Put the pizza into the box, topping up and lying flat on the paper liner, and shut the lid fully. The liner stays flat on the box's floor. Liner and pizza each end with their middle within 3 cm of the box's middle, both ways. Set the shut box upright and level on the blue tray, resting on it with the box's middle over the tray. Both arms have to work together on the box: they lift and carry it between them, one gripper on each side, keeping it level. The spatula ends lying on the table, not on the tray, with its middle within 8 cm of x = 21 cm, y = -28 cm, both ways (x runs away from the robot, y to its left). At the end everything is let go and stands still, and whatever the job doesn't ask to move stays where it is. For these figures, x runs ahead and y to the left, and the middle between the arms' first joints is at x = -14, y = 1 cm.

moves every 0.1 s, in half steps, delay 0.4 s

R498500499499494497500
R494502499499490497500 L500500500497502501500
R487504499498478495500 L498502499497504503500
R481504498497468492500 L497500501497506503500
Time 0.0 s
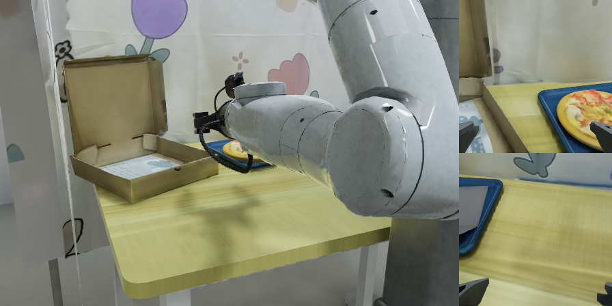C517 R608554530449559563579502561079e648540417 L494552482476525594597496526079e536528346

R482504501496464489500 L496500500493508501500
R480504500496462489500 L494500499493508501500
R480506500496462489500 L492498499493510501500
R480506500494462489500 L492502499488512501500
R480504500496462489500 L490500498488514501500
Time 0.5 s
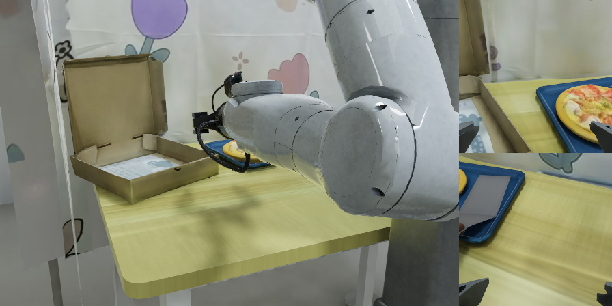C517 R605555529441562552567501575079e656538423 L494553482479528594597498523079e534528345

R480504500498462490500 L492498499491514500500
R480506500496462489500 L489500500489514500500
R480504500496462489500 L489502500489514500500
R479502502499462488500 L487502499490512502500
R479504502500462489500e522444578 L488504497488512501500
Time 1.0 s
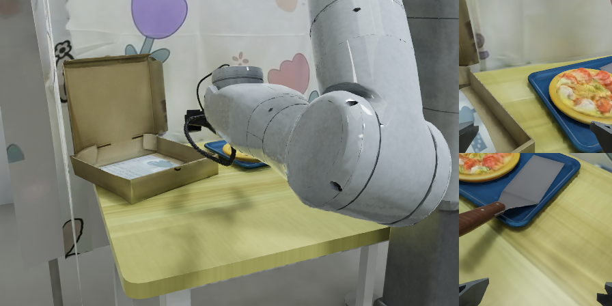C517 R600556528433569527537500593079e669530441 L493554481489536593599499512079e526528345

R479504502500462489500e520438577 L490504498488514501500
R487508501501462487500 L487502499488514501500
R482504501501462487500 L490504498488514501500
R481502503503462488500e485462568 L489502500488512501500
R481498504505462489500e480464565 L490504498488512501500
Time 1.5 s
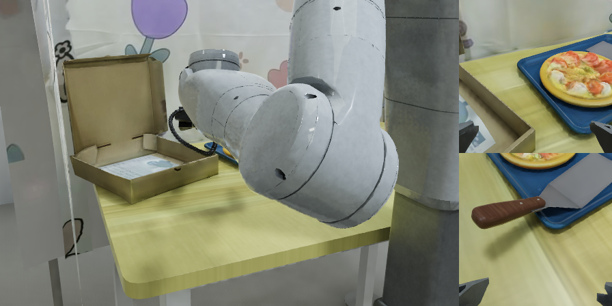C517 R594557527433575504506500600079e674521457 L491555481499545589600499501079e517528347

R485502504505462489500 L489502500489514504500
R481500504504462491500 L487504499488514503500
R474500504504464491500 L489504500488514501500
R474500504506462492500e468472552 L490504498490512502500
R477500503508462492500e475454552 L488504497489512504500
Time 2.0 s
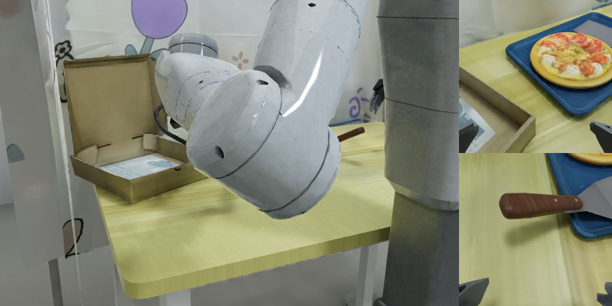C517 R590560526446582482468500595079e671511475 L490556480511555583599500487079e504526349

R484500506509464491500 L490504498489514504500
R482500505509462491500 L490502498489514504500
R479502502508462492500 L492504499488514503500
R481502503510462493500 L492506499488514503500e450464519
R481502503510462493500 L492506499489514504500e451460517
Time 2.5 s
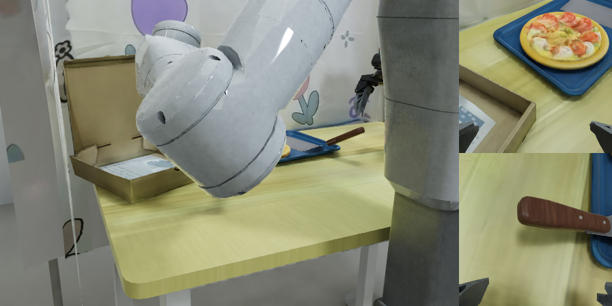C517 R585561526461587469438500578079e662507488 L487558479519563575597500475079e493521353

R479500502510462493500 L491506496489514506500
R479500502510462493500 L493506497489514506500
R479502502511462494500 L493506497489514504500
R479502502511462496500 L493506497489514504500
R482504501511462496500 L492506499489512506500
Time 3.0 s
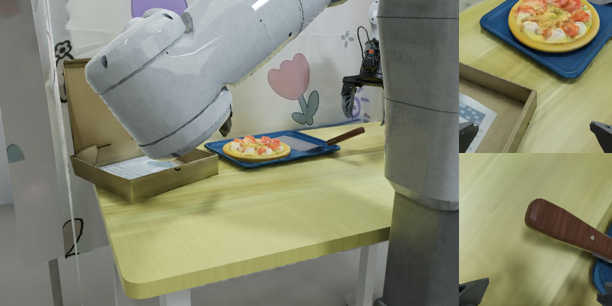C517 R580562526478591465415499552079e653498497 L485559478526571565593501463079e481513357

R481504503511462496500 L492504499489514506500
R481504503512462499500 L493506497489514506500e466456527
R481502503512462499500 L490506498490514507500
R481504498512462499500e473474512 L491506496490514507500
R478504499511462500500e475470513 L491504496490514507500
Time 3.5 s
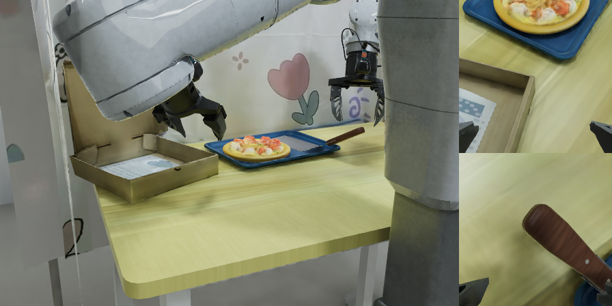C517 R575563525493595468402499520079e645492503 L484560477530579554588501452079e472505363

R482502501511462500500 L492504499490514507500
R481502503511462500500 L492504499490512507500
R478504499510462502500 L491504500490512507500
R479504497510464502500e484476506 L491502500492512508500
R484504497509468504500e486468507 L495502502496508505500
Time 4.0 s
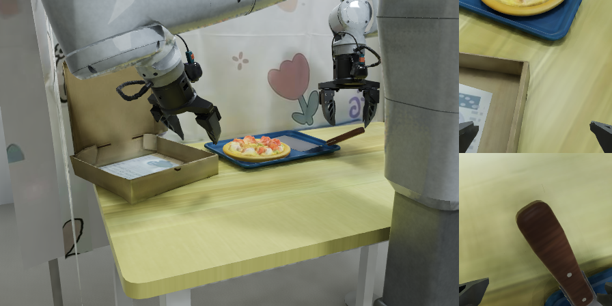C517 R570565526503597477401499485079e638488506 L482561476531585543581500441079e466498370

R492500503508476501500 L497502501497506503500
R494500504506482501500
R491502500504482502500 L500500500497504501500
R490502498504482502500e489476504 L498502499
R490502498504484502500e489470504 L497502501499502502500
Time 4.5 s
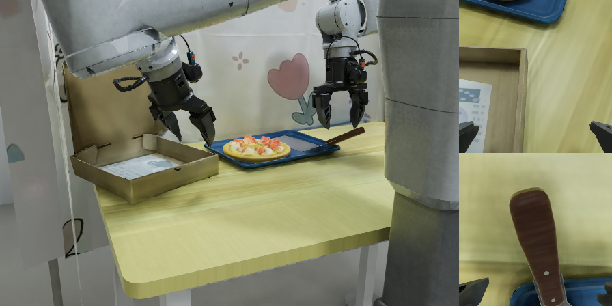C517 R565566525505599487411499455079e634484507 L480562476530589534574500433079e464499375

R496498505506484501500 L498502499499502502500
R494500504504486502500 L501502498497504501500
R496502498502492501500 L502500501
Re497490501
Re497490501
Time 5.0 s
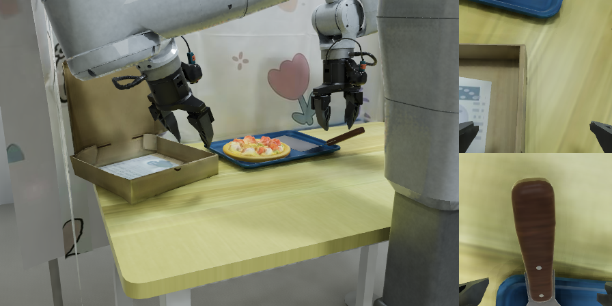C517 R563566525505599491418499443079e632480507 L479562476529590532573500432079e464499376

R503498503
hold
hold
hold
R498508504500500500467 L496512500500500500460
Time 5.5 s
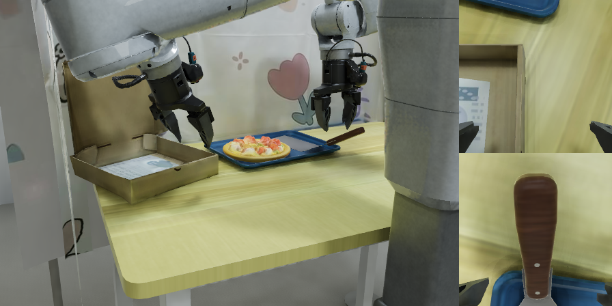C517 R562566525505600493422500438079e631479508 L479562476530591530572500430079e464500377

R497514507500498500467 L491522500500500500460
R497528507500496500479 L491538500500500500471
R498536505 L490544502500500500490
R497532501498498499500 L494538499
R498526499e488504501 L496530500
R498522499e488498501 L498528499
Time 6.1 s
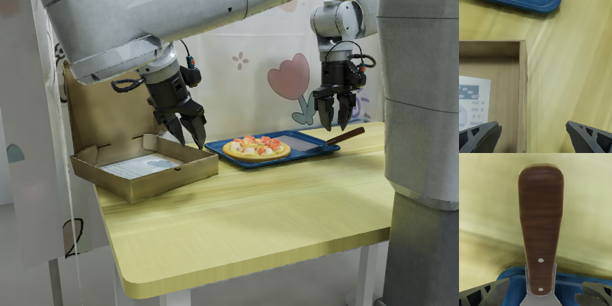C517 R561568527505600494422500437049e631480508 L478565476530590531572500430042e464501377

R503518503 L500524500
R501512503 L500520500
R500512500498498499500 L498516499
R501512498 L498514499
R501512498 L500512500
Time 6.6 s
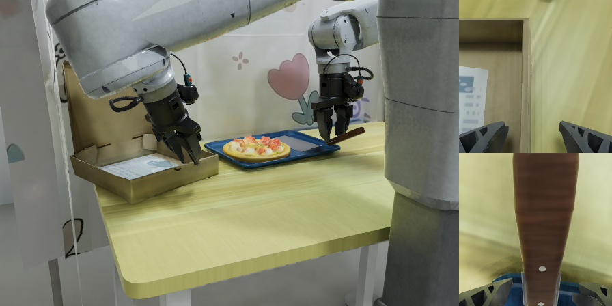C517 R561575527505600494423500436047e628483508 L477573476530590531572500430036e465504378

R501510498e495490502 L500510500
R502510496e493486501 L500510500
R503506503 L500512500
L501508498
hold
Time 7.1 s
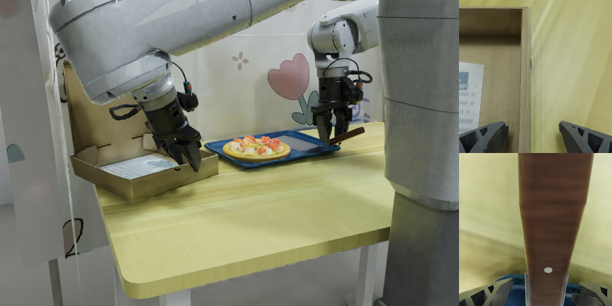C517 R561577528506600493424500435047e627483508 L477577476530590531572500430036e466506379

hold
hold
hold
R500500500500500500460 L499500502500500500464
R500500500500500500460 L499500502500500500464
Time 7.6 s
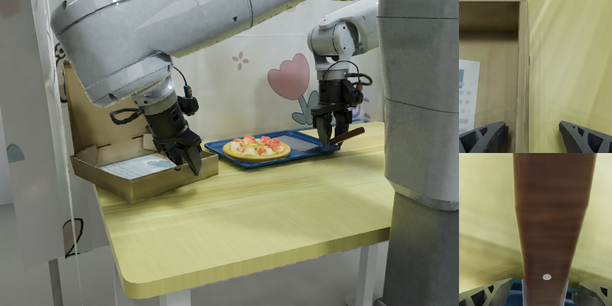C517 R561578528506600493424500435047e626482508 L477579476530590530572500430036e466507379

R500500500500500500468 L500500500500500500479
R500500500500500500480 L501500498500500500495
R500500500500500500480 L500500500500500500495
R500500500500500500480 L500500500500500500495
R500494500 L503500493
R500486500 L507500484500504500495
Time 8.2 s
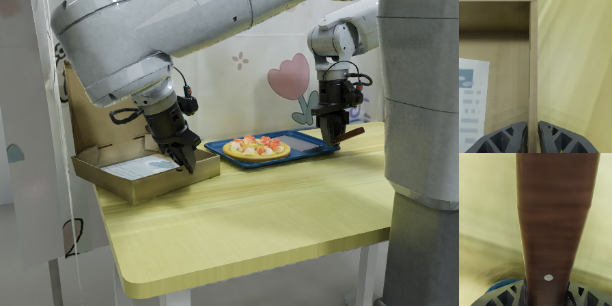C517 R561578528506600493424500435021e627482508 L477579476530590531572500430006e466506378

R505470498502502501490 L516500463500508500495
R514456498502504501490 L522500451500512500494
R534454493500512500490 L525500439499514502494
R548458491502518501490 L526500437499514502495
R561476486502522501490 L525502439497514501495
R568488480499524502490 L523502443497512501495
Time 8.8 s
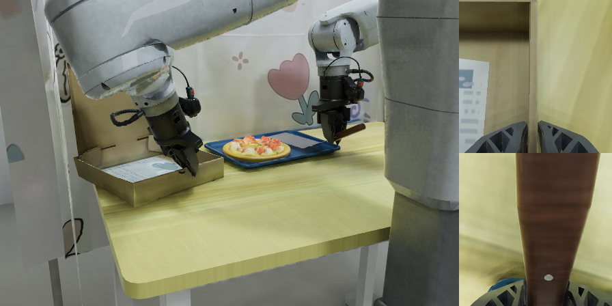C517 R562575527506600493423500436021e629480508 L479579471531590530569500428006e465502375

R556496483497520501490 L517502457500508500495
R553496484500520500490 L518502455497510501495
R561496481500522500490 L520502450497512501495
R556498481500520500490 L520502454498510499495
R556500483500520500490 L519504454497510501495
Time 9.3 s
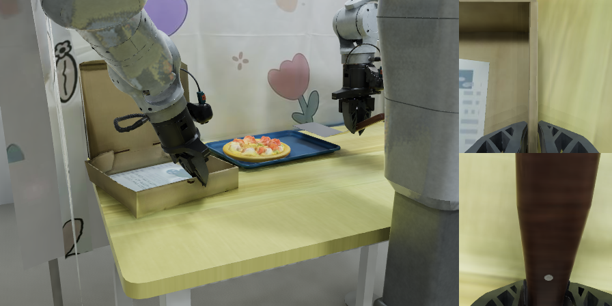C517 R574569523504600492414500449021e641475505 L485578459534590527561500421006e463485369

R562498479500522500490 L520502450499510502495
R556498483500520500490 L518500455498508499494
R554502482499520502490 L519500454498510499494
R562506479499524502490 L521500448500512500494
R550506485500518500490 L517502457498508499495
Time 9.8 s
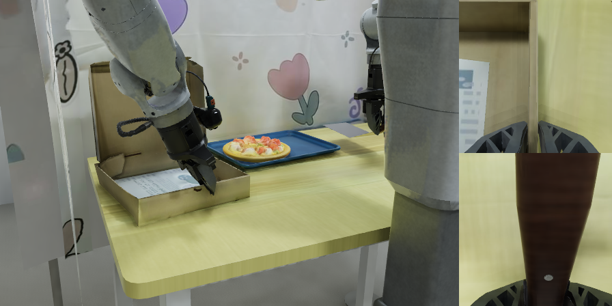C517 R589568519503600492406500467021e656475499 L490578447535591523553501415006e462465374

R536514488500512500490 L516502459498508499495
R531522490500512500490 L518500455500510500495
R532524488500512500490 L520500456497510501494
R518522493500506500490 L516500463497508501495
R509520495 L513500471500506500495
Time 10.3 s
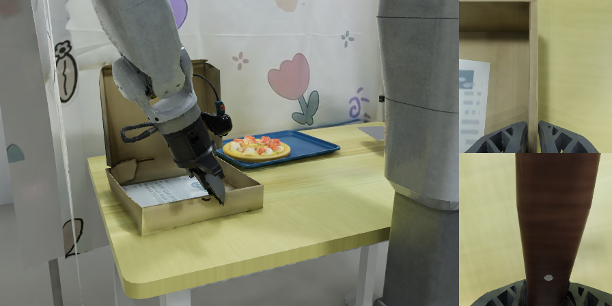C517 R603570515501600491401500484021e669476490 L494579436538590520546500411006e464455376

R504518495 L509500475500504500494
R503516497 L507500479500504500494
R503514497 L507500484
R503510497498502499490 L506500487498502499494
R501508498 L506500487
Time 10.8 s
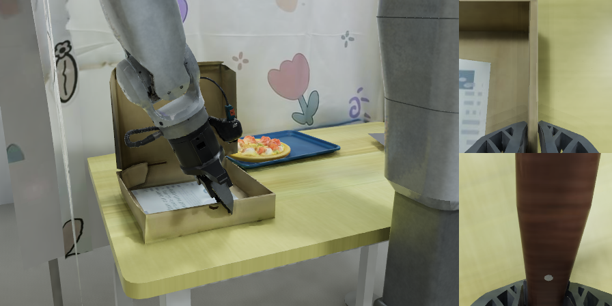C517 R608575513500600492401500490021e672477487 L498579427539591517540500408006e466450378

R500506500 L505500489500504500494
R501508498 L505500489
R501508498 L505500489
R501506498 L504500491
L502500495
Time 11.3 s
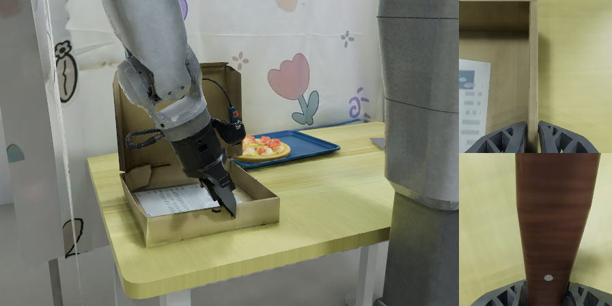C517 R608577513501600491400500490021e671478488 L499579424539591516538500407006e466448378

hold
hold
hold
hold
hold
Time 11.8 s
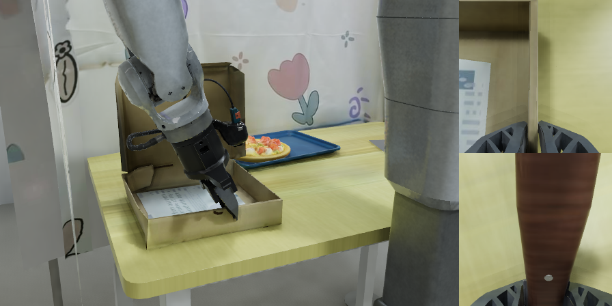C517 R608579513501600491400500490021e671478488 L500579422539591516536500407006e467447378

hold
R500500500502500501540 L500500500500502500540
R500500500502500501540 L500498500500502500540
R501496498500500500540 L500492500500500500540
R500496500500500500531 L500486500500500500540
R499480502500500500517 L502464505500500500530
R498462504500500500507 L504444511500500500514
R485454513502506501500 L516448533498502504500
R475456517501510503500 L527464553498502505500
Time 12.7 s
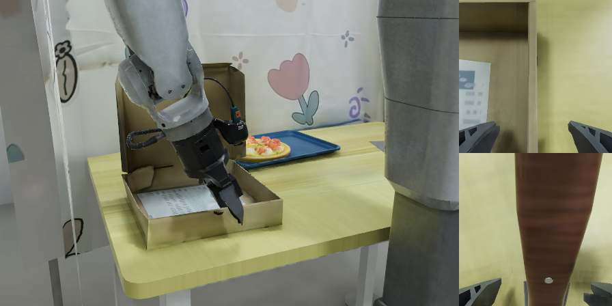C517 R608579513501600491400500490067e671478488 L500578422539591515536500407056e467446379

R476466515501506503500 L526474551
R472480518500510500500 L532486551503502503500
R461488518500516500500 L538496556499502506500
R456490520500518500500 L551496562498504504500
R470494513500510500500 L537496545501502503500
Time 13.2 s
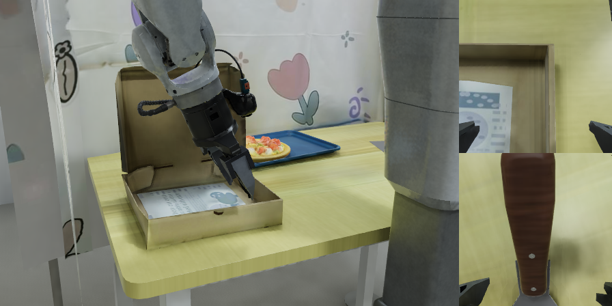C517 R606571514500599490400500495078e671476488 L503568429537592514536499407077e470440379

R469498515500512500500 L540494544501500503500
R460502515498518499500 L544494548498500505500
R452502518497520501500 L555490559499502506500
R466502513499512502500 L543494541
R467502514500512500500 L540492544498502504500
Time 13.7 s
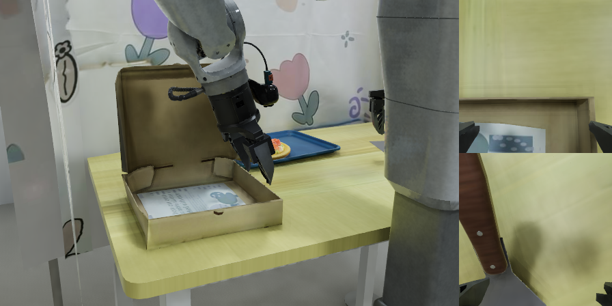C517 R597568518499599489400500507078e665475494 L511567441532594512536500407077e465451381

R459502514498518499500 L537492554497498507500
R451502517497520501500 L539490565500500509500
R466502513499514502500 L529494543
R467502514500514500500 L519492550498500504500
R459502514498518499500 L514488563497498507500
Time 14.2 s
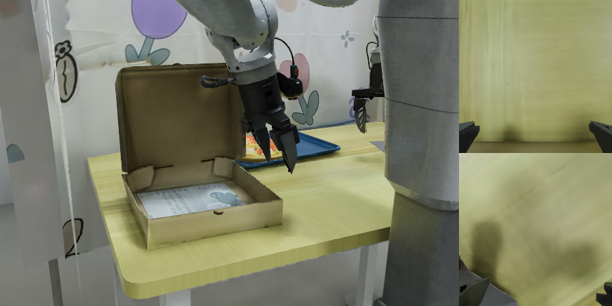C517 R589569521497599488402500521078e657475499 L520565450528595510537499407077e460460392

R449502517497518501500 L515484579500498509500
R466502513499512502500 L511490553e529476559
R467502514499514502500 L502492555500498504500e530474551
R460502515497520501500 L490490566499496508500
R451502517497520501500 L493486580499496506500
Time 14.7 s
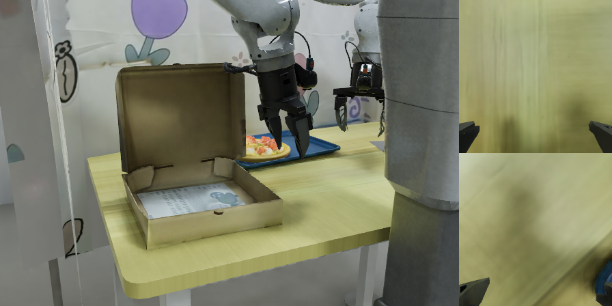C517 R577569525495599486407500538078e647476503 L527563466521597508538499408077e464456416

R466502511500512500500 L498492554
R466502513499512502500 L487496553499496502500
R458502516499518502500 L480498559499496502500e528486535
R451502517499522502500 L473496576501496503500e531486538
R465502511499514502500 L476498549
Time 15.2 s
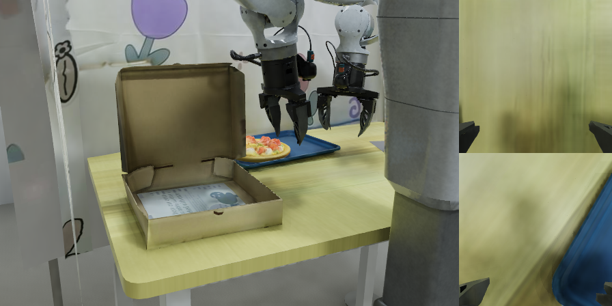C517 R567569529492599486414500551078e639478506 L527561481516598507540500408077e471452429

R466502511499512502500 L470504548501496503500
R460502515497518501500 L464510552500496500500
R451502517497520501500 L455512561500494500500
R466502513499514502500 L466508542
R466504511499514502500 L464512537501496498500
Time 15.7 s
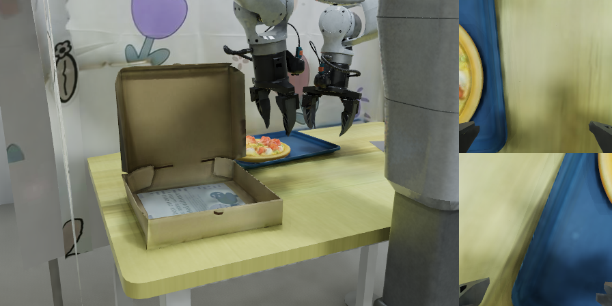C517 R558570532489598486422500562078e632480508 L523560494515599507542500409077e476450436

R460504515499518502500 L455518541502496496500
R450502515499520502500 L442524546503494499500
R466502511499514502500 L459516532
R471502511499512502500 L463516525501496498500
R473502512499512502500 L463518525502496496500
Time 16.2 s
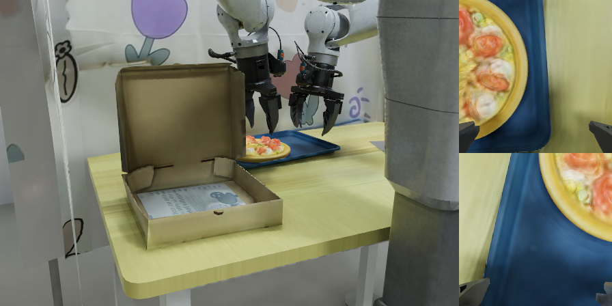C517 R549570536485598486432500573078e623482508 L516562505516598507545500410077e479453440

R472500509499510502500 L459518523
R479502508500510500500 L468514518501498498500
R482502505500508500500 L476512515
R486502502 L480510511501498498500
R489500504500504500500 L485506509
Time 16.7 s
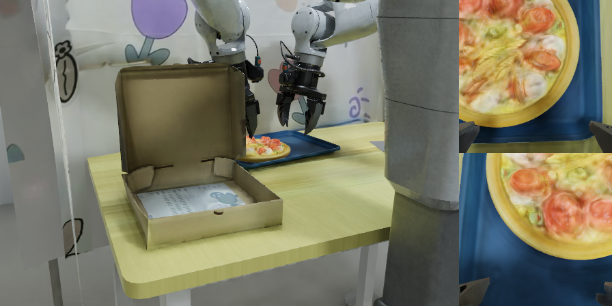C517 R539571539482598488443500582078e615485508 L504568514517598510548500412077e479458443

R491500505 L486506507e511496509
R492500503499504502500 L489506506e513494510
R495500502e498512499 L487502505500498500500
R495500502 L486500507
R496502500500504500500 L489502506
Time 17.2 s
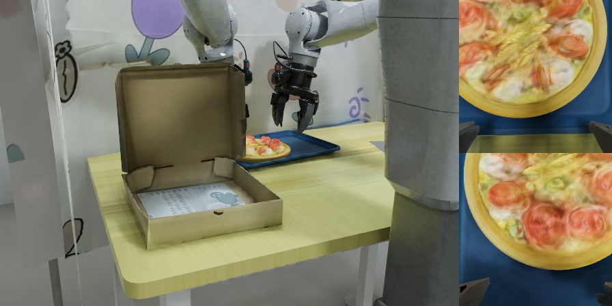C517 R536571540481598489448500585078e611486507 L499570517519598511549500413077e479462445

R495502502 L489504504
R497500503 L494504504
R497500501 Le508494506
Le506492505
L496498500
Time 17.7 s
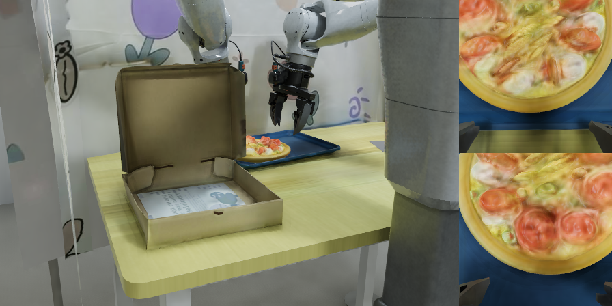C517 R534571541480597489450500586078e610487507 L496571519519597511550500413077e480462446

L497498501
hold
hold
hold
hold
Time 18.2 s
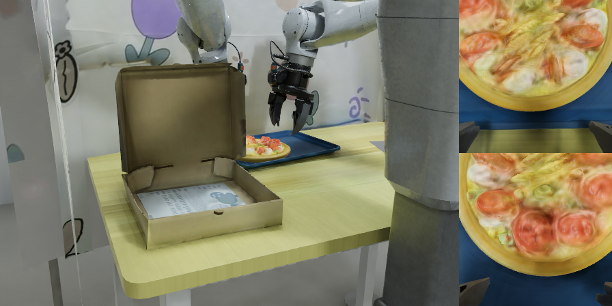C517 R534571541480597489450500587078e609487507 L496572519519598511549500413077e481461447

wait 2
R499512502 L501512503
R497524503 L501526507
R497534503 L506538507
R496538500 L506540505
R498534499 L507534503
R499530497 L505528502
R500524500 L506522505e517504516
R499520497 L506518505e520500518
R495512496 L501512503
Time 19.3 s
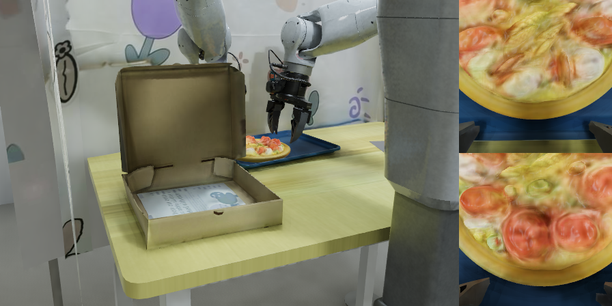C517 R533577542480597489450499587078e606490505 L496578520519598511550500413077e483466449

R492506494 L505506504
R489502495 L513502506
R489502495 L513502506
R489502495 L512500508
R490500493 L516500507e520492513
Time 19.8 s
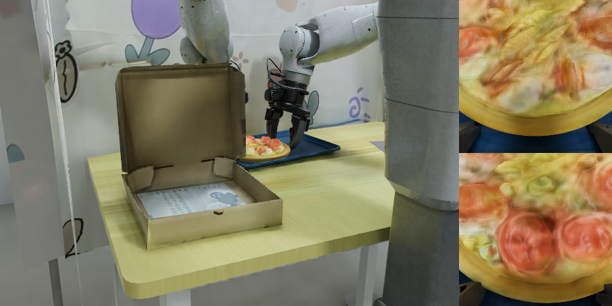C517 R532581541480597489450500587078e604493504 L497583521519597511550500413077e486468452

R491498491 L515498505e520488513
R491496491 L513494506
R489482491 L514482504
R491470491 L514470504
R490450493 L513452506
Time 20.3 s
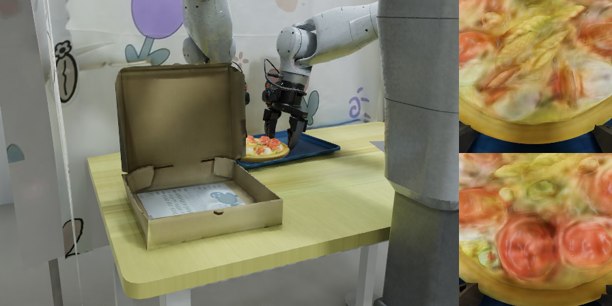C517 R531582541481598490451499587079e603493504 L498583521518598511551500414078e488467454

R488436492 L513440506
R487454494 L512458508
R487480494 L512482508
R490494489 L514496502
R490496489 L514496502
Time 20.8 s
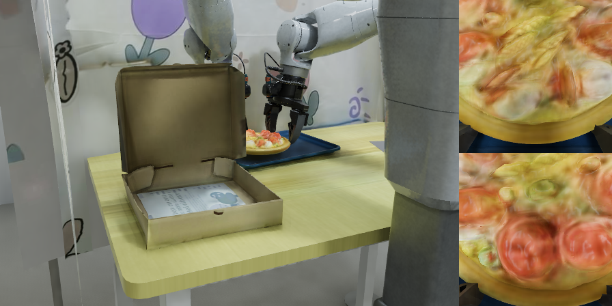C517 R531576541482598490451500587079e604491505 L498577521518598510550500413078e489463453

R491496490 L514496504
R491496491 L515496505
R491496491 L515496505
R491494491 L514496504
R498490486 L526492501
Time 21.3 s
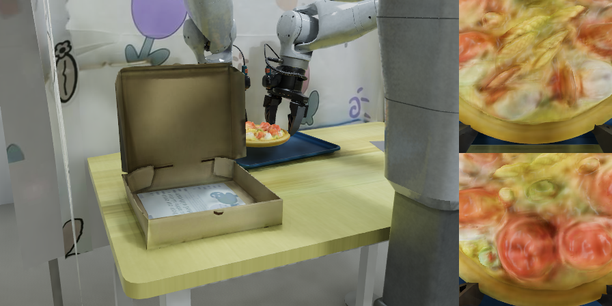C517 R531573541481598490451499587079e606488506 L498573522518598511550500414078e488459452

R505486478 L538488497
R525476469498500504500 L558478488
R540470459498502504500 L573470480502504495500
R528474467 L561474486502506495500
R525474463 L559476480502504496500
R534472454 L567474473
R543470447497500503500 L576470466502504495500
R540470444 L572472462502506495500
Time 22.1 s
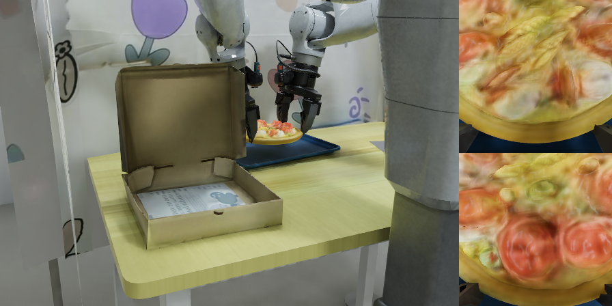C517 R538570537482598491453500588079e616486508 L505571518517598510550500413078e489455451

R537472437 L570474457502506495500
R535474437e563504486 L568474456502504495500
R530478432498498504500e557508484 L564478450500504496500
R526484426 L559480445500504496500
R524486426 L558482445502504495500e483486475
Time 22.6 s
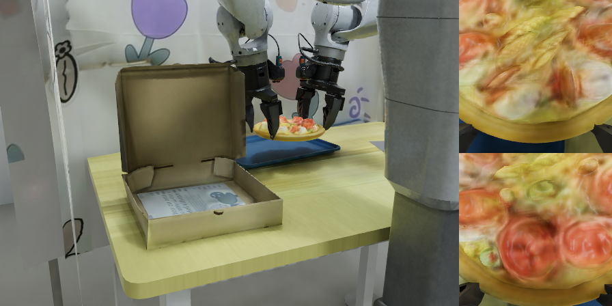C517 R550565528482598490454500589079e632483507 L516566509517598510549501413078e489448447

R519488423498498504500 L550484441502504495500e478490471
R512492418 L546488437501506494500
R509492416497498503500 L542488435501506494500
R498494416 L531492435503504493500
R490498414497498503500 L522496431503504493500
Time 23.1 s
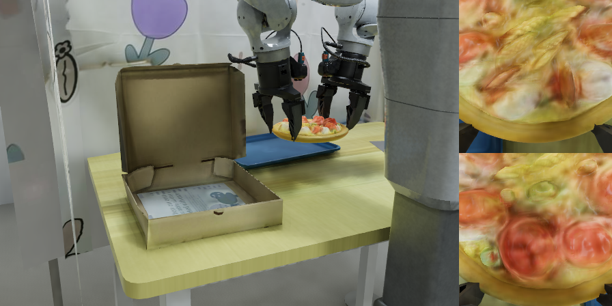C517 R561561512481598491455499589079e647484503 L527563494517598510548501412078e486442441

R487498416 L519498434501504494500
R479500419 L512498438501504492500
R470496425503496503500 L502496442503504493500e468502453
R467498426e437450522 L499498443503504493500
R460498432 L493498447503504493500
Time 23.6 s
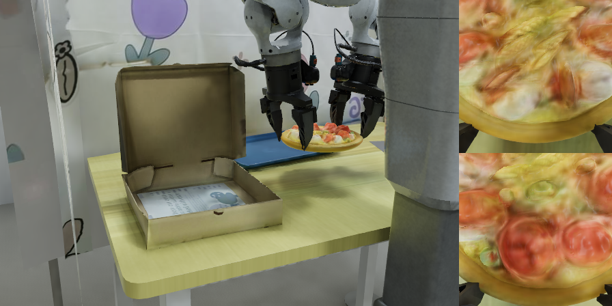C517 R563562495481598491458500591079e652486501 L529563478516598510546501411078e481439433

R448500435501496503500 L481500450503504493500
R445500432e418494516 L476500450503504493500
R442500439498498504500 L474498455501506492500
R433498444 L466498463501506492500
R429498449499500506500e410498501 L461498465502504495500e487496435
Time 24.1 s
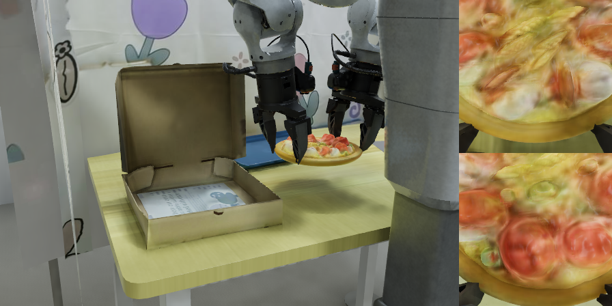C517 R557564476481598492459500591079e639475506 L523565460516598509544501410078e474439421

R425496451500500504500e403484496 L457498468502504495500e492496435
R422496459500502504500 L456498476503504493500
R419496462499502506500 L453496479503504493500
R417494465499502506500e414480481 L450496480502502495500
R414492466498502505500e413470474 L446498483502502495500
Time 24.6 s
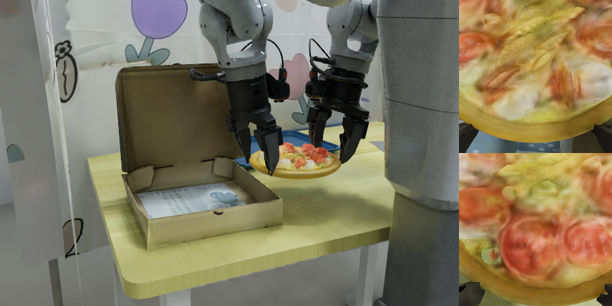C517 R546565465481598491460501592079e621477508 L511566449517598508541500409078e471437407

R416492473 L447498487502504495500
R415494475499502506500 L448498490502504495500
R412494476499502506500e426480465 L445498491502504495500e496506479
R418494477e429472462 L450500493502504496500e494510480
R442492487 L476498500502502495500
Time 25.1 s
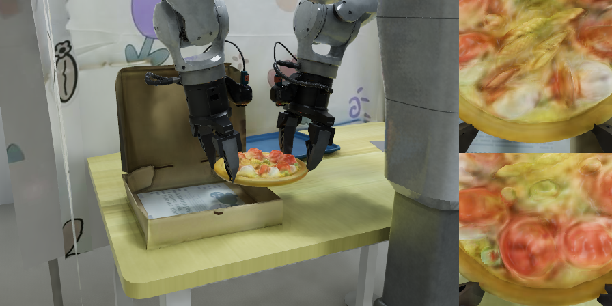C517 R528566456482598492463501593079e598473504 L493566442518598508539500408078e472434397

R452492490 L486498502502502495500
R453494488e463474470 L486500502502502495500
R453494488e460468467 L487500501502502495500
R460492491500500504500 L492500503503502493500
R465492491 L498498504502504495500
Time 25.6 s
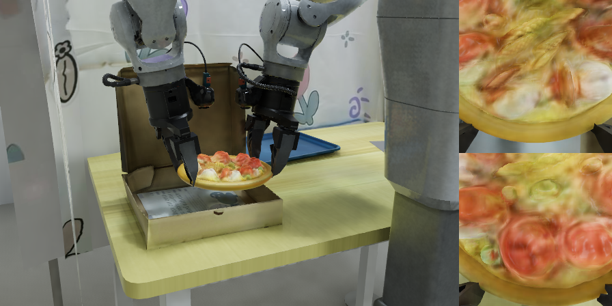C517 R513567453481598492464500593079e583470497 L477567439518598507537500407079e472434393

R469494491 L502498505502504495500
R472494490e479478478 L505500502501502494500
R474494489e479474478 L507500503501502494500
R476492494 L510500507502502495500
R477492492 L510500507502502495500
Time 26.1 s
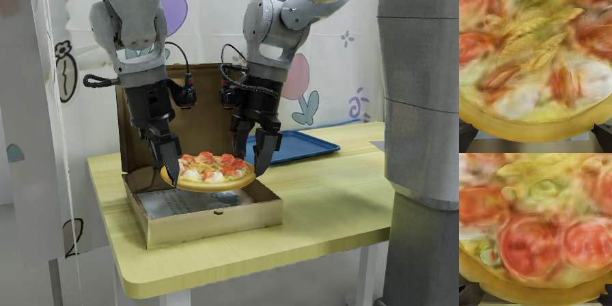C517 R506567452481598493464500593079e577466492 L470567438518598508537500407079e471435393

R477492492 L511500505503502493500
R478494490 L511498505503502493500
R483494490e490490489 L515498505502504495500
R486494492e491490490 L519498506502504495500
R487492494 L521498507502502495500
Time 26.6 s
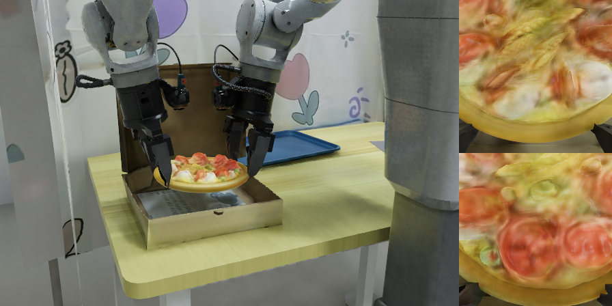C517 R503567452481598493464500593079e574464489 L468567438518598507537500407079e471436393

R487492494 L521498507502502495500
R487492494 L521498507502502495500
R487492494 L521498507502502495500
R488492492 L521498507502502495500
R488492492 L521498507502502495500
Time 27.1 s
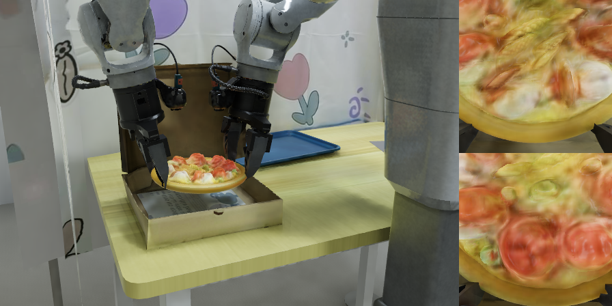C517 R502567451481598492464500593079e573463488 L467567437518598507537500407079e470437393

R488504492 L521512507502502495500
R487516494 L521526507502502495500
R486532492 L519538506502502495500
R486540492 L519544506502502495500
R488538492 L522542505501502494500
R488532492 L521536507501504494500
R488524492 L518526508502504495500
R488518492e499530502 L519520506
R487510494e501526503 L519514506
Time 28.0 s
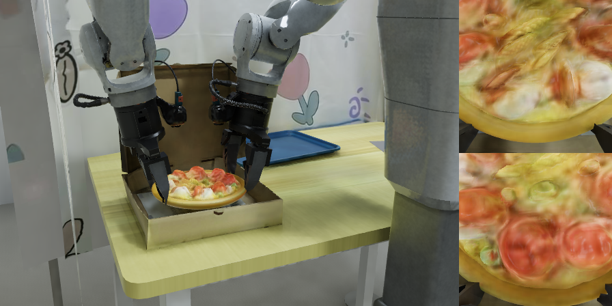C517 R502574452481598493464500593079e571467487 L467576437518598507537500407079e467442394

R486504492 L519510506
R495498496 L507504503
R506496501 L498500499
R510494502 L495498498
R512494503 L489496495
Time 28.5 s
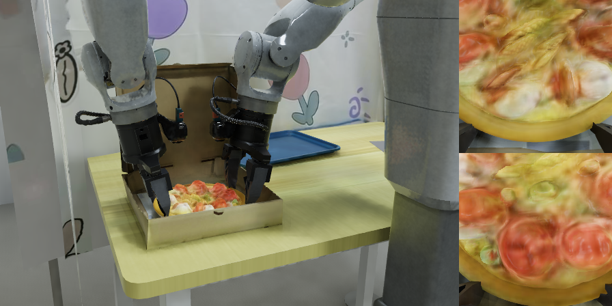C517 R502581452481598492464500593079e571473488 L467581437519598507536500407079e464447395

R508482506 L487484494
R508470508 L489472495
R509450509 L486454496
R513438510 L485440493e523458477
R512422512 L482424492e532450473
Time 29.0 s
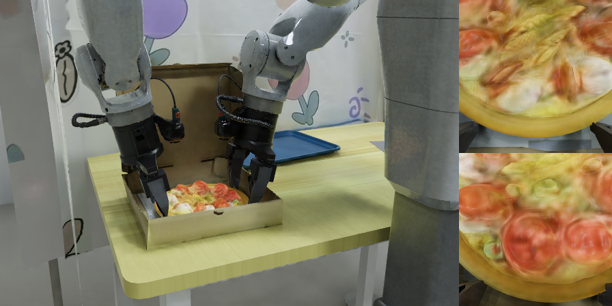C517 R504580451479597491464501593080e573472490 L466581437521597509535500407079e464447394

R514414513 L483416494
R523432521502502505500 L486448496
R532458527500502509500 L493484497
R537476525497502507500 L502500496
R521486516e528470506
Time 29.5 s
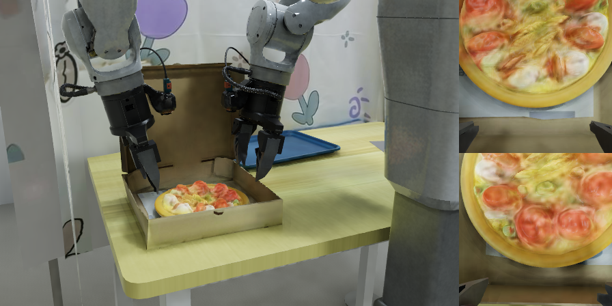C517 R507566452479597491464501593080e578463492 L463567436522597508535500406079e469439391

R514488517500500504500e518470499
R514488522
R514490522501502503500
R512490518
R511492516499500502500
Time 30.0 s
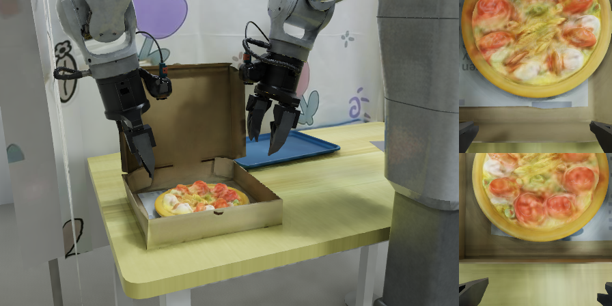C517 R513557456473596489465501594080e589455497 L462563436521597508536500407079e472435389

R508494512
R506496511e508486497
R504496511499502502500e506484496
R504496515
R507496514
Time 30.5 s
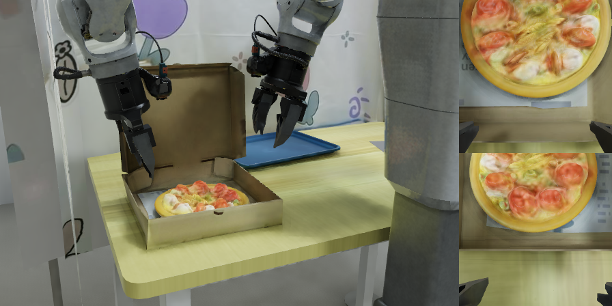C517 R516555460471595489465500594080e593452498 L462563436521597508535500407079e472435389

R504496511
R503498508
R502500505
R502500505
R503500503
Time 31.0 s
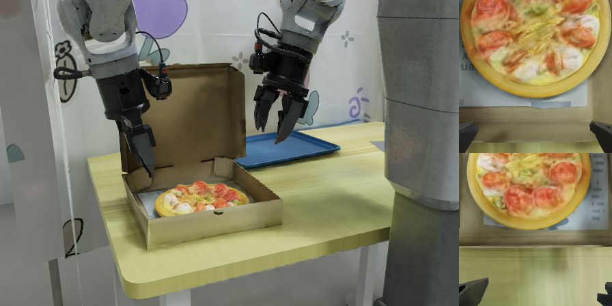C517 R516554462470595488465501594080e595450498 L462563436521597508535500407079e472435389

R502500505
hold
hold
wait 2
R500494515500500504500 L502500490
R500488529499498506500 L506498481
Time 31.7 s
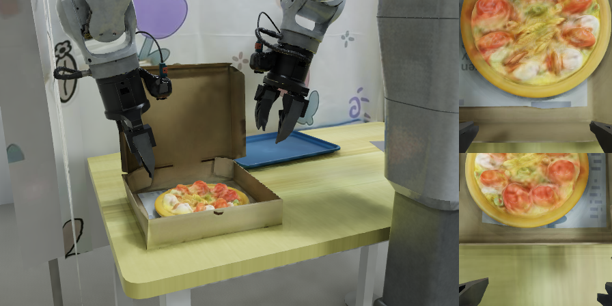C517 R517554462470595489465500594080e596450498 L462563436521597508535500407079e472434389

R498480549497498507500 L508498473
R492474562496500509500 L509500471
R491472570498502510500 L509500469
R486474566498500510500 L509500471
R481474566496500509500e529514513 L509498471
R478474569496500509500e525518513 L509498471
R483482543497500507500 L506500481
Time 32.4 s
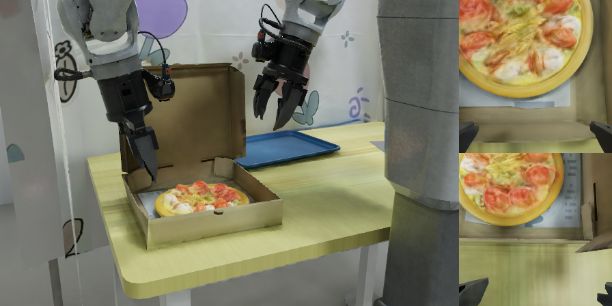C517 R516549472465593486464500593080e603450500 L464562430521597508535500406079e474432388

R478482540497500507500 L506500481
R469476545496498509500 L507500475
R462474562497500512500 L509500471
R476486540497500507500e498518505 L506500481
R470484533498502505500e491520505 L506498481
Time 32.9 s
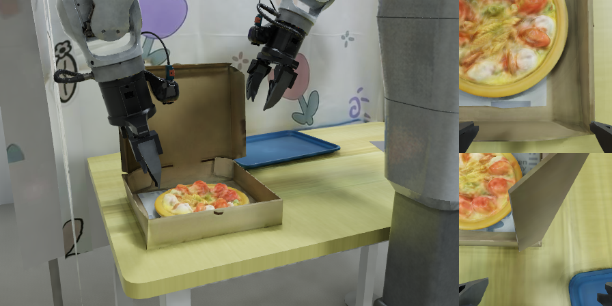C517 R512543487458589483463500593080e609451502 L466562424521597508535500406079e477430386

R454474530494500508500 L507498475
R444468538494500513500 L509500469501498498500
R463480523496500509500 L506500481
R460480506497500507500 L504500480
R443472496495500511500 L507498475
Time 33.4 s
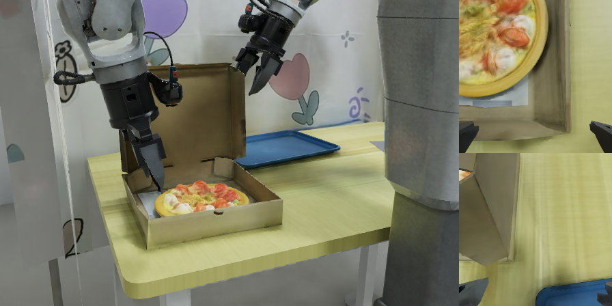C517 R504537499452586480462500593080e607454503 L468562418521597508535500406079e479428384

R434468495494500513500 L511500470
R453474468495500511500e486520502 L513500466
R465476441496500509500e500518504 L513498460
R481486445495498506500 L509498471
R502494446 L509500475
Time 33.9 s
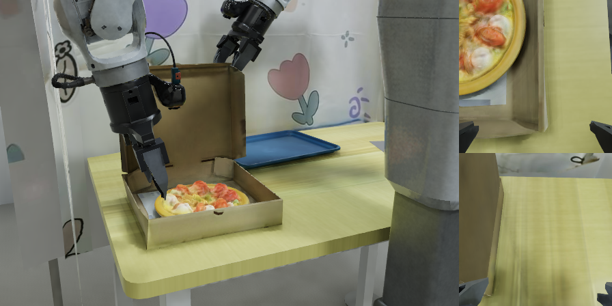C517 R492530503445580478463500593080e602456502 L470562412522597508536500407079e481426383

R520500436 L510500474
R524498427 L511500470
R524502432 L508498477
R526508431e524522511 L506498483
R526512431e521528512 L505500485
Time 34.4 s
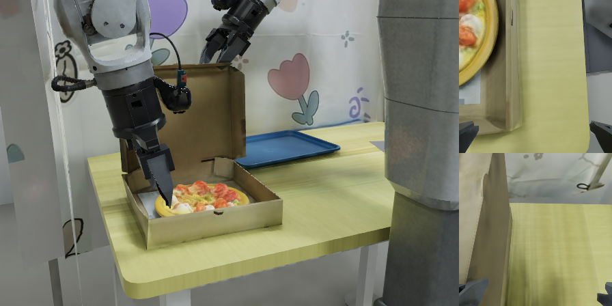C517 R487527492440577477463500593080e601458503 L473562404522597508536500407079e483424382

R525520430 L504500491
R525530430
R525532434
R524538441499498497500
R523548444500500496500
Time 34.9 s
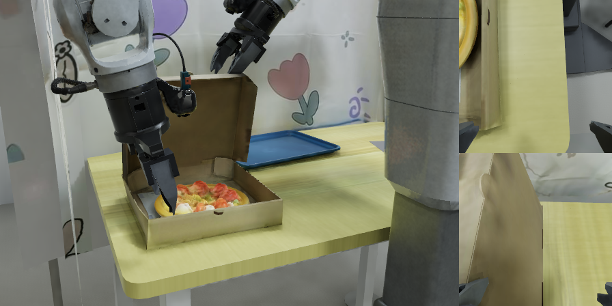C517 R493529476440577477463499593080e607461505 L475562399522597508536500407079e485423381

R521550448501500494500e489540504
R521554453499498493500e488546503 L493502510
R518558455498498495500 L487502520
R516554463 L484502521
R515558467500498496500 L473504536
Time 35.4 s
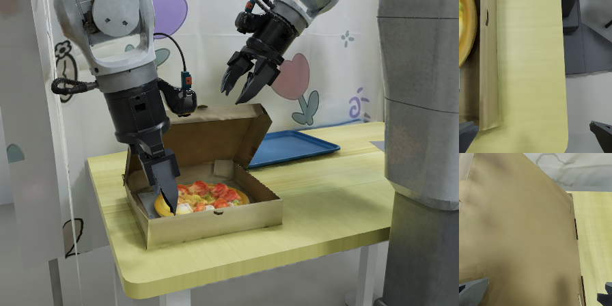C517 R498537464441578478464499593080e607465506 L475562399522597508536500407079e485423381

R511564474501498494500 L461504553
R511564474501498494500 L457504557
R509560484501500494500e489546495 L457506557
R508558488e491548496 L458506560501500498500
R505558489500500496500 L456504564
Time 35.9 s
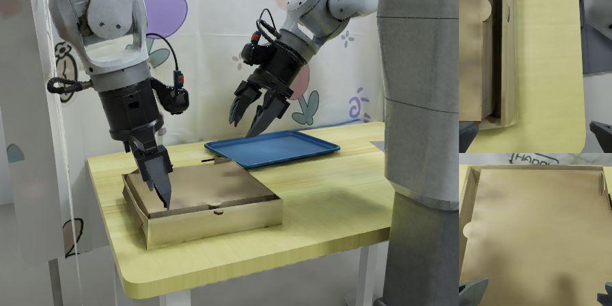C517 R503552455445581479463499593080e603475506 L471562405523597508537500407079e482425382

R504540491 L470504543
R507524494500500496500 L471504542
R508518501 L465506550
R510520502502500496500 L459504558501498503500
R507512499 L476502535
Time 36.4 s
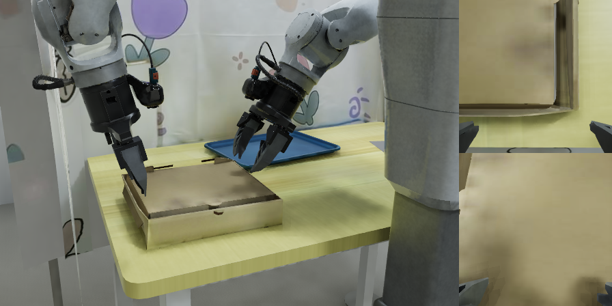C517 R505566453449583480463499593080e600483505 L461563420523597509536500407079e475431385

R517496506502500496500e514502504 L487502520e489516495
R526484510501500494500e523494508 L491502516e489516495
R524480511 L489500519
R517482510501500498500 L489502515
R515486507 L493502510
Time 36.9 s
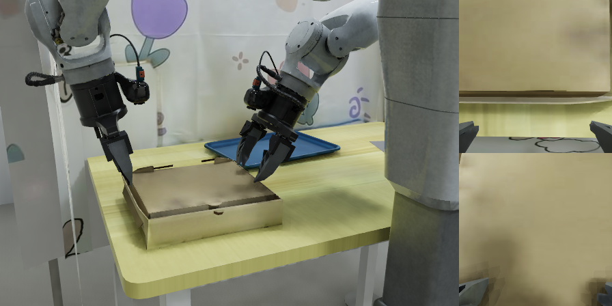C517 R507570454451585481463499593080e600484505 L454564429522597509537500407079e471436387

R511486505501500498500 L496502505
R509490504
R506490505e499478502
R507492503501500498500e497476501
R509494504
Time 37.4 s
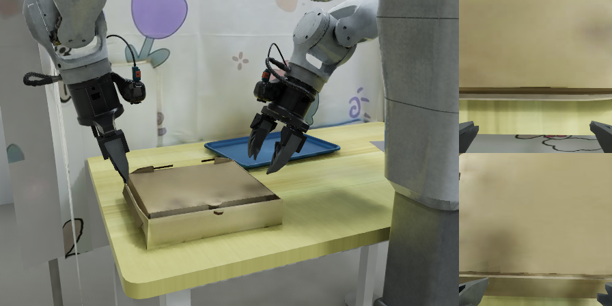C517 R513566456454587482463500593080e604482506 L452564433522597509537500407079e470439387

R506494501
R508494501
R505496502
Re494486499
Re492488499
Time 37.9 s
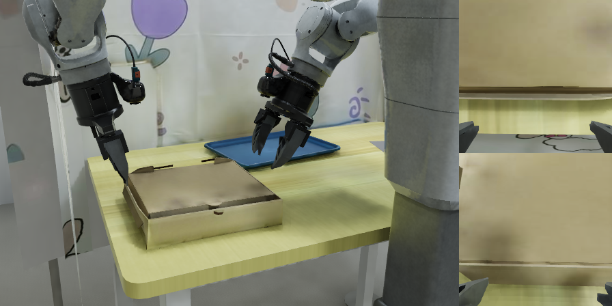C517 R514564458455588483463500593080e605478507 L452564433522597509537500407079e469439387

hold
hold
R500500496
hold
hold
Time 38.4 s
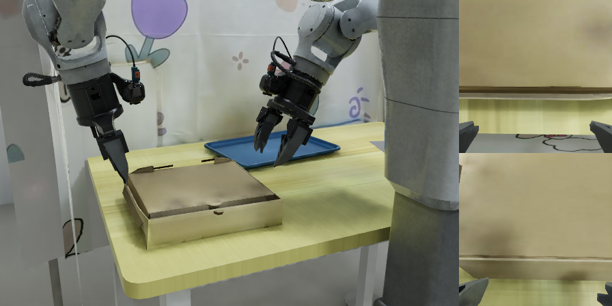C517 R515564458455588483463499593080e606476507 L452564433522597509537500407079e469439387

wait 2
R502528501501500498460 L502528501
R504556502501500498460 L504556502
R502566501499500497460 L512562503
R497562497499500497460 L514556508
R489542495500500500466e487540494 L516538509
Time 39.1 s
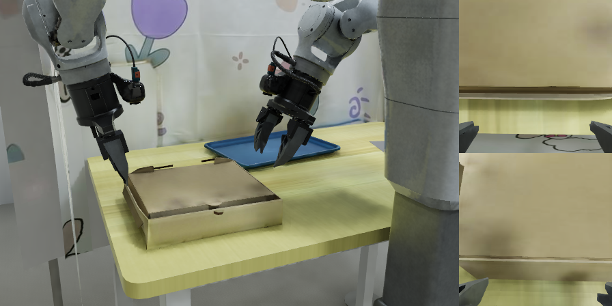C517 R515564458455588483463499593073e605477506 L452565433522597509537500407079e469440387

R488528492500500500484e490532493 L516524507
R482514492 L518512508
R477508492 L523508508
R479502493 L520504509
R483500494 L518500508
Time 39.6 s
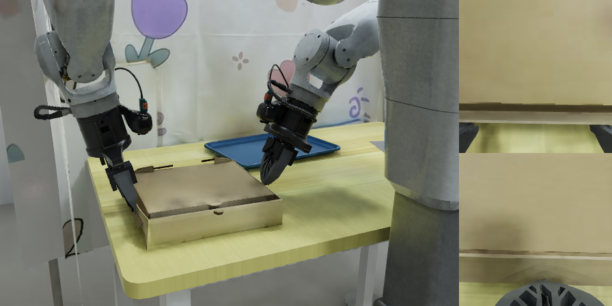C517 R514577458456588483463500593000e602484505 L455577434522597509538500407079e464449388

R485500495 L516500507
R485500495 L516500507
R487494494 L516496507
R490488493 L518492508
R490472493 L518478508
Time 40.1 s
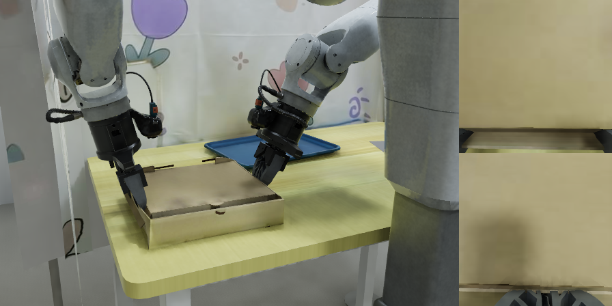C517 R510579456457588483463500593000e598486504 L458579435522597509538500407079e464450389

R489458495 L516466507
R486442496 L514450508
R486434496 L516442507
R486452496 L516462507
R486476498 L516488507e503498488
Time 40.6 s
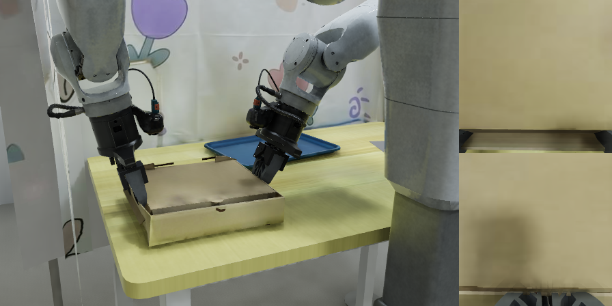C517 R510579456458589483463500593000e597486504 L458578435520598508538499407079e464448389

R491488496 L519498506502502495500e498506490
R489488495 L518498508502502495500
R489488495 L516498507502502495500
R488488497 L516498509
R488488497 L516498509
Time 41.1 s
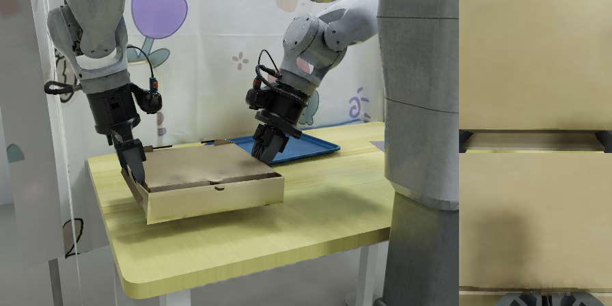C517 R510570456458589484463500593000e599482505 L458568435520598508538500407079e468441387

R488488497 L516498509
R491490505 L522498519
R495490515 L528498530
R506490540 L537498554504502495500
R514490557498502504500 L547498571504502495500
R508490541 L541498555504502495500
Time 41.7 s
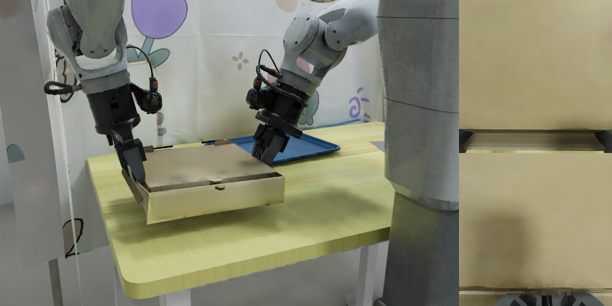C517 R510570456458589483463500593000e599481505 L458568435520598507538499407079e468442387

R507490538 L539496555504504495500
R513488550 L543498565502504495500
R516488562 L547496576505504494500
R516488562 L546496578504504495500
R516488562500502504500 L547496576504504495500
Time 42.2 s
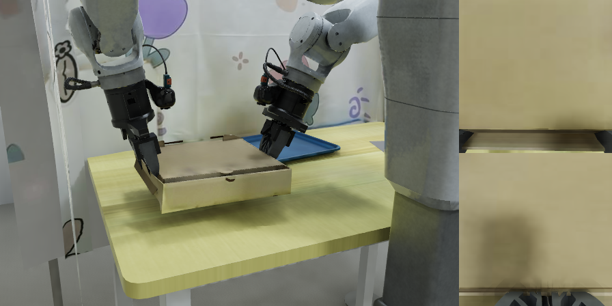C517 R515570466458589483464500593000e606479507 L462569445520598507538499407079e466445391

R514488561 L547494576504504495500e498512549
R515488559e540498503 L547496576
R516490562e541500501 L548494578502504495500
R515490559498504505500 L545494575502504496500
R514490557498502505500 L545496575
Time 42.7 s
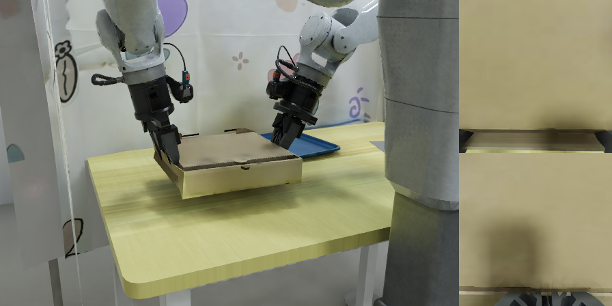C517 R522570482458589484464501593000e616475508 L469569461520598508537500407079e465447402

R517488560 L547496576504504495500
R515488559 L547494576504504495500
R515488559 L547494576503504497500
R517490560500502504500 L548494578503504497500
R517490560e523506497 L547494576504504495500
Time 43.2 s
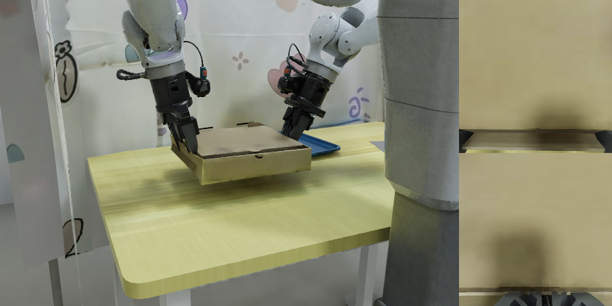C517 R529570498458589484466501594000e625473508 L477569478521598507536499407079e467449417

R516490557e521510498 L547494576502504495500
R515490559 L547494576502504496500
R516490557 L547494576503504497500
R518492558 L548494574504504495500e525524546
R517492560 L550494575502504495500
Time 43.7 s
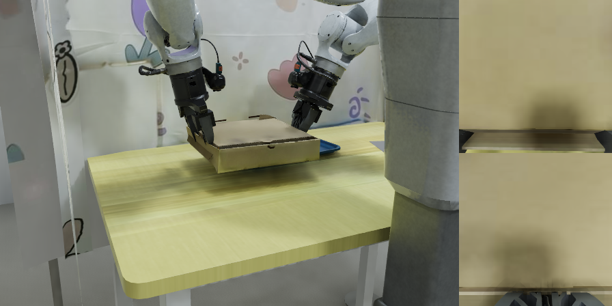C517 R537569515458589485467500594000e630472508 L484569495521597507536500407079e472453430

R517492560501502503500 L548494574502504496500
R518498558 L548498574
R518502558 L550504575503504497500
R512502542e495522502 L542504558504504495500
R506508531e493524501 L537508545502502495500
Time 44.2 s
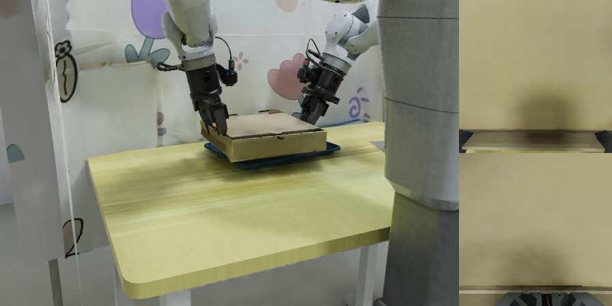C517 R544569531457589485468500595000e632473507 L491569512521598507534499406079e478458443

R500514529 L534516541
R498518519 L531518534
R493516506 L526516520e528514521
R489510495 L522510510e522502514
R486506492 L517506506
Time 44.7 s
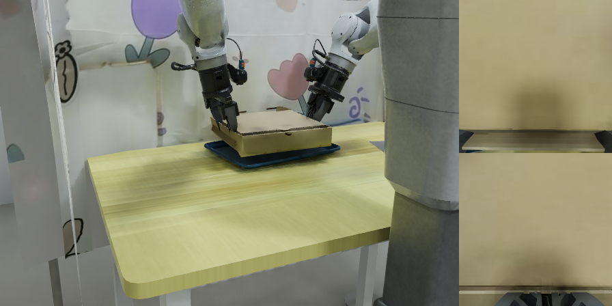C517 R550571544457589486468500595000e631476508 L496571525521597507534500406079e486465452

R492500492 L507500503
R502496496 L504498502
R511494500 L495496498
R517492506 L485494493
R531478514 L472480490e496480494
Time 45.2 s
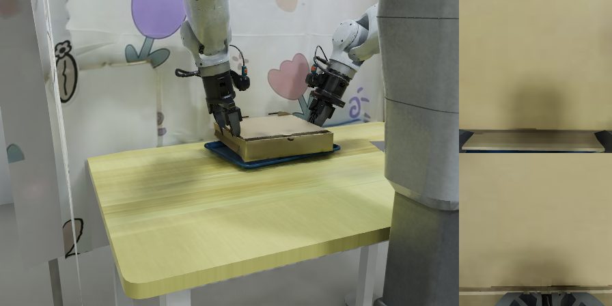C517 R551574546457589486469500595000e629479508 L498574528521597507534500406079e491469456

R541466516 L462466487e495470491
R538448517 L459448488
R533436515 L465438489
R517456512e527490494 L482460496
R507484510e514504498 L492486499
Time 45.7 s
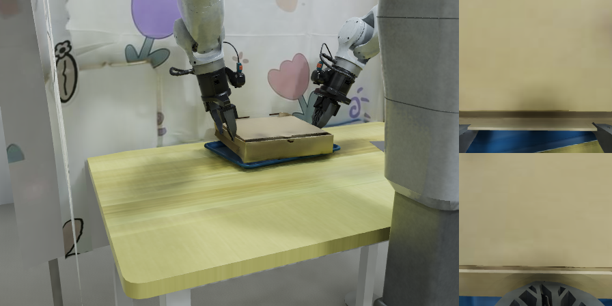C517 R554573546456588484467500594000e632478508 L496572527524597508533500406079e489467455

L500502496
hold
hold
hold
R505480502500502500540 L495480498
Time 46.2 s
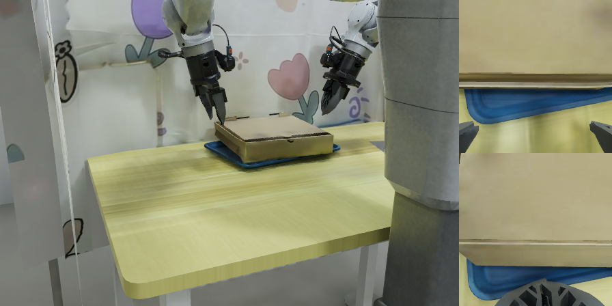C517 R560562549455588485467500595000e639474506 L490563525524597508533500406079e487460452

R510460502500502500540 L490460498
R508446506502500501540 L487448499
R506444507502500501540 L490450498
R502466505502500501535 L495470498
R498486504501500503521 L498490499
R500498500500500500506
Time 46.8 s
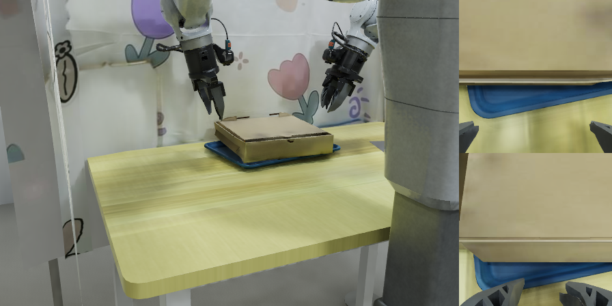C517 R562558549456588485468501595037e640473506 L489558525524597508533500406079e487458451

hold
hold
hold
hold
hold
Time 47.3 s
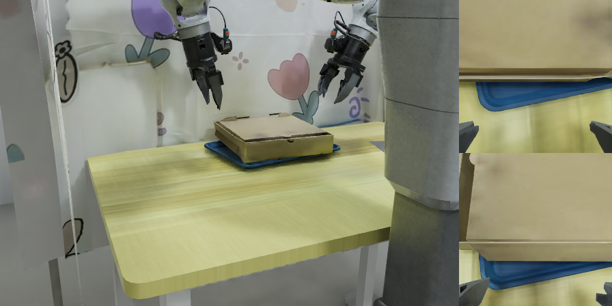C517 R563553550455588485468500595078e642470505 L488553525523597508533500405079e487455449

hold
hold
hold
hold
hold
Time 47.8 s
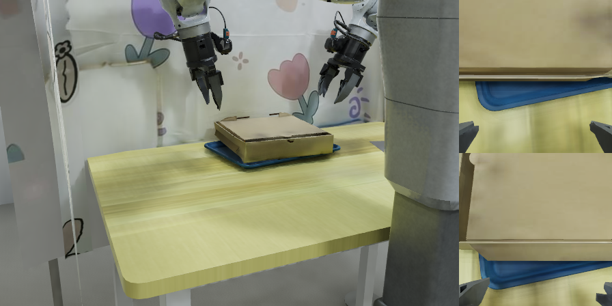C517 R563553550455588485468500595078e642470505 L488553524523597508533500406079e487455449

hold
hold
hold
hold
hold
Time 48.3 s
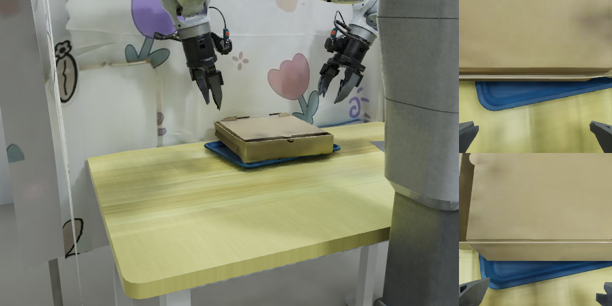C517 R563553550455588485468500595078e642470505 L488553524523597508533500406079e487455449

done
